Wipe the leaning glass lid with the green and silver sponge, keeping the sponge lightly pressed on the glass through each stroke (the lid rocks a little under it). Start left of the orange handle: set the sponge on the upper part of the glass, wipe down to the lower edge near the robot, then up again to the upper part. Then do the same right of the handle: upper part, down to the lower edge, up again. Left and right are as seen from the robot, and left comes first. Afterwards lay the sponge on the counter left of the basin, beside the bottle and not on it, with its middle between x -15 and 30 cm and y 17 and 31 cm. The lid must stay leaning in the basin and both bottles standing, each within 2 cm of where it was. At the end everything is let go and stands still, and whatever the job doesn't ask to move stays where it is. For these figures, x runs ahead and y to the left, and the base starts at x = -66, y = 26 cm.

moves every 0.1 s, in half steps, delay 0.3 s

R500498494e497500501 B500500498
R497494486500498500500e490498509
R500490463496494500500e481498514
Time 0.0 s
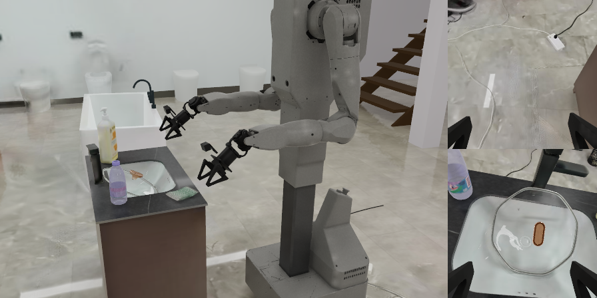C520 R425662741424562478460484590089e567632792 L479664605431561462464516592089e616632671 E500564

R503486445494492500500e473496519
R505484435494490498500e463494526
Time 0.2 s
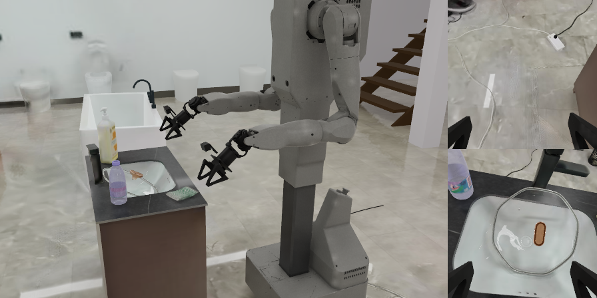C520 R425663739425562477460485590089e567632792 L479664605431561462464516592089e616632671 E500564

R512486423495488496500e455492531
R522492418496486494500e451488536
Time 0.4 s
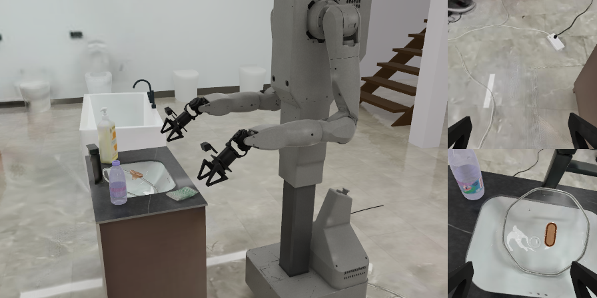C520 R427663733426562473457488590089e566632793 L479664605431561462464516592089e616632671 E500564

R535502419497486490500e449486540
R547514426499486487500e445484545
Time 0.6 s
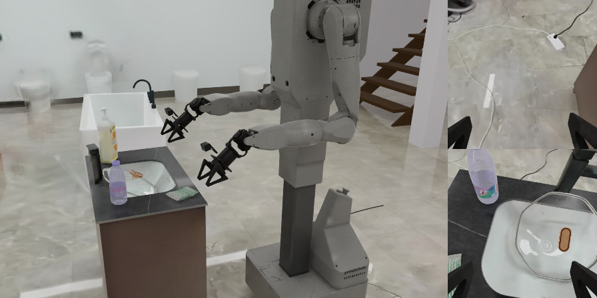C520 R430662725428562468453492588089e564632795 L479664605431561462464516592089e616632671 E500564

R559528435502484484500e444480548
R568540450506484481500e443476550
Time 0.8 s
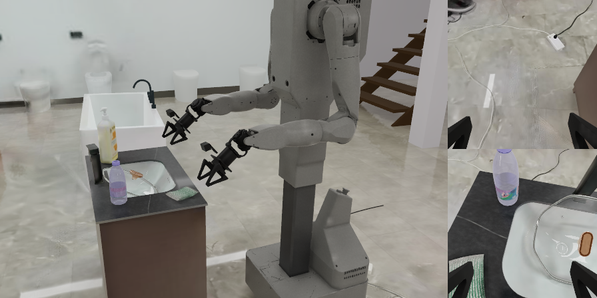C520 R434662715432563462449496586089e559631798 L479664605431561462464516592089e616632671 E500564

R577554471511486479500e441474554
R584564489515488478500e443470555
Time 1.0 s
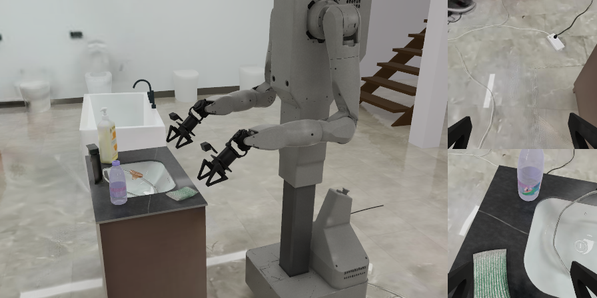C520 R441664705439567457444501583089e555629801 L479664605431561462464516592089e616632671 E500564

R588572512519488475500e445468555
R587578535523490475500e447466556
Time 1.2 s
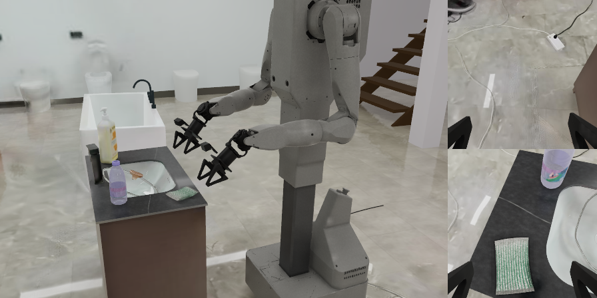C520 R451669698447572455439505579089e550628805 L479664605431561462464516592089e616632671 E500564

R583580555527492476500e450464555
R581578572529494477500e452462554
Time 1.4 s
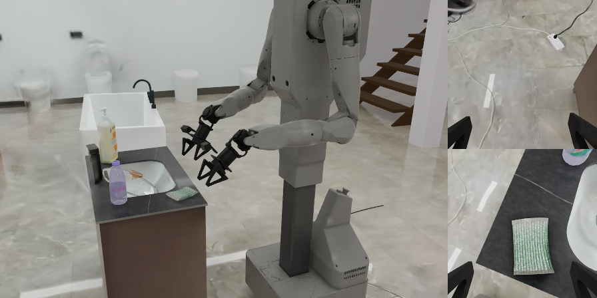C520 R463677696457578455436508576089e546625810 L479664605431561462464516592089e616632671 E500564

R574572584529496477500e458462550
R564564593528496479500e461464547
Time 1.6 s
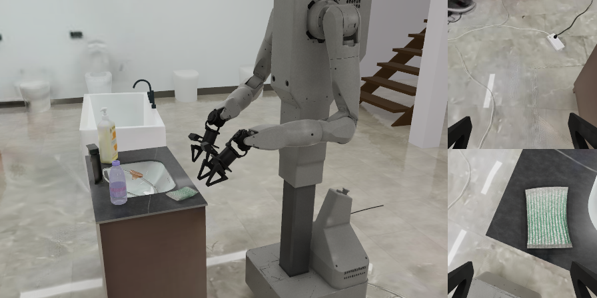C520 R474685698467585460434509574089e541622815 L479664605431561462464516592089e616632671 E500564

R552554595526498483500e467466543
R543544591525498486500e472468538
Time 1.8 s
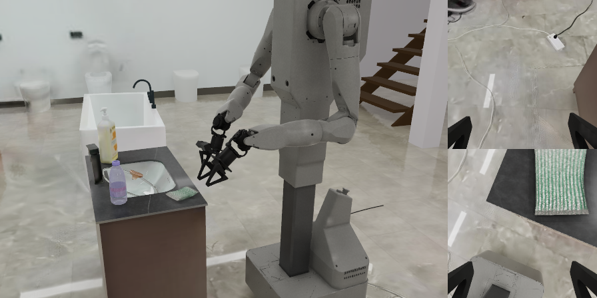C520 R485694704476591467433509573089e538619819 L479664605431561462464516592089e616632671 E500564

R533534578522498489500e476472531
R518522561516500492500e482478523
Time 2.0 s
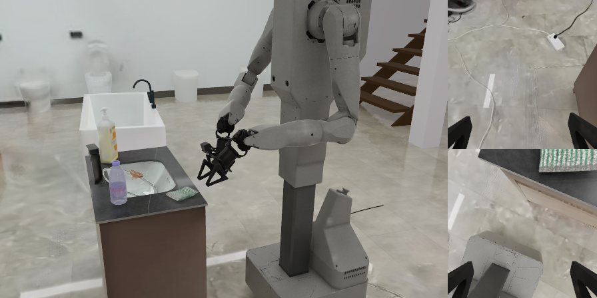C520 R494700711485596475432508573089e535617823 L479664605431561462464516592089e616632671 E500564

R500510541510500496500e488486514
R488502523e492492510
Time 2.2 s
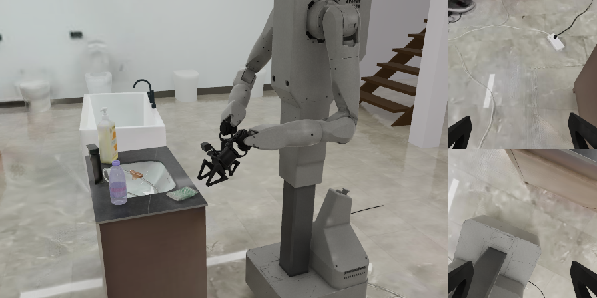C520 R500705719490598482432507573089e533614826 L479664605431561462464516592089e616632671 E500564

R484498513
R487498510
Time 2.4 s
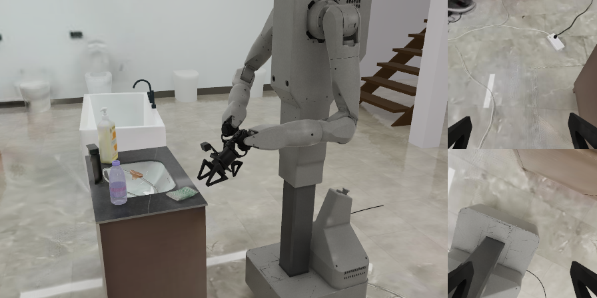C520 R503707724494599487432506573089e531613828 L479664605431561462464516592089e616632671 E500564

R489498511
R490500509
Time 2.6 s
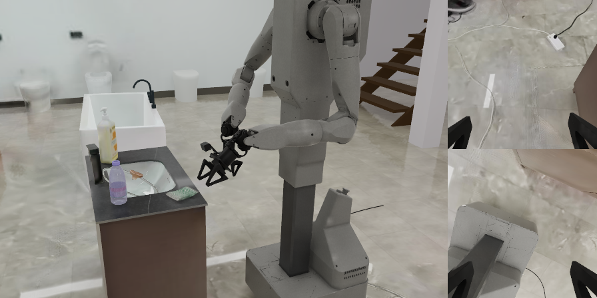C520 R503707725494599487432506573089e531612829 L479664605431561462464516592089e616632671 E500564

R493500506
hold
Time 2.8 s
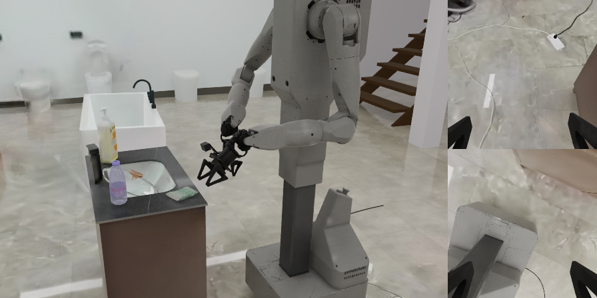C520 R503707725494599488432505573089e531612829 L479664605431561462464516592089e616632671 E500564

hold
hold
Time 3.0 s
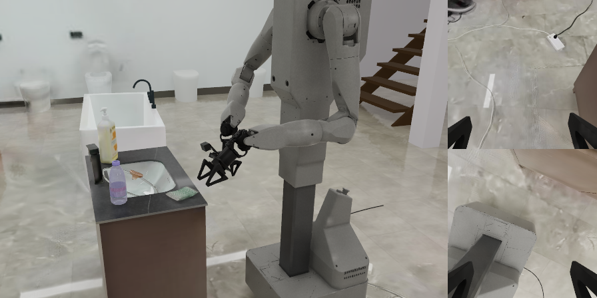C520 R502707726494599488432505573089e531612829 L479664605431561462464516592089e616632671 E500564

B505501500
B509502500
B514504500
B518505500
B519505500
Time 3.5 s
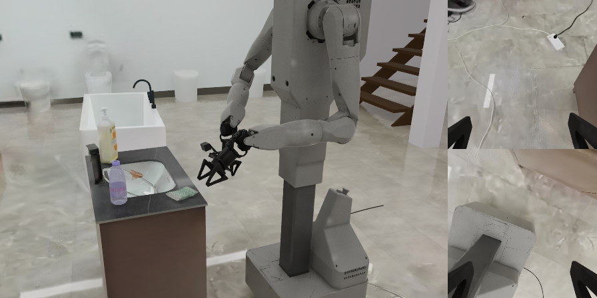C520 R501707726494599488432504573089e530612829 L479664605431561462464516592089e615632671 E500564

B520505500
B520505500
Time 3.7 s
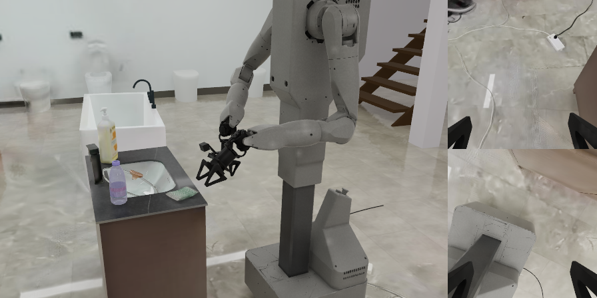C520 R500707725494599488432504573089e529612828 L477664604431561462464516592089e614632670 E500564

B520505500
B520506500
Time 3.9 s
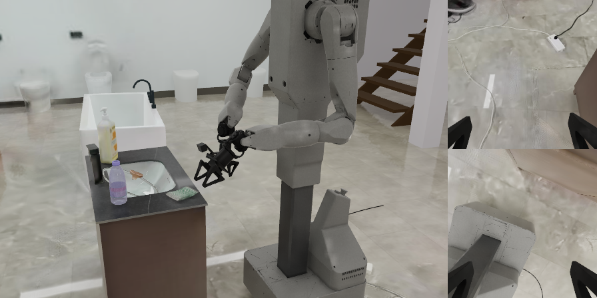C520 R498707724494599488432504573089e527612827 L475664603431561462464516592089e612632669 E500564

B520506500
B519506500
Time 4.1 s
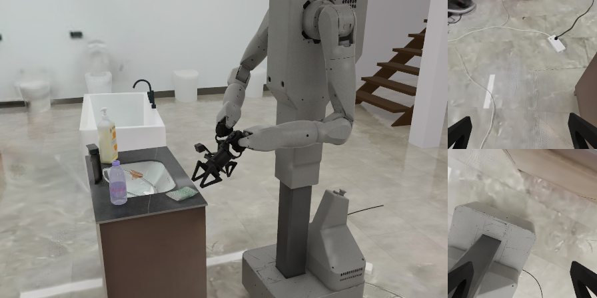C520 R496707722494599488432504573089e525612825 L473664602431561462464516592089e610632667 E500564

B519506500
B519505500
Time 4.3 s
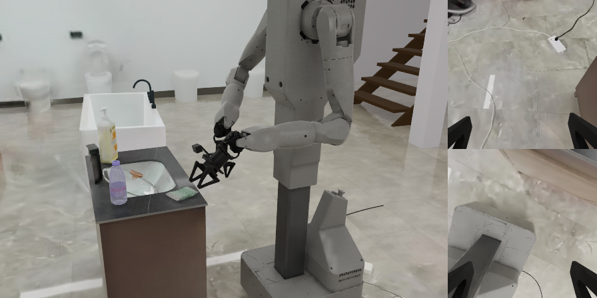C520 R494707721494599488432504573089e523612824 L471664600431561462464516592089e608632666 E500564

B519505500
B520505500
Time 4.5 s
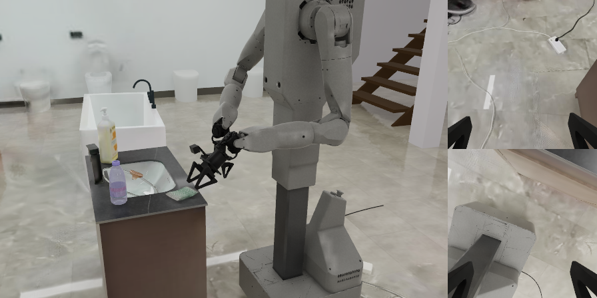C520 R492707719494599488432504573089e521612822 L469664599431561462464516592089e606632664 E500564

B520505500
B520506500
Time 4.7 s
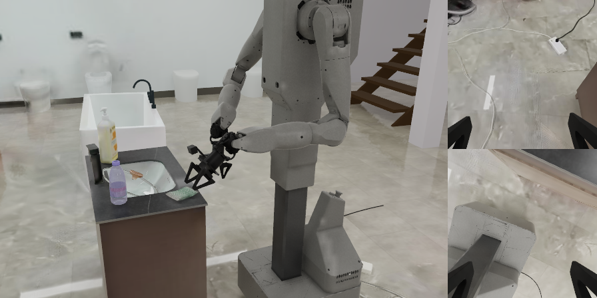C520 R490707718494599488432504573089e519612821 L467664597431561462464516592089e604632663 E500564

B520506500
B520506500
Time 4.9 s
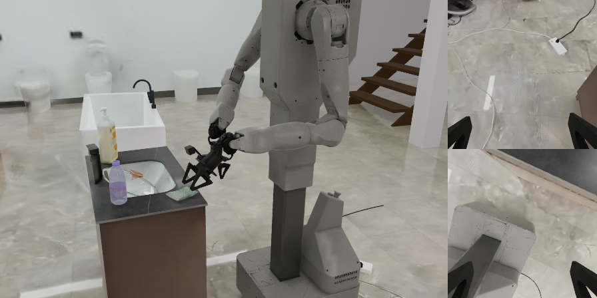C520 R488707717494599488432504573089e516612820 L465664596431561462464516592089e602632662 E500564

B519505500
B519505500
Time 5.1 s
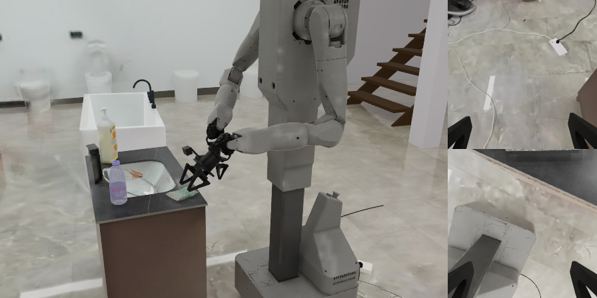C520 R485707715494599488432504573089e514612818 L463664594431561462464516592089e599632660 E500564

B519505500
B519506500
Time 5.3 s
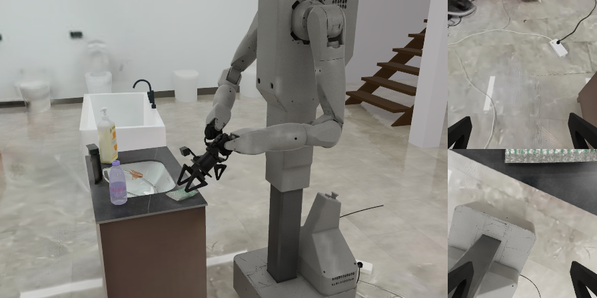C520 R483707714494599488432504573089e512612816 L461664593431561462464516592089e597632659 E500564

B520506500
B520506500
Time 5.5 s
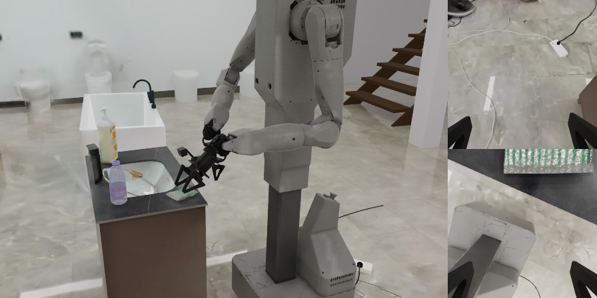C520 R481707712494599488432504573089e510612815 L459664591431561462464516592089e595632657 E500564

B520505500
B520505500
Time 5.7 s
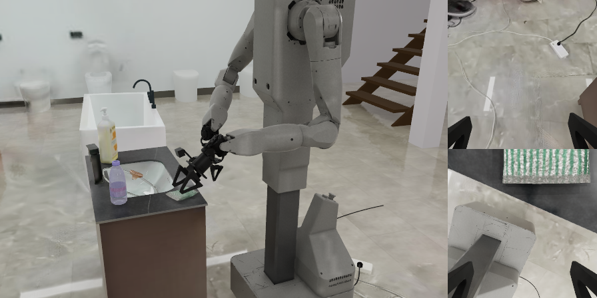C520 R479707711494599488432504573089e508612814 L457664590431561462464516592089e593632656 E500564

B520505500
B519505500
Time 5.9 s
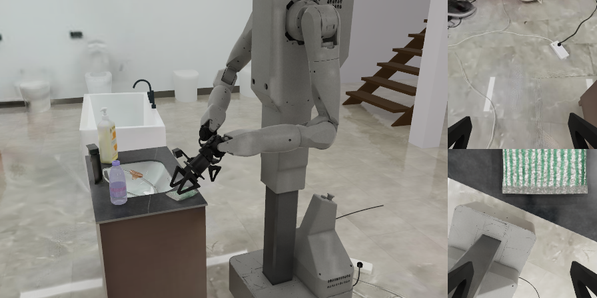C520 R477707709494599488432504573089e506612812 L455664589431561462464516592089e591632654 E500564

B519506500
B519506500
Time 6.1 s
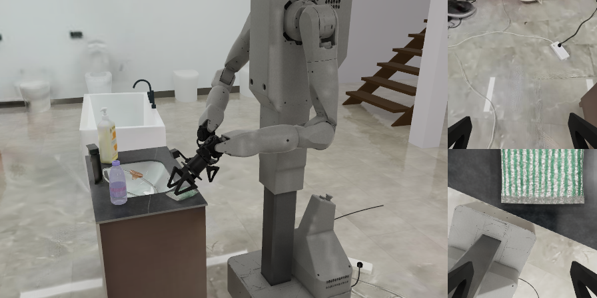C520 R475707708494599488432504573089e504612811 L452664587431561462464516592089e589632653 E500564

B519506500
B520506500
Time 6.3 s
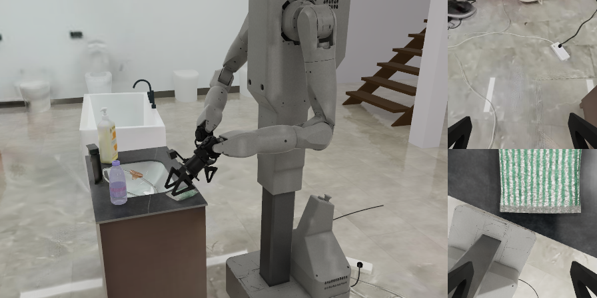C520 R473707706494599488432504573089e502612809 L450664586431561462464516592089e587632651 E500564

B520505500
B520505500
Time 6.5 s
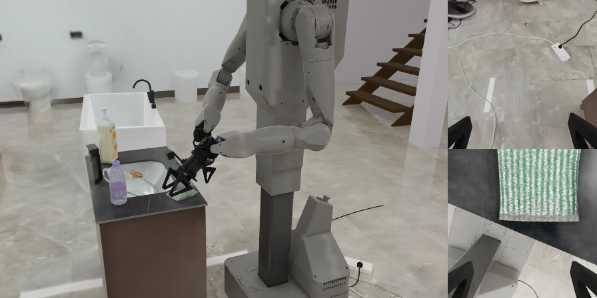C520 R471707705494599488432504573089e500612808 L448664584431561462464516592089e585632650 E500564

B520505500
B520505500
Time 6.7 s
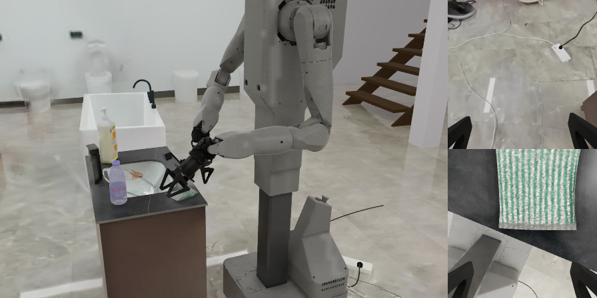C520 R469707703494599488432504573089e498612806 L446664583431561462464516592089e583632648 E500564

B520506500
B519506500
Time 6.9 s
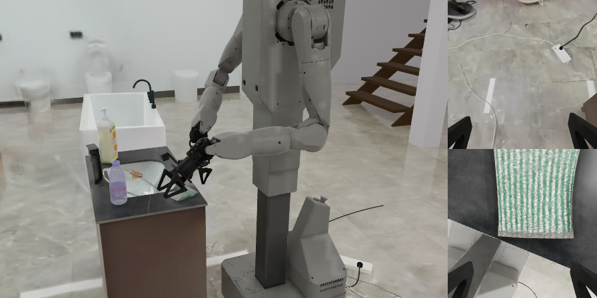C520 R467707702494599488432504573089e496612805 L444664581431561462464516592089e581632647 E500564

B519506500
B519505500
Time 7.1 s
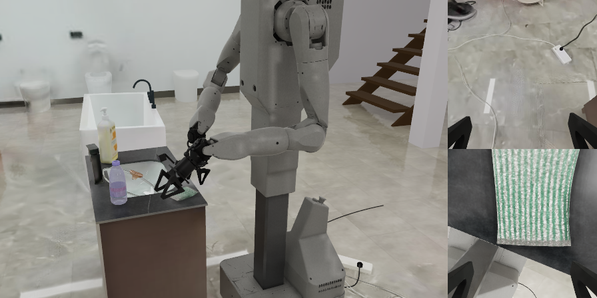C520 R464707701494599488432504573089e493612804 L442664580431561462464516592089e579632646 E500564

B519505500
B520505500
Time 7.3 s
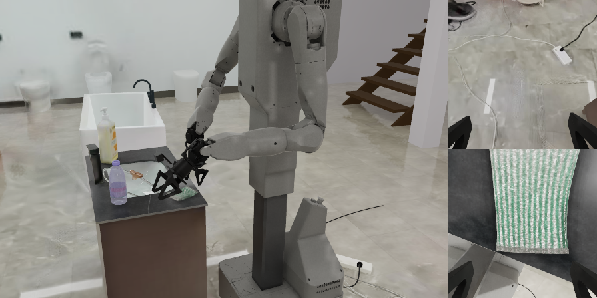C520 R462707699494599488432504573089e491612802 L440664578431561462464516592089e576632644 E500564

B520505500
B520506500
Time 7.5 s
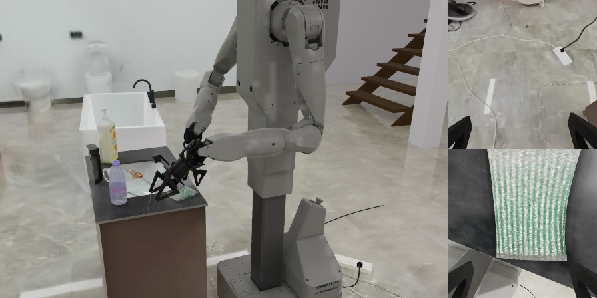C520 R460707698494599488432504573089e489612801 L438664577431561462464516592089e574632643 E500564

B520506500
B520506500
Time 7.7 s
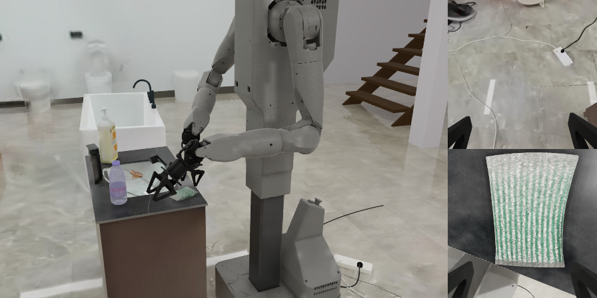C520 R458707696494599488432504573089e487612799 L436664576431561462464516592089e572632641 E500564

B520506500
B519505500
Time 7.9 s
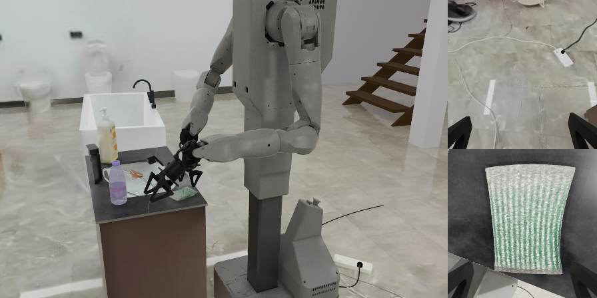C520 R456707695494599488432504573089e485612798 L434664574431561462464516592089e570632640 E500564

B519505500
B514504500
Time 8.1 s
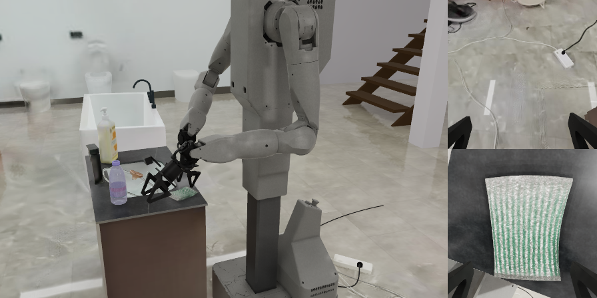C520 R454707693494599488432504573089e483612796 L431664573431561462464516592089e568632638 E500564

B510503500
B506502500
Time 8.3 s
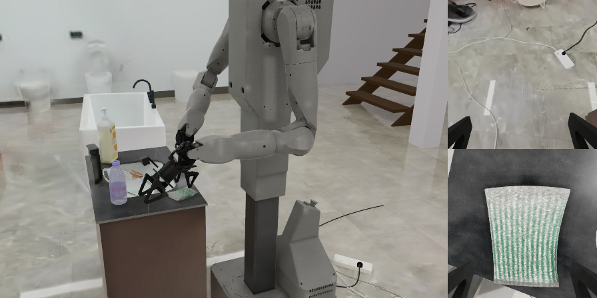C520 R452707692494599488432504573089e481612795 L429664571431561462464516592089e566632637 E500564

hold
hold
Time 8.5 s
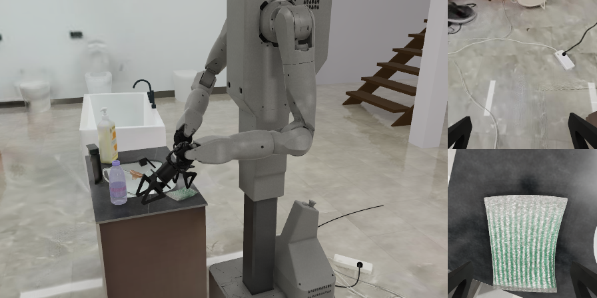C520 R450707691494599488432504573089e479612794 L428664570431561462464516592089e564632636 E500564

hold
hold
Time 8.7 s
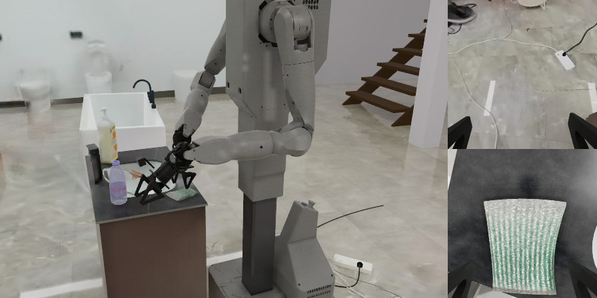C520 R449707690494599488432504573089e478612793 L427664570431561462464516592089e564632635 E500564

R501504498
R503508499503500499500
R504520500508502497500
R506528500510502496500e471498475
R510528491507502494500e463494474
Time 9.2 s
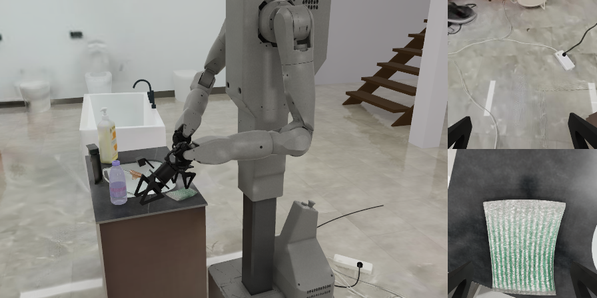C520 R449707691494599489432504573089e478612793 L427664569431561462464516592089e563632635 E500564

R496520490503500497500
R479512494
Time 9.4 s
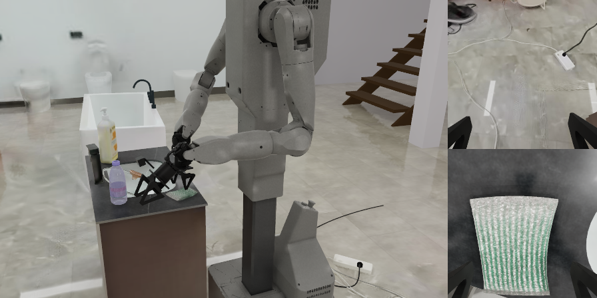C520 R449710693494600493433501574089e478612792 L427664569431561462464516592089e563632635 E500564

R491512496
R501510498e473490491
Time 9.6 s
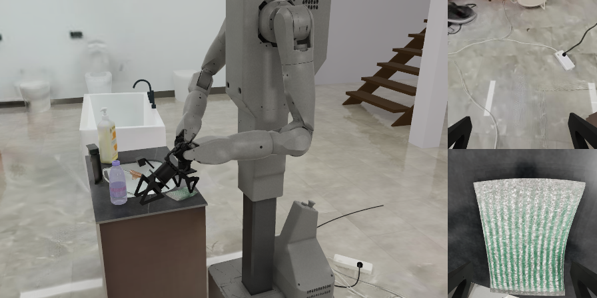C520 R453713692498600496433502574089e475612790 L427664569431561462464516592089e563632635 E500564

R505508498e469486492
R495502496
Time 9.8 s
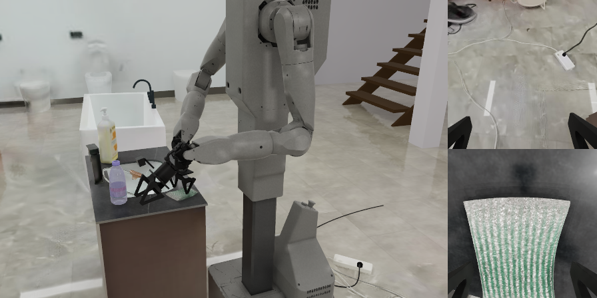C520 R449714692496600496433500574089e473612788 L427664569431561462464516592089e563632635 E500564

R476498495
R488506497
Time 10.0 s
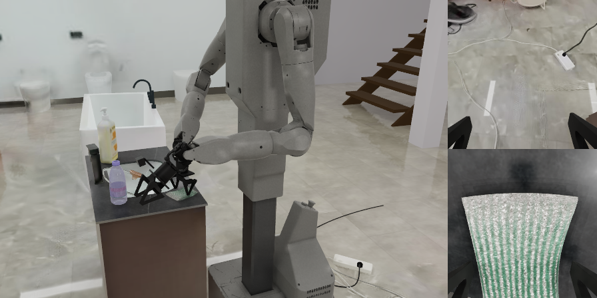C520 R453716692498600496432501574089e472611788 L427664569431561462464516592089e563632635 E500564

R498510499e478492491
R501512498e474490489
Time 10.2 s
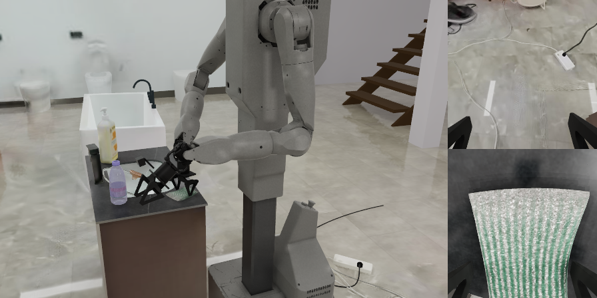C520 R452716691498600496432502574089e470611787 L427664569431561462464516592089e563632635 E500564

R494508498
R481502494
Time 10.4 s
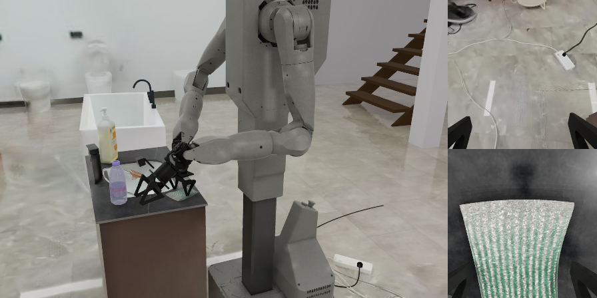C520 R450716691496600496433500574089e469610787 L427664569431561462464516592089e563632635 E500564

R490504498
R499506497e484494491
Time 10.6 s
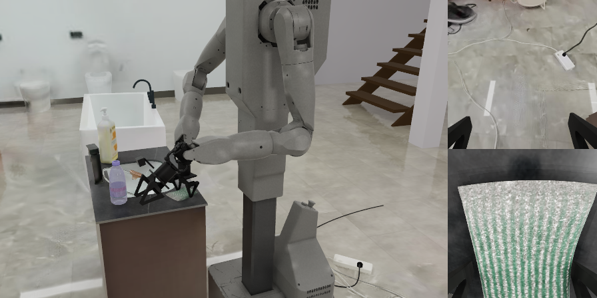C520 R453718692498600497432501574089e467609786 L427664569431561462464516592089e563632635 E500564

R500504496e482492491
R497500497
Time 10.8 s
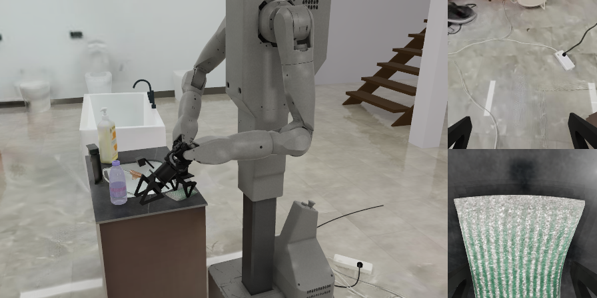C520 R450718692497600497433500574089e466609786 L427664569431561462464516592089e563632635 E500564

R488496493
R493498495
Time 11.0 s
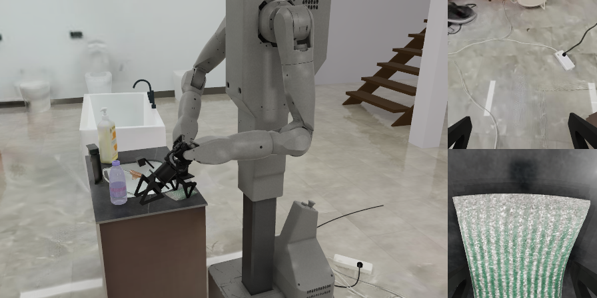C520 R451719692497600497433500574089e466608786 L427664569431561462464516592089e563632635 E500564

hold
hold
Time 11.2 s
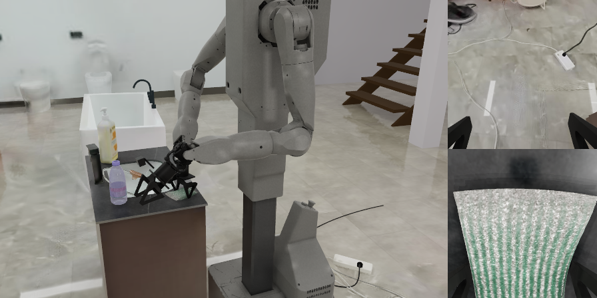C520 R451719692497600497433500574089e465608785 L427664569431561462464516592089e563632635 E500564

hold
hold
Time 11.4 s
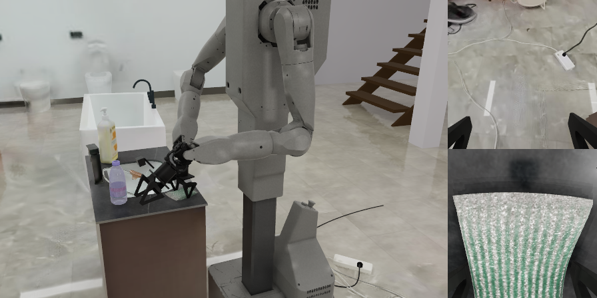C520 R451719692497600496433501574089e465608785 L427664569431561462464516592089e563632635 E500564

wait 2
R500500500502500501473
R500500500502500501473
R500500500500500500485
R499500502500500500490
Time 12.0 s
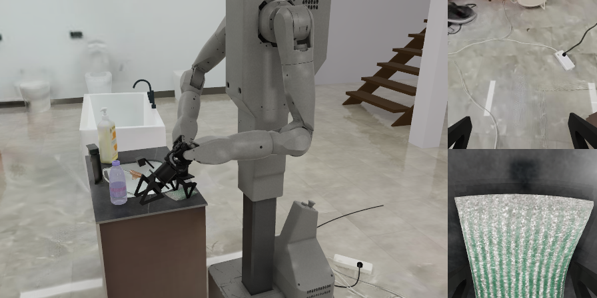C520 R451719692497600496433501574084e465608785 L427664569431561462464516592089e563632635 E500564

R499500502500502500490
R499500502502500501490
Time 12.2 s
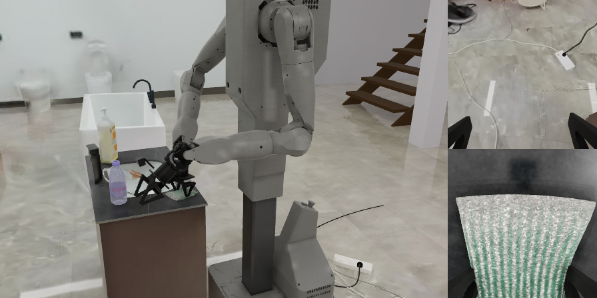C520 R451719691497600496433501574073e465608785 L427664569431561462464516592089e563632635 E500564

R497484501500504504490
R498470506501510507490
R484450508500518515490
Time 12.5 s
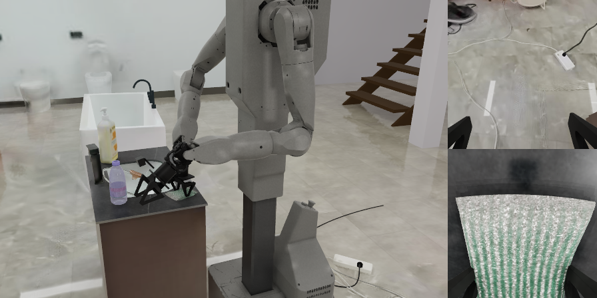C520 R451719691497600496433501574073e465608785 L427664569431561462464516592089e563632635 E500564

R470440520501522520490
R441450545502524520490
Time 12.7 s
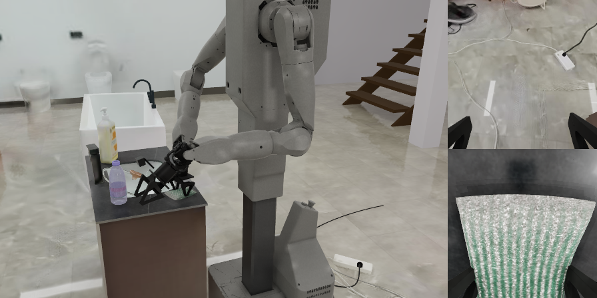C520 R449718691494600497434498575073e465608785 L427664569431561462464516592089e563632635 E500564

R416462559502526520490
R397478566504524521490e481466531
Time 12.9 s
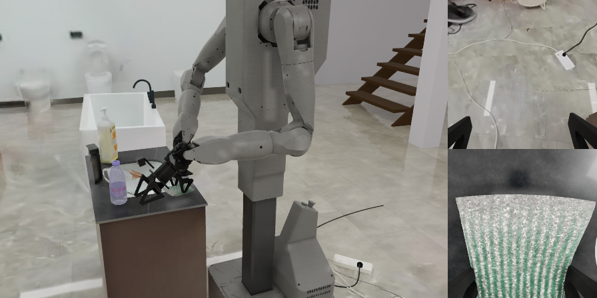C520 R447712690488599497440495580073e465607787 L427664569431561462464516592089e563632635 E500564

R396486565503520519490e477468525
R390492559502518516490
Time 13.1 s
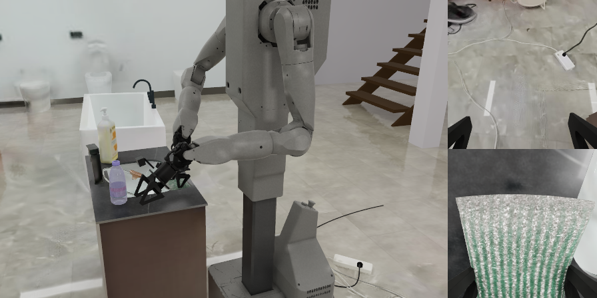C520 R441707694481598498447491584073e465605791 L427664569431561462464516592089e563632635 E500564

R388496558502518516490
R388502558502516516490
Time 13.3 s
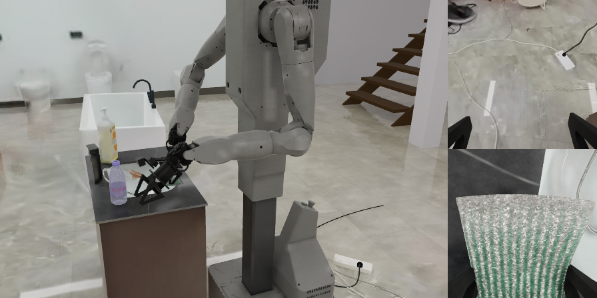C520 R432705700474597501455487588073e464603793 L427664569431561462464516592089e563632635 E500564

R389506554500516515490
R390510552501514513490
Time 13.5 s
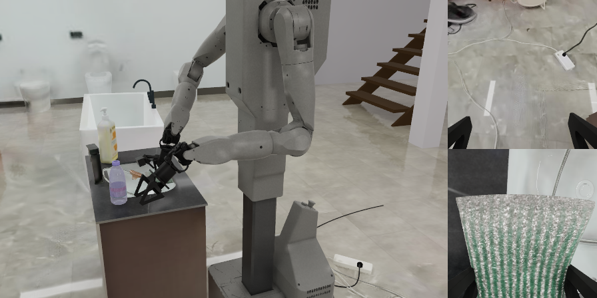C520 R421705706469595504461484591073e462600795 L427664569431561462464516592089e563632635 E500564

R389510550502514512490
R387518545502512512490
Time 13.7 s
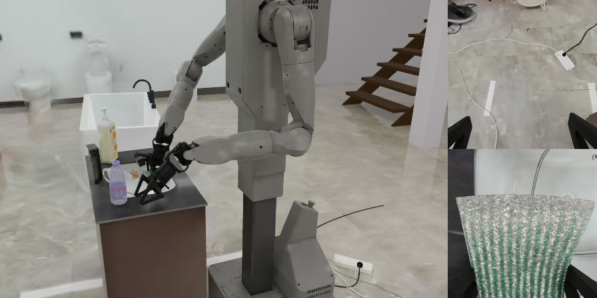C520 R410705711465593506467482593073e460599795 L427664569431561462464516592089e563632635 E500564

R385524539502512512490
R409532521501508509490
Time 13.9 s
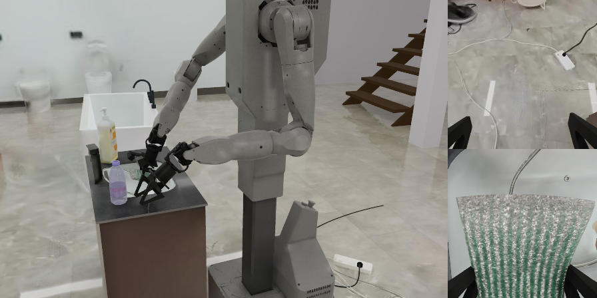C520 R400707716461592508472480594073e459598794 L427664569431561462464516592089e563632635 E500564

R429534505500506504490
R453532498
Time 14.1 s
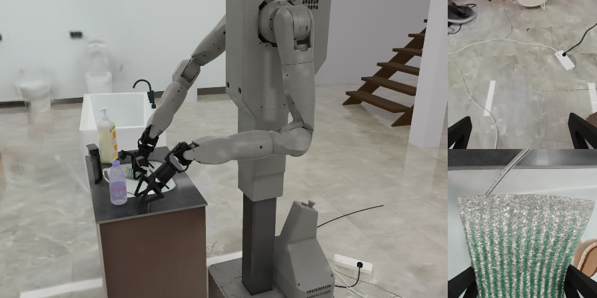C520 R388709723458590511478477595073e457598792 L427664569431561462464516592089e563632635 E500564

R469528492
R483520495
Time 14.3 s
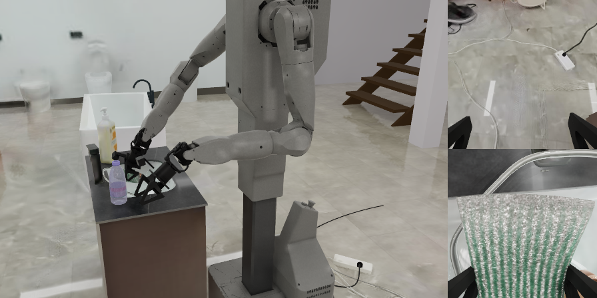C520 R379712726456589513481476595073e456599788 L427664569431561462464516592089e563632635 E500564

R493514495
R499508497
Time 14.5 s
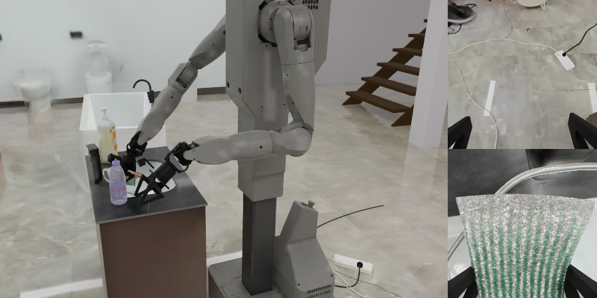C520 R374715726455588513483477596073e455601784 L427664569431561462464516592089e563632635 E500564

R501504498
hold
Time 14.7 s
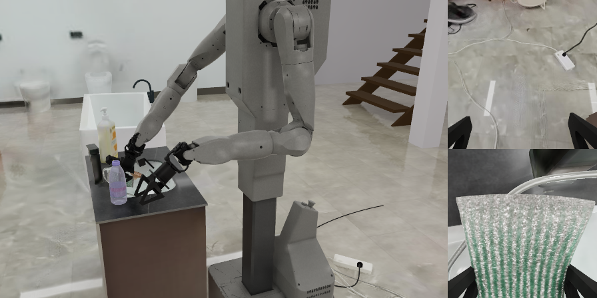C520 R372716725455588513482477596073e454602782 L427664569431561462464516592089e563632635 E500564

hold
hold
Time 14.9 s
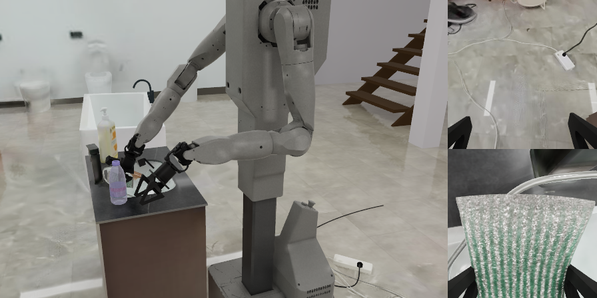C520 R372717725455588513483477596073e454602781 L427664569431561462464516592089e563632635 E500564

R505502498
R503506497
R501508498
R499508497
R496508498
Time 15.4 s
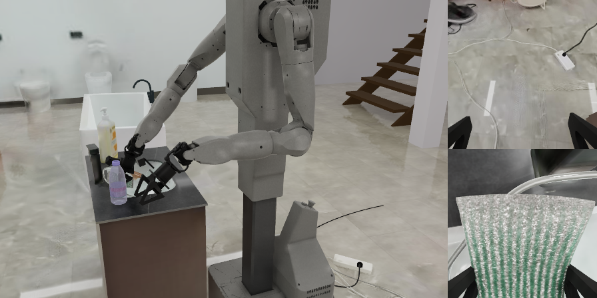C520 R372717725455588513482477596073e454602781 L427664569431561462464516592089e563632635 E500564

R494506500
R502506501499500502490
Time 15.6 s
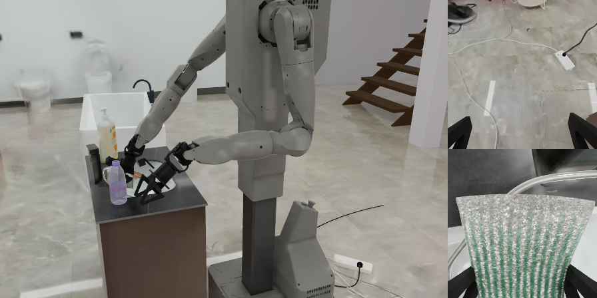C520 R372718725455588513482477596073e454602780 L427664569431561462464516592089e563632635 E500564

R512504503498500504490
R527508509497500507490
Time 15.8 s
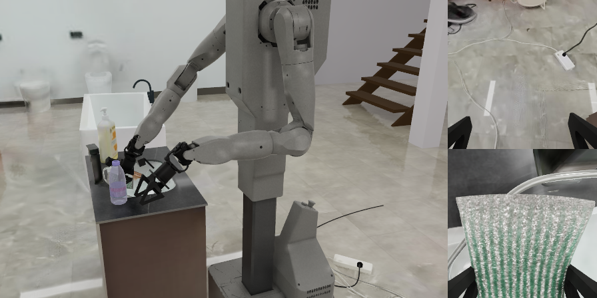C520 R372718725455589513482477596073e454603779 L427664569431561462464516592089e563632635 E500564

R540514512497498507490
R556528521499498508490
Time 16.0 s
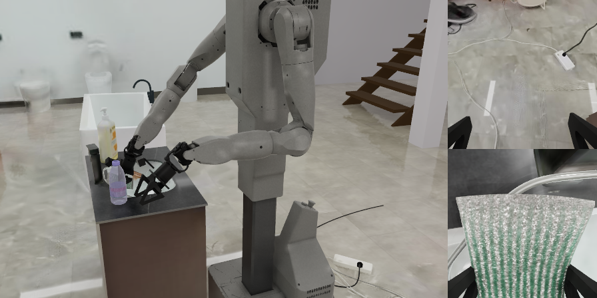C520 R372718724455588513482476596073e454603779 L427664569431561462464516592089e563632635 E500564

R559536530500500511490
R561540531500500511490
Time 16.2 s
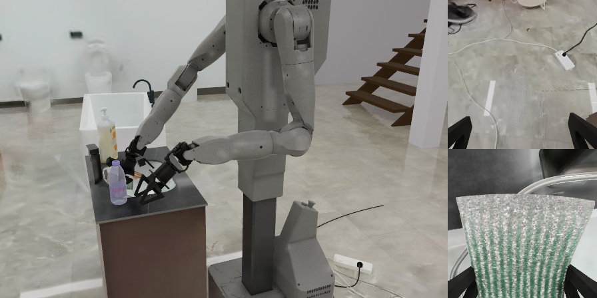C520 R374718722452587511482478596073e455603780 L427664569431561462464516592089e563632635 E500564

R572544529498498510490
R582548533499498508490
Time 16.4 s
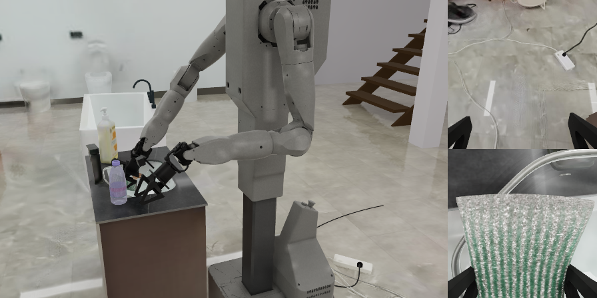C520 R378720723448585509482479596073e458604783 L427664569431561462464516592089e563632635 E500564

R586552539501498509490
R582552538501498507490
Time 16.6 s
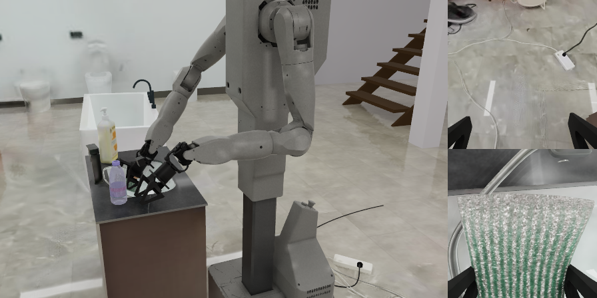C520 R381722724443582508483479596073e460605785 L427664569431561462464516592089e563632635 E500564

R581552535500500506490
R575550533500500506490
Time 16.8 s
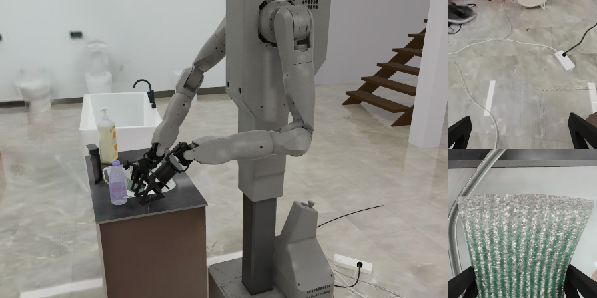C520 R387725726439579506483480596073e464606787 L427664569431561462464516592089e563632635 E500564

R571548533501500507490
R561542531503500499490
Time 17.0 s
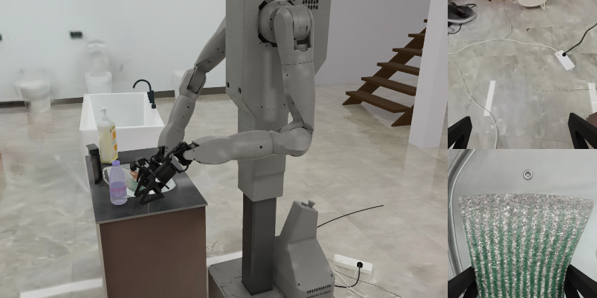C520 R393729728436576505483480596073e467608788 L427664569431561462464516592089e563632635 E500564

R551536527505502493490
R534522518505504489490
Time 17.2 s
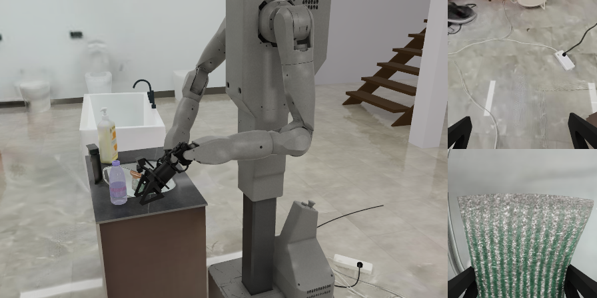C520 R399732730433574504483480596073e470609789 L427664569431561462464516592089e563632635 E500564

R518514509503504486490
R500504504502502496490
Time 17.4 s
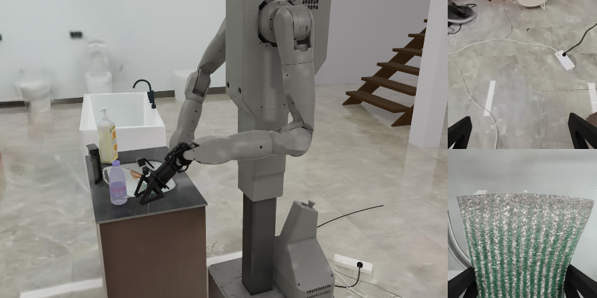C520 R405736733434575504483479596073e473611790 L427664569431561462464516592089e563632635 E500564

R491498501498500504490
R482486497498498510490
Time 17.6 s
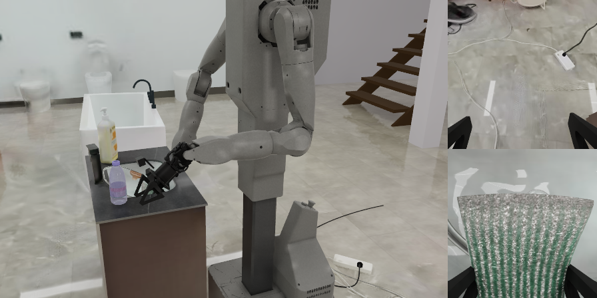C520 R408739735437577506483478596073e474611790 L427664569431561462464516592089e563632635 E500564

R474476496497498512490e505500504
R464468492498500504490e495494507
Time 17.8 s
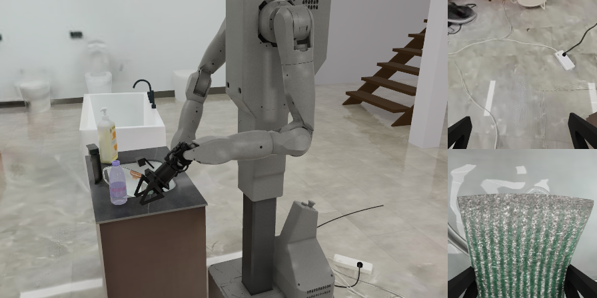C520 R408739735438578507483478596073e473611790 L427664569431561462464516592089e563632635 E500564

R458462487500504496490
R444458484503504488490
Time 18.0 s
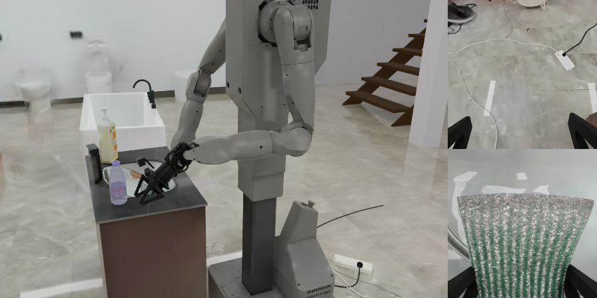C520 R407738734435576506482478596073e473611790 L427664569431561462464516592089e563632635 E500564

R425450487504504491490
R420450485503504488490
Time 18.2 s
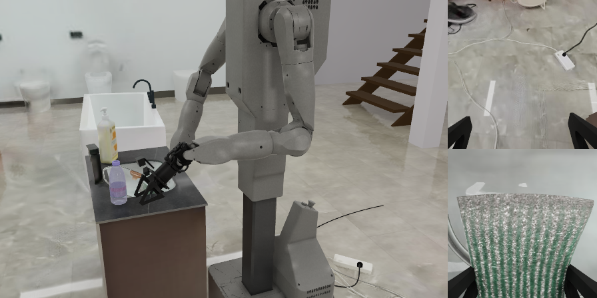C520 R405736732436576505482479596073e473611790 L427664569431561462464516592089e563632635 E500564

R421448481502504490490
R421450481503504488490
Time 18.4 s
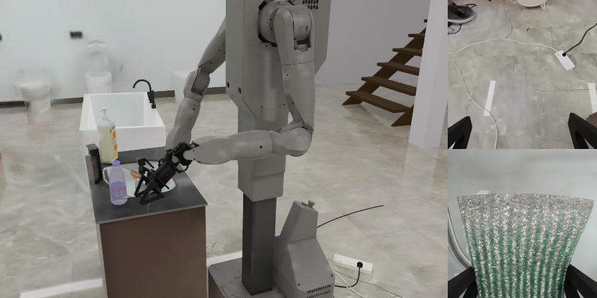C520 R400733730440580507482478596073e470609790 L427664569431561462464516592089e563632635 E500564

R422456484502504490490
R447474492502502494490
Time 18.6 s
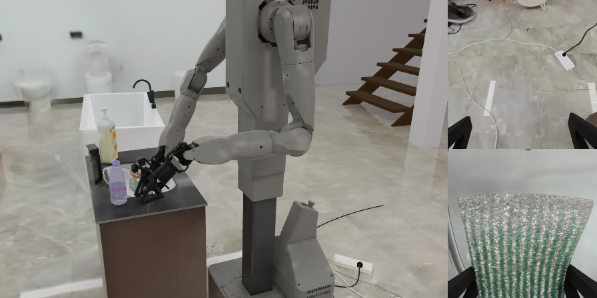C520 R394729728444582508481478596073e467607789 L427664569431561462464516592089e563632635 E500564

R455482493502502496490
R464488492500502494490
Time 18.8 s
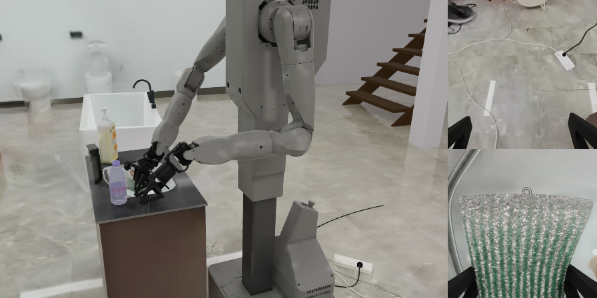C520 R387724727448585509481478596073e463606787 L427664569431561462464516592089e563632635 E500564

R466490488501502492490
R468490489
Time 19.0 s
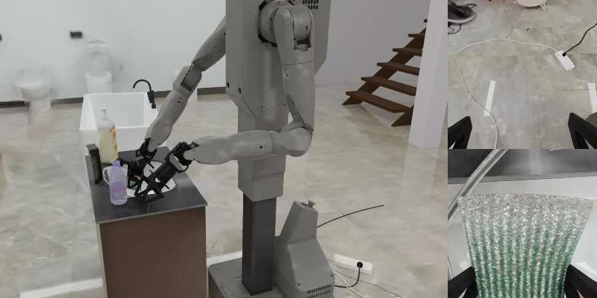C520 R381721727449585511482477596073e460604785 L427664569431561462464516592089e563632635 E500564

R467486486499502497490
R472482489
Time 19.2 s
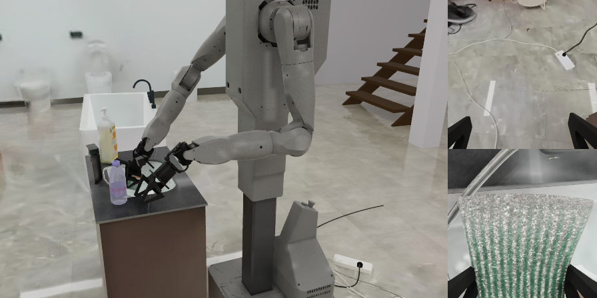C520 R379721727452587512482476595073e459604784 L427664569431561462464516592089e563632635 E500564

R476478490
R480482496500502500490
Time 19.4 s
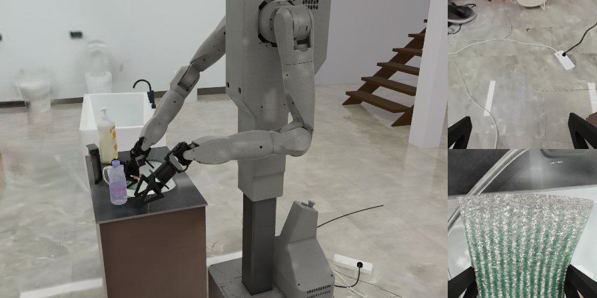C520 R378721726454588513481476595073e457604782 L427664570431561462464516592089e563632635 E500564

R486490498
R482496497499500497490
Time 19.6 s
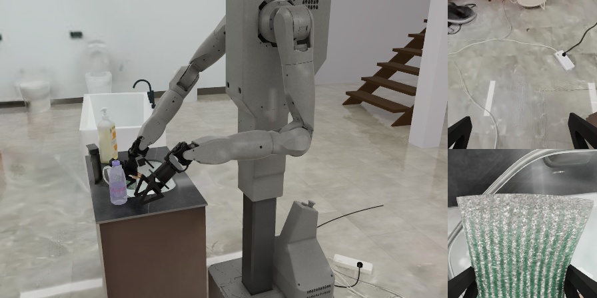C520 R376719725455588513481477595073e457604781 L427664570431561462464516592089e563632635 E500564

R478500500499502497490
R484498496
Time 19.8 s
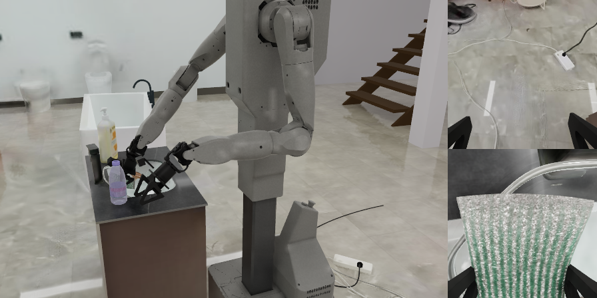C520 R374718724455588513482477595073e456603781 L427664570431561462464516592089e563632635 E500564

R491496496
R496496500
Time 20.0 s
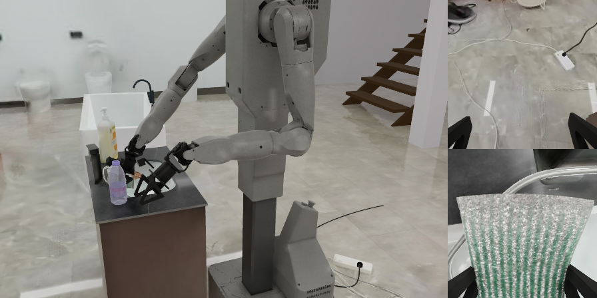C520 R372718725456589513481477595073e455603780 L427664570431561462464516592089e563632635 E500564

hold
R500500500
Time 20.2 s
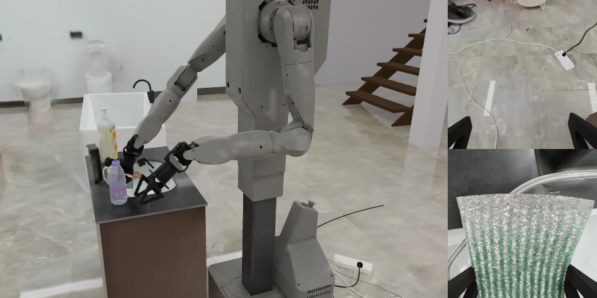C520 R372718724457589513482477596073e455603779 L427664570431561462464516592089e563632635 E500564

R500500500
hold
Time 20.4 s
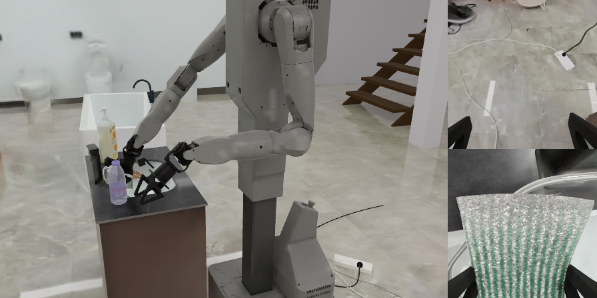C520 R371718724456589513482477596073e455603779 L427664570431561462464516592089e563632635 E500564

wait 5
R507488499499498497490
R512478498
R522458498495496496490
R528444511493494495490
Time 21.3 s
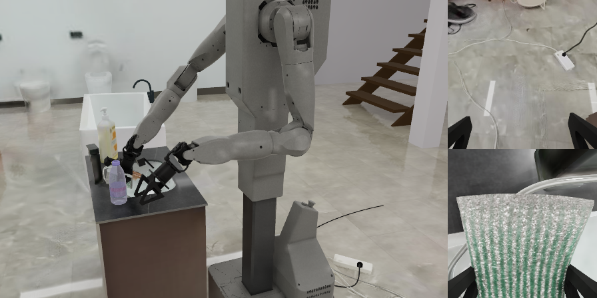C520 R371717723456589513482477596073e455603779 L427664570431561462464516592089e563632635 E500564

R527436541490492492490
R521434565489492491490
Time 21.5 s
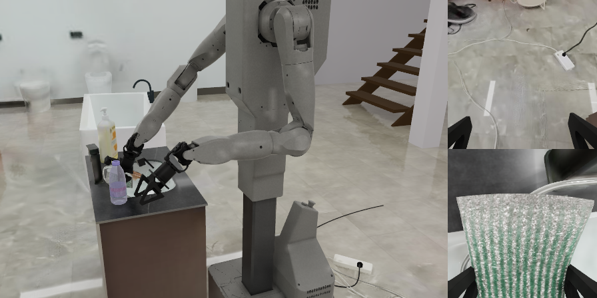C520 R373715720457590510480480596073e455602781 L427664570431561462464516592089e563632635 E500564

R503448588487492490490
R488462603489492491490
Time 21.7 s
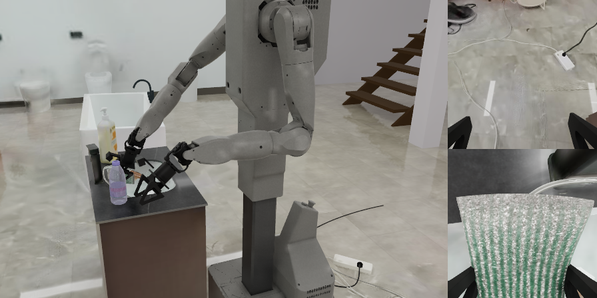C520 R376709720458591506477484596073e455599787 L427664570431561462464516592089e563632635 E500564

R480478608490492494490
R475486604488494493490
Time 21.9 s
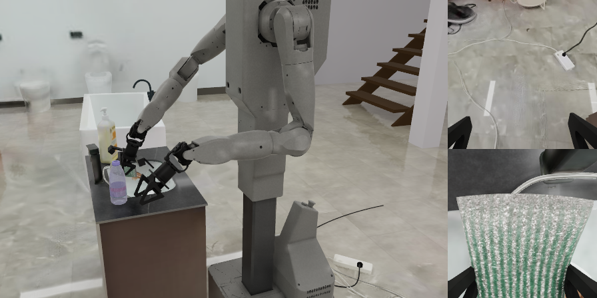C520 R377703725461592499474490596073e456594796 L427664570431561462464516592089e563632635 E500564

R474496602490494494490
R470500606491496496490
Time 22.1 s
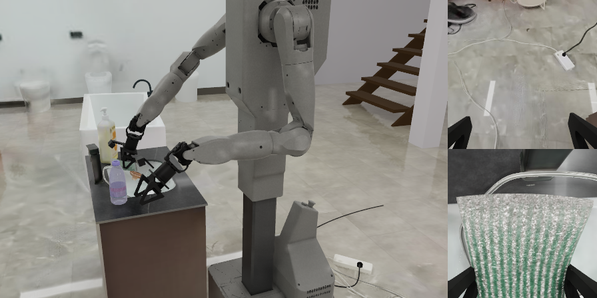C520 R376700734464593494471495596073e456588804 L427664570431561462464516592089e563632635 E500564

R471512598490496498490
R468520595490496498490
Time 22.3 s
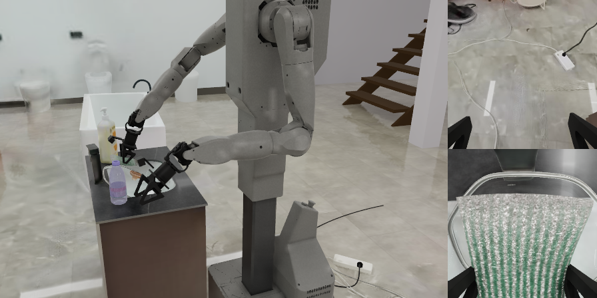C520 R373698744466593488468501595073e457584809 L427664570431561462464516592089e563632635 E500564

R464546567486494498490
R463566539482492497490
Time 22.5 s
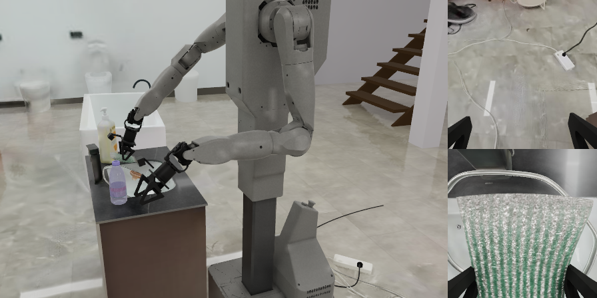C520 R370698753468593483467506594073e458581812 L427664570431561462464516592089e563632635 E500564

R469572502484492496490
R482566471487492495490
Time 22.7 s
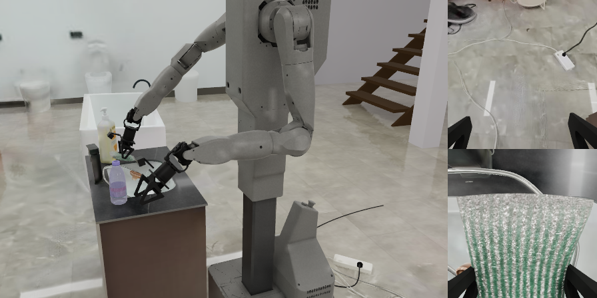C520 R367701762469592478465510593073e458581812 L427664570431561462464516592089e563632635 E500564

R486546460489494495490
R487532469493496497490
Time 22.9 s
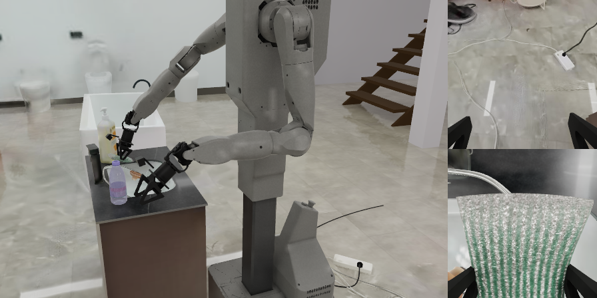C520 R363707768470591472463516591073e457585807 L427664570431561462464516592089e563632635 E500564

R492518482
R497512490
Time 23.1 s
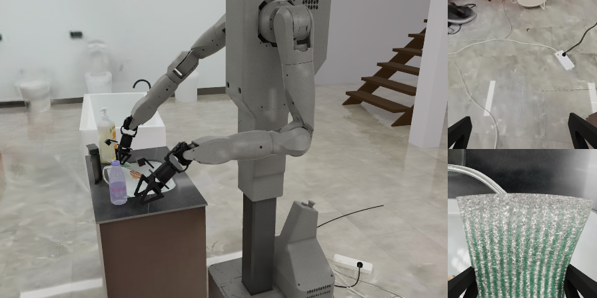C520 R362713765472590467460520590073e455590800 L427664570431561462464516592089e563632635 E500564

R500506500
hold
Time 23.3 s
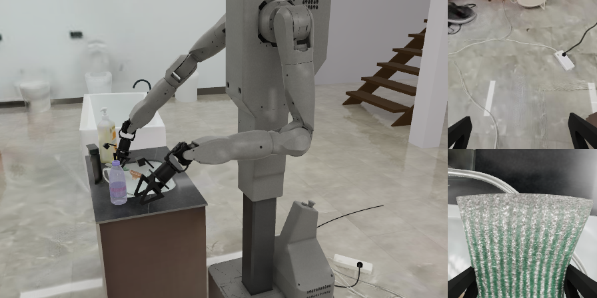C520 R361716760474590464459524588073e453593795 L427664570431561462464516592089e563632635 E500564

hold
hold
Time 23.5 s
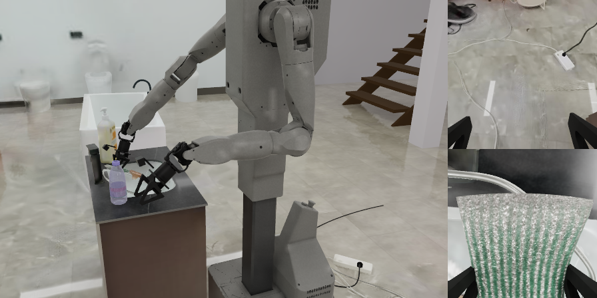C520 R361717759474589464459524588073e453594793 L427664570431561462464516592089e563632635 E500564

hold
hold
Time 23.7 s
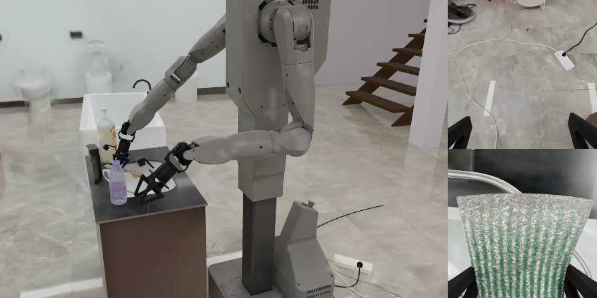C520 R361717760474589464459524588073e453594793 L427664570431561462464516592089e563632635 E500564

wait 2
R501500503
R501504503
R498506499
R496508498
R495506496
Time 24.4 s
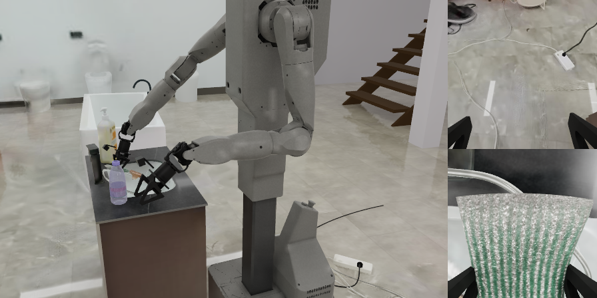C520 R361717760474590464459524588073e453594793 L427664570431561462464516592089e563632635 E500564

R497508486
R503510488497500501490
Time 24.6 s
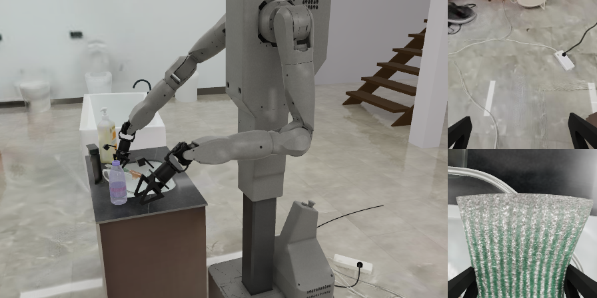C520 R360718763474590465460523589073e453594793 L427664570431561462464516592089e563632635 E500564

R509512493497500503490
R523516501496500505490
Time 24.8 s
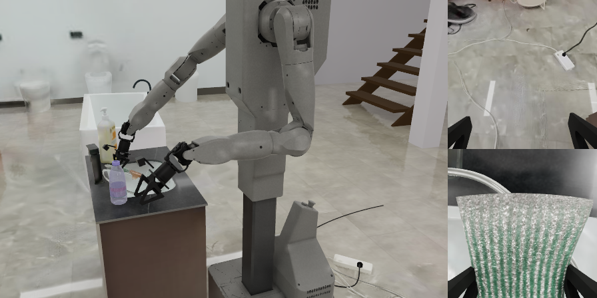C520 R360718762474590465460523589073e453594792 L427664570431561462464516592089e563632635 E500564

R537524509495502507490
R555532514495502507490
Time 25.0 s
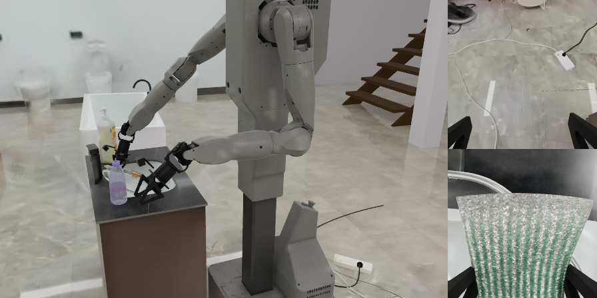C520 R359718761473589464459523588073e453595791 L427664570431561462464516592089e563632635 E500564

R566536518497502507490
R578542525497502507490
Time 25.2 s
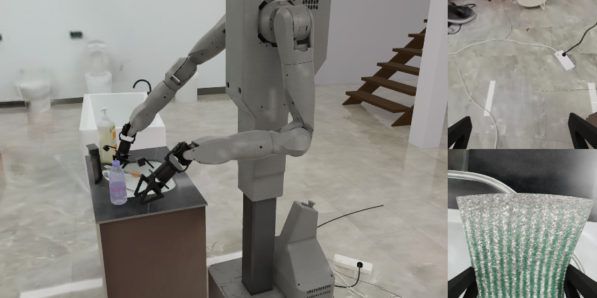C520 R360719761470588462458523588073e454595792 L427664570431561462464516592089e563632635 E500564

R582544531497502507490
R583550525497502507490
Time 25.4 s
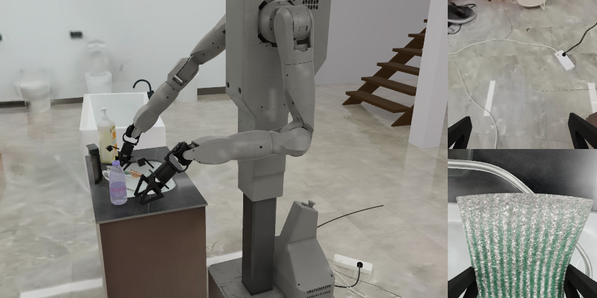C520 R363720761466585460458524588073e457596795 L427664570431561462464516592089e563632635 E500564

R581550520497502507490
R578548516496502509490
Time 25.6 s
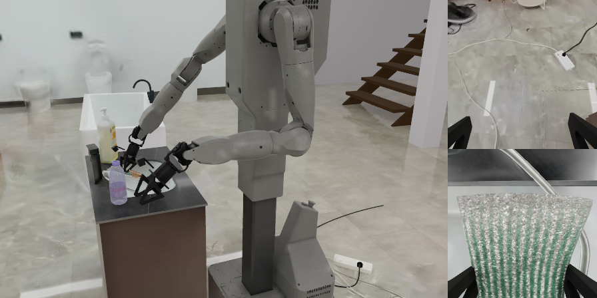C520 R368723765462583460458523588073e460596799 L427664570431561462464516592089e563632635 E500564

R578548514497502507490
R576548514496502505490
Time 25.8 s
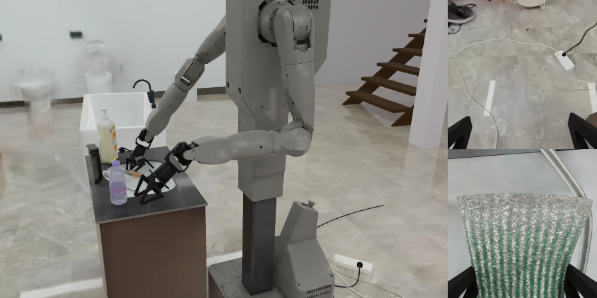C520 R374726767458581459458523588073e464597802 L427664570431561462464516592089e563632635 E500564

R569546511495502507490
R554538505497500501490
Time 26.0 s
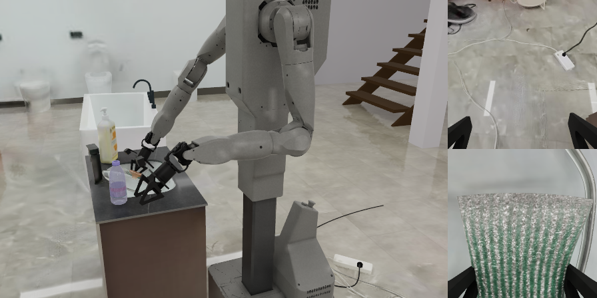C520 R380729769454578458457522588073e468599803 L427664570431561462464516592089e563632635 E500564

R545532505503500493490
R530522506505498487490
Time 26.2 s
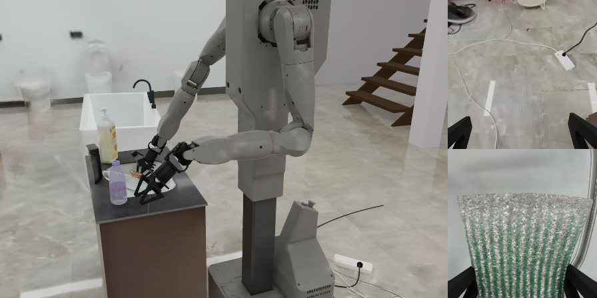C520 R387734771452577457457522588073e471600804 L427664570431561462464516592089e563632635 E500564

R521512502506498485490
R511504500502500494490
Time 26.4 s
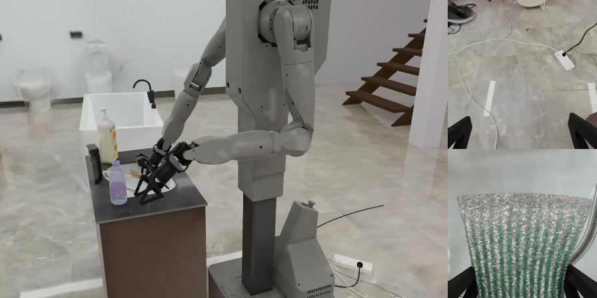C520 R392737772452576457457523587073e474602804 L427664570431561462464516592089e563632635 E500564

R504498502498500504490
R493488497495502511490
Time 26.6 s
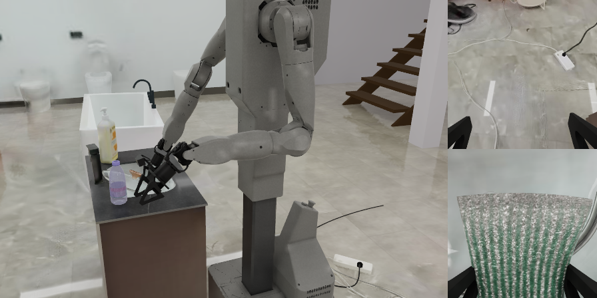C520 R394739772455578458458523588073e474602804 L427664570431561462464516592089e563632635 E500564

R481484494495504511490
R465476486497502501490
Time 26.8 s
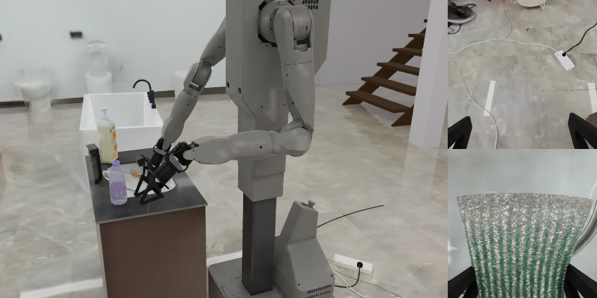C520 R394738772456579458458523588073e473602804 L427664570431561462464516592089e563632635 E500564

R455472484502500494490
R436462476504498491490
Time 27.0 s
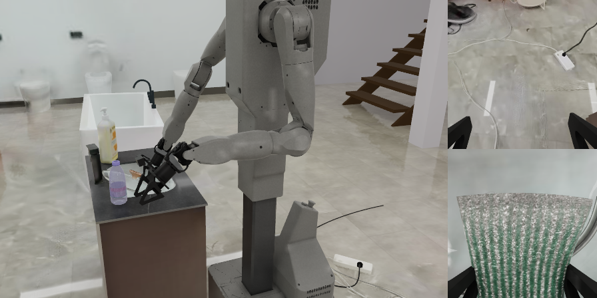C520 R394738772453577457457523587073e474602804 L427664570431561462464516592089e563632635 E500564

R424450474503498493490
R419444472504500491490
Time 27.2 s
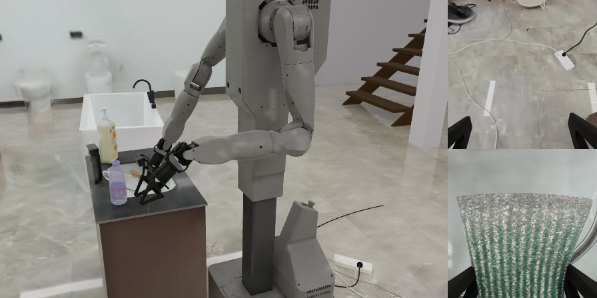C520 R392737771454578457457523587073e473602804 L426664570431561462464516592089e563632635 E500564

R417444471504500491490
R443466475
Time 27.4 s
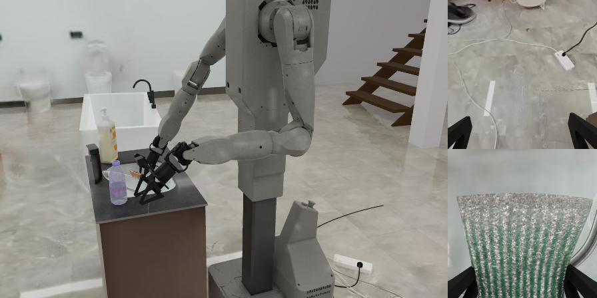C520 R388735770459581459457523587073e470600804 L426664570431561462464516592089e563632635 E500564

R449478477502498494490
R453486477504498489490
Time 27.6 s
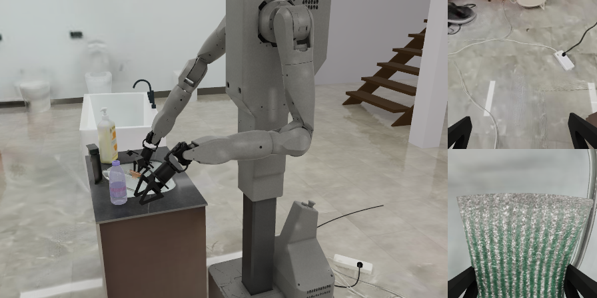C520 R380729769461583460459523588073e466597803 L426664570431561462464516592089e563632635 E500564

R464494481504498491490
R455484473501500496490
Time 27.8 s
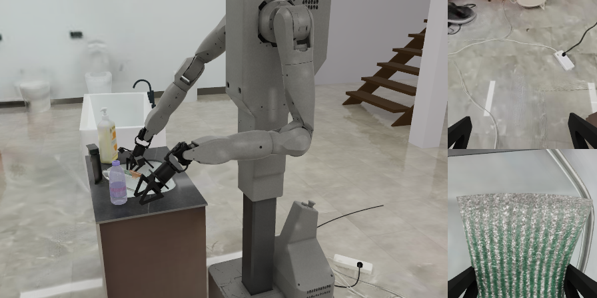C520 R373725766462584460459523588073e463596801 L426664570431561462464516592089e563632635 E500564

R458482475501500496490
R464482472500498496490
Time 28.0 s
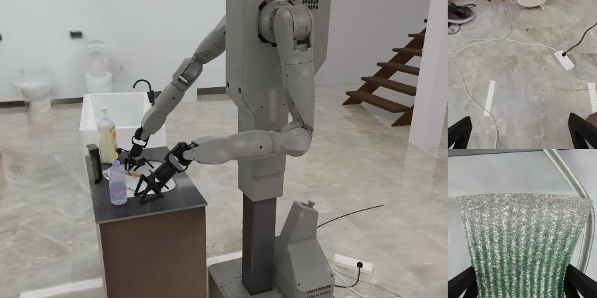C520 R371725766467586462459523588073e460596799 L426664570431561462464516592089e563632635 E500564

R466484473499498497490
R474488474499500497490
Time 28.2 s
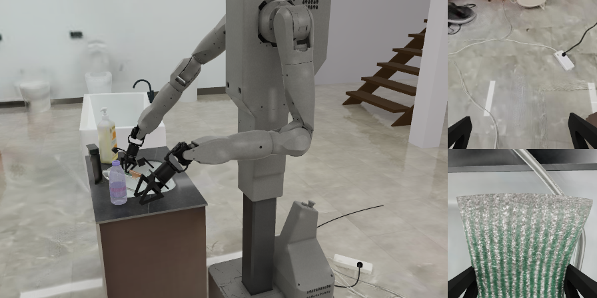C520 R368724766469587463459523588073e458596796 L426664570431561462464516592089e563632635 E500564

R481492477501500496490
R484494481
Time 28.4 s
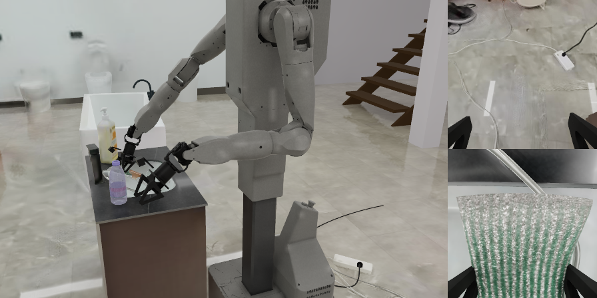C520 R364722765470588464459523588073e456596793 L426664570431561462464516592089e563632635 E500564

R488496482
R489498480499498497490
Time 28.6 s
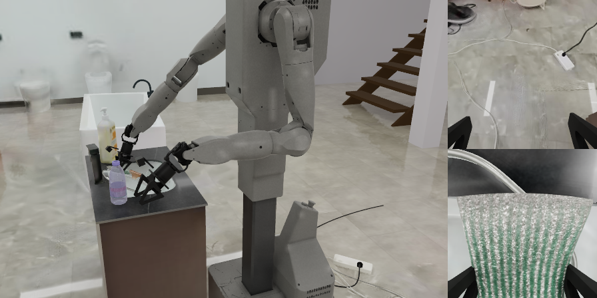C520 R362721764471589464460523589073e454596791 L426664570431561462464516592089e563632635 E500564

R489498485
R487498484500498496490
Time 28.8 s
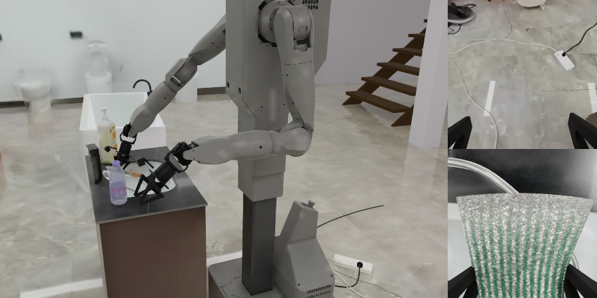C520 R360720763472589465460523589073e453596790 L426664570431561462464516592089e563632635 E500564

R490498487
R495498485
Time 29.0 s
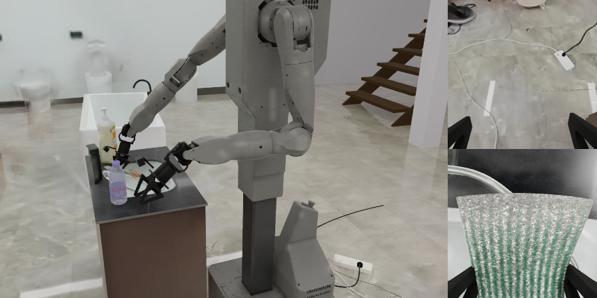C520 R359720762473589464459523588073e453596788 L426664570431561462464516592089e563632635 E500564

R500500489
R503502493
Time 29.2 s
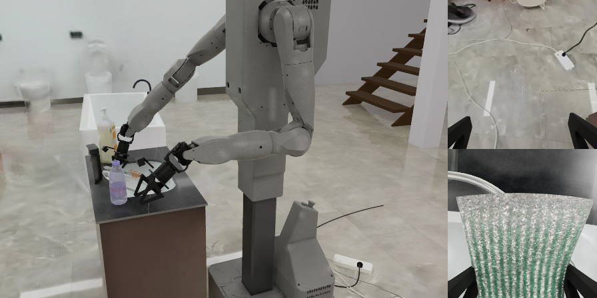C520 R358720762474590464459523588073e452597786 L426664570431561462464516592089e563632635 E500564

R500500500
hold
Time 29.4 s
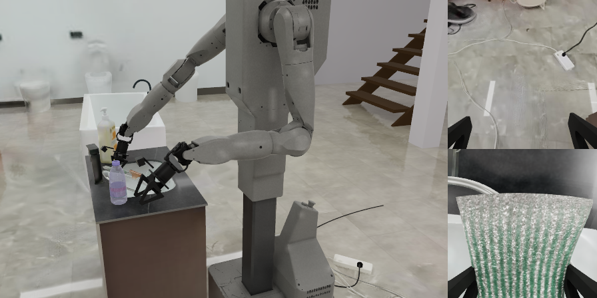C520 R358720762474590464459523588073e451597785 L426664570431561462464516592089e563632635 E500564

hold
R502502494
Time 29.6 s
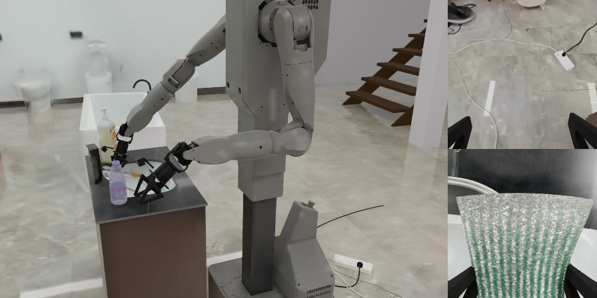C520 R358720762474590464459523588073e451596786 L426664570431561462464516592089e563632635 E500564

R501500496
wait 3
R508488507504500501490
R518474514506502502490
R533460513504502501490
R536464529506502500490
R539458542510502502490
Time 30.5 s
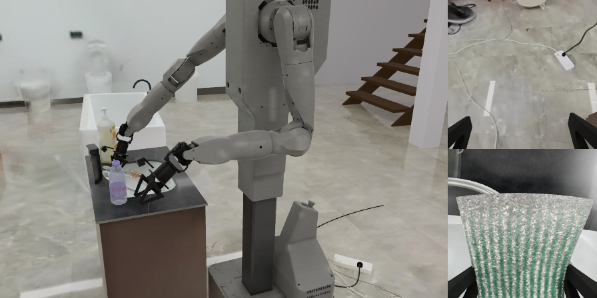C520 R358718760473590465458522588073e452595788 L426664570431561462464516592089e563632635 E500564

R528466531507502503490
R548458498506500500490
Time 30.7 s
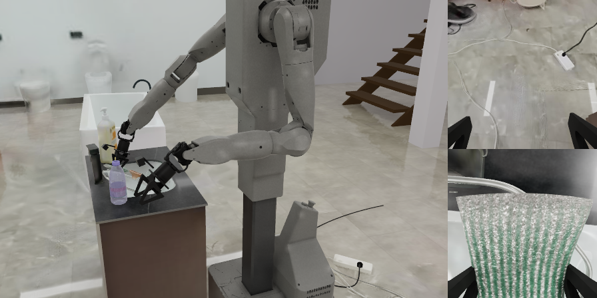C520 R361715758473590465458522588073e453592796 L426664570431561462464516592089e563632635 E500564

R538470496507502499490
R566460464506498496490
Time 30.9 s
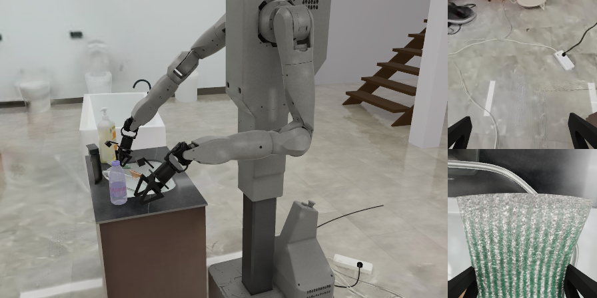C520 R364711762472591469459518589073e456588803 L426664570431561462464516592089e563632635 E500564

R573470437509498495490
R588476404506496491490
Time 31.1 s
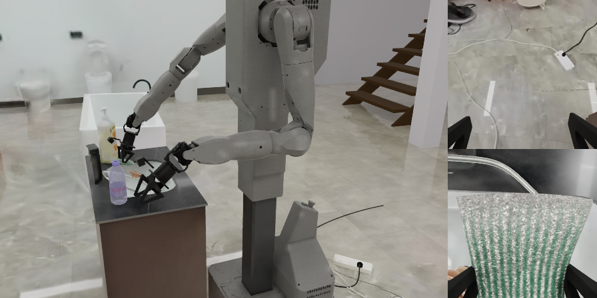C520 R368708764470592473460514590073e457584809 L426664570431561462464516592089e563632635 E500564

R578490402507496492490
R575494401507496494490
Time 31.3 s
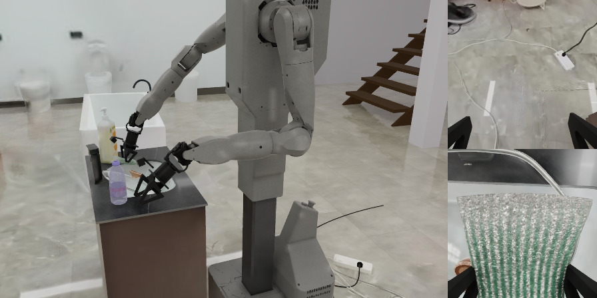C520 R374705758472592475460513591073e459582812 L426664570431561462464516592089e563632635 E500564

R578500387503496493490
R578502383503496493490
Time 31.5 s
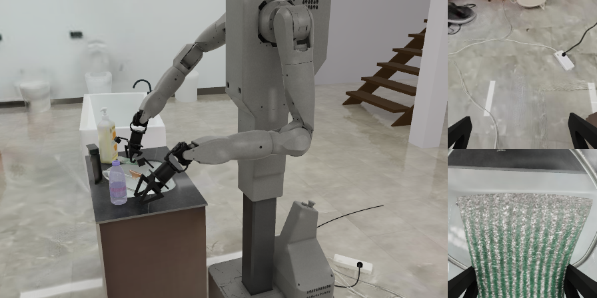C520 R381703751474594478460510591073e460581814 L426664570431561462464516592089e563632635 E500564

R574504385505496493490
R574504387505496493490
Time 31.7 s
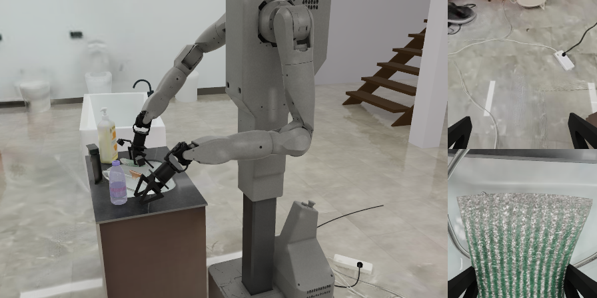C520 R388702742476595480459509591073e460583813 L426664570431561462464516592089e563632635 E500564

R572504385503496493490
R574506385503496493490
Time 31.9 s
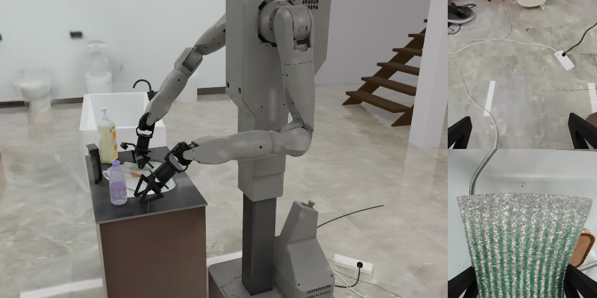C520 R395703731478596482458508591073e460586810 L426664570431561462464516592089e563632635 E500564

R574512385505496493490
R574518385506496491490e510562428
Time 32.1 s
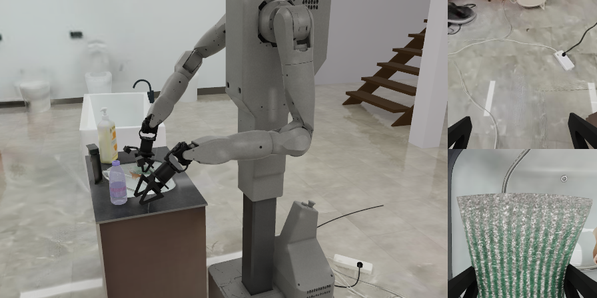C520 R402703721480597484458506590073e460590806 L426664570431561462464516592089e563632635 E500564

R574530387508496490490e510564416
R577542389510494487490
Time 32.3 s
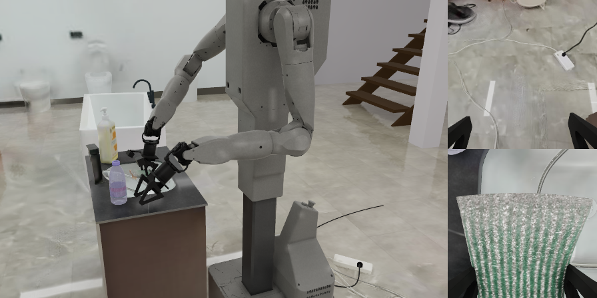C520 R408704710482597485457506590073e460594800 L426664570431561462464516592089e563632635 E500564

R561552413512494487490
R542552428511494489490
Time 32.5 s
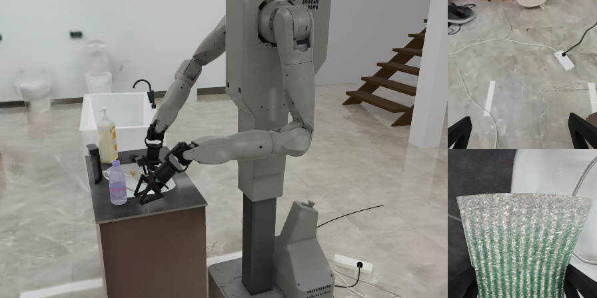C520 R414705699484598488456504590073e460600793 L426664570431561462464516592089e563632635 E500564

R519544458510496491490
R507536477507498492490
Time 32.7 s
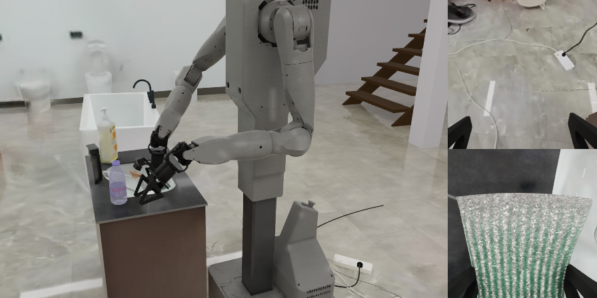C520 R422710690489599491455503589073e461606784 L426664570431561462464516592089e563632635 E500564

R497524497506500496490e483496472
R494516504e479490483
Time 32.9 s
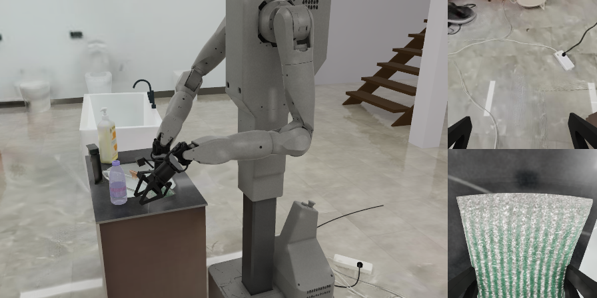C520 R427715682493600493453503588073e462610776 L426664570431561462464516592089e563632635 E500564

R491504501
R488500502
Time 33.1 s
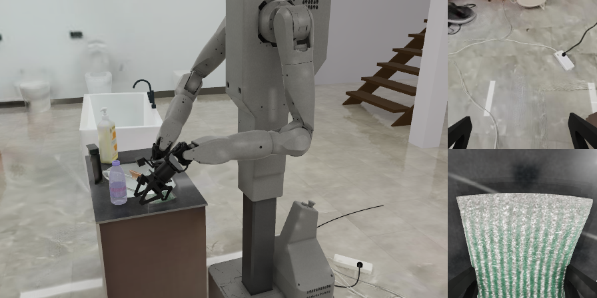C520 R428719680496600496452501588073e461611771 L426664570431561462464516592089e563632635 E500564

R493500506
R497502507
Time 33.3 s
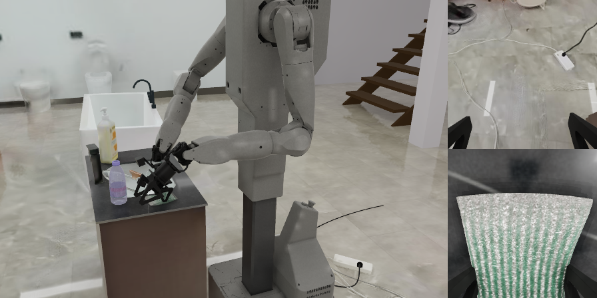C520 R428720680496600497452501588073e459610770 L426664570431561462464516592089e563632635 E500564

R497502507
R498502506
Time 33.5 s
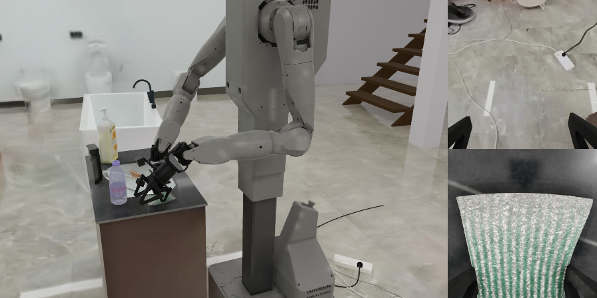C520 R427719680496600497452501588073e459610770 L426664570431561462464516592089e563632635 E500564

R498502506
R499502504
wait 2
R502498501503500499519
R502494501503500499519
R500492500500500500514
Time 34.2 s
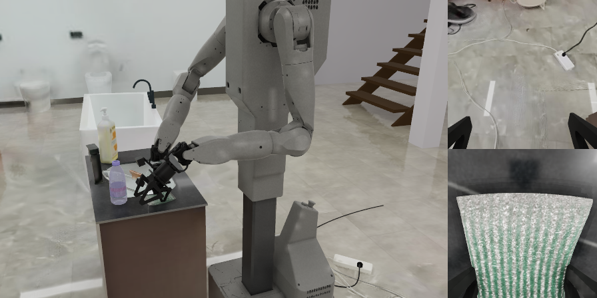C520 R427720681496600497452500588073e459610770 L426664570431561462464516592089e563632635 E500564

R500492500
R501480498e479482509
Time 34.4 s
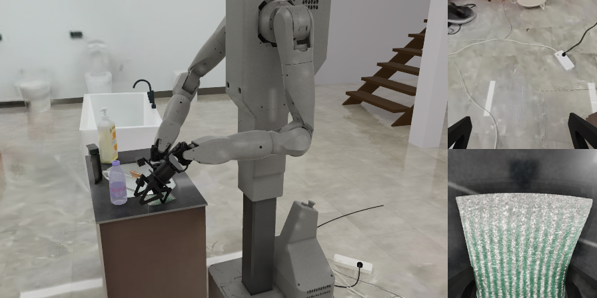C520 R427720681496600498452500588082e459610770 L426664570431561462464516592089e563632635 E500564

R500470500e475474514
R497446501494498504500
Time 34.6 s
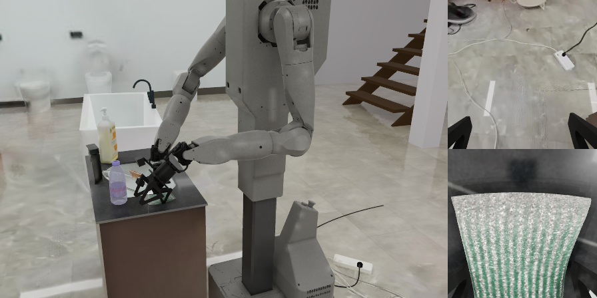C520 R427720681496600498453500588089e459610770 L426664570431561462464516592089e563632635 E500564

R489426500487498510500
R503428508483498510500
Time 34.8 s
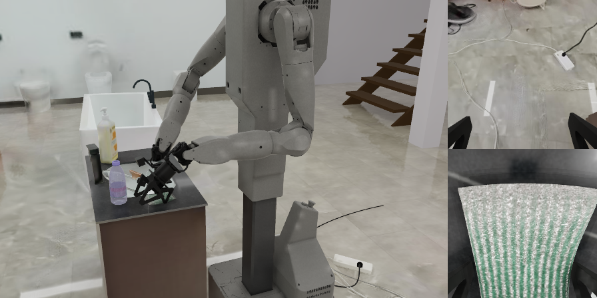C520 R429719681497600498452501588089e458609771 L426664570431561462464516592089e563632635 E500564

R510440517483500510500
R513460516485500509500
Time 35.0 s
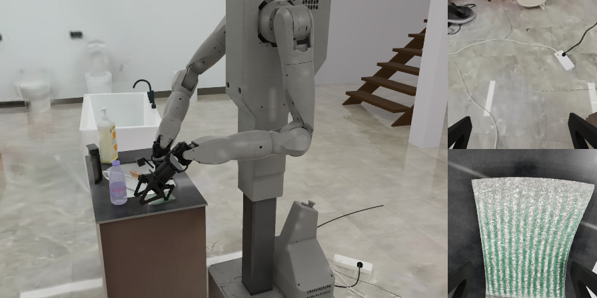C520 R429713680496600495452502588089e456606774 L426664570431561462464516592089e563632635 E500564

R514474512489498506500
R510486506495498502500e492482520
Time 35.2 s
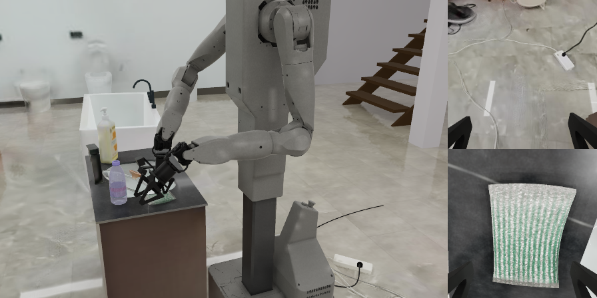C520 R429706681491599489451505587089e456603780 L426664570431561462464516592089e563632635 E500564

R505490504497500501500e487484510
R502490494
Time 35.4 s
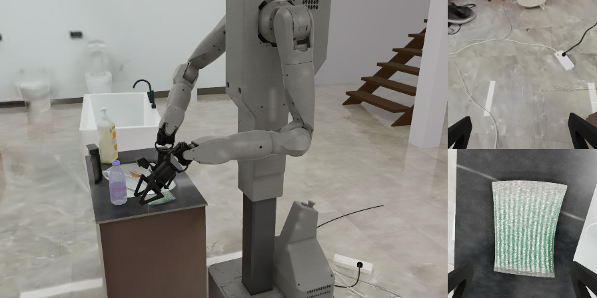C520 R430703683488598485451508587089e456601786 L426664570431561462464516592089e563632635 E500564

R493486491
R494492493
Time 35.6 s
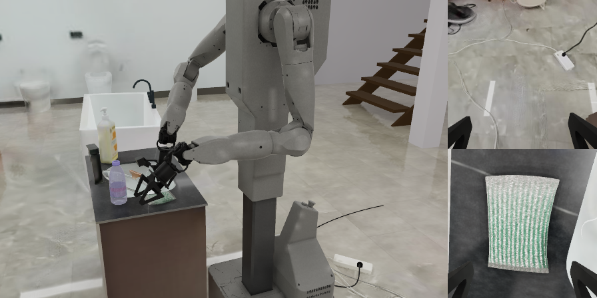C520 R431703685487598484451508587089e456600788 L426664570431561462464516592089e563632635 E500564

R498494495
R498496495
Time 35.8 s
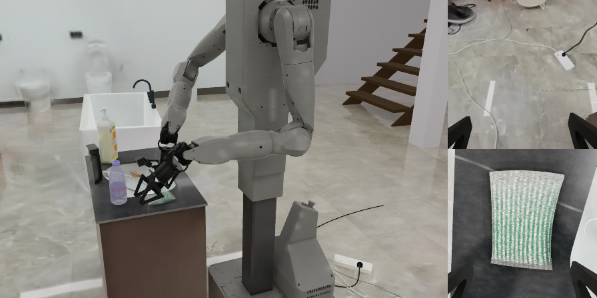C520 R432703685487598483451508587089e456599788 L426664570431561462464516592089e563632635 E500564

R499496497
hold
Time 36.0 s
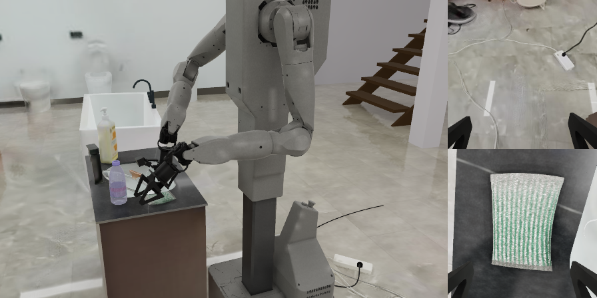C520 R431702684487598483451508587089e455599788 L426664570431561462464516592089e563632635 E500564

hold
hold
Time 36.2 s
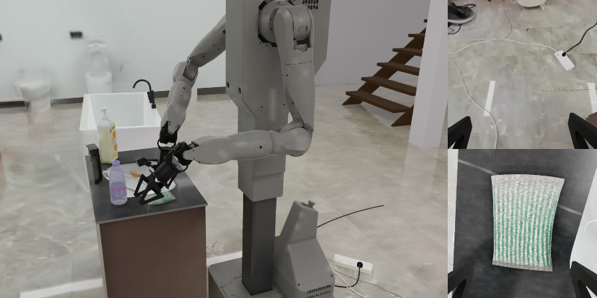C520 R431702684487598483451509587089e455599788 L426664570431561462464516592089e563632635 E500564

hold
hold
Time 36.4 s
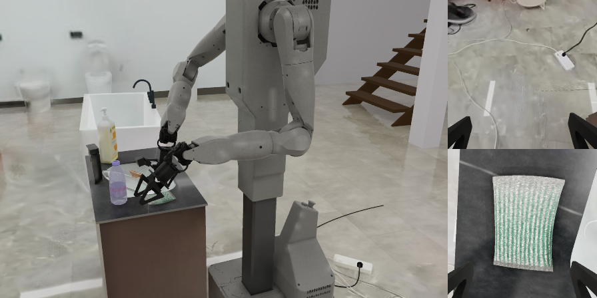C520 R431702684487598483451509587089e455599788 L426664570431561462464516592089e563632635 E500564

hold
hold
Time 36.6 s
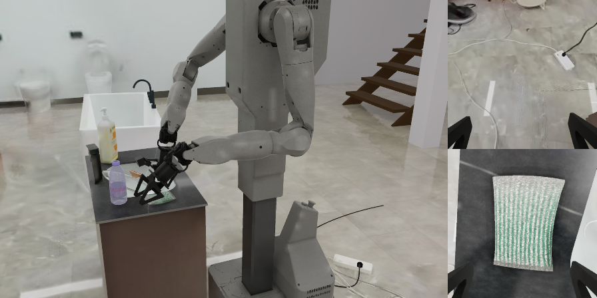C520 R431702684487598483451509587089e455599788 L426664570431561462464516592089e563632635 E500564

hold
hold
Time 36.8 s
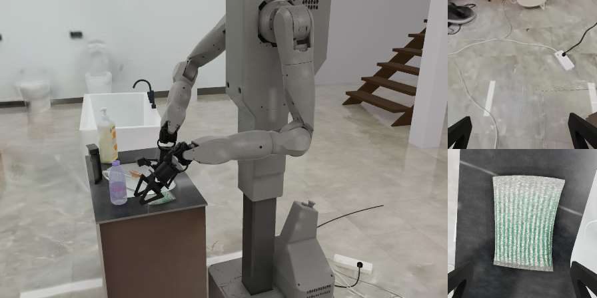C520 R431702684487598483451509587089e455599788 L426664570431561462464516592089e563632635 E500564

hold
hold
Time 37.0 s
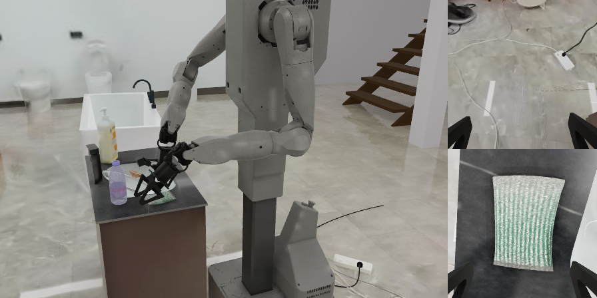C520 R431702684487598483451509587089e455599788 L426664570431561462464516592089e563632635 E500564

hold
hold
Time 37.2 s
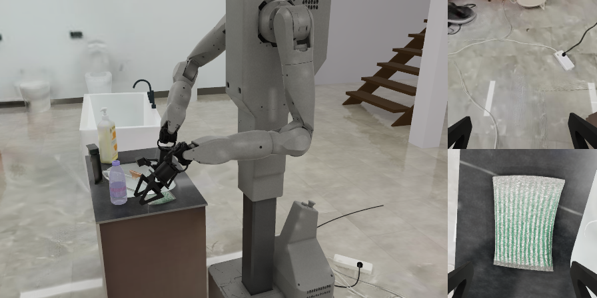C520 R431702684487598483451509587089e455599788 L426664570431561462464516592089e563632635 E500564

hold
hold
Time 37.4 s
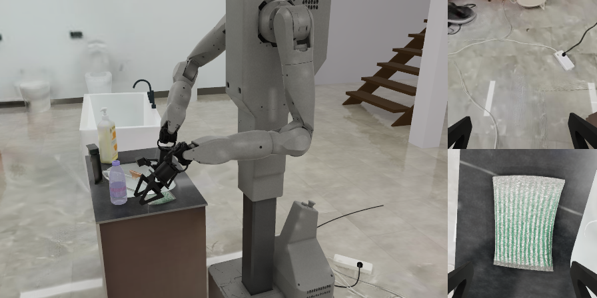C520 R431702684487598483451509587089e455599788 L426664570431561462464516592089e563632635 E500564

done
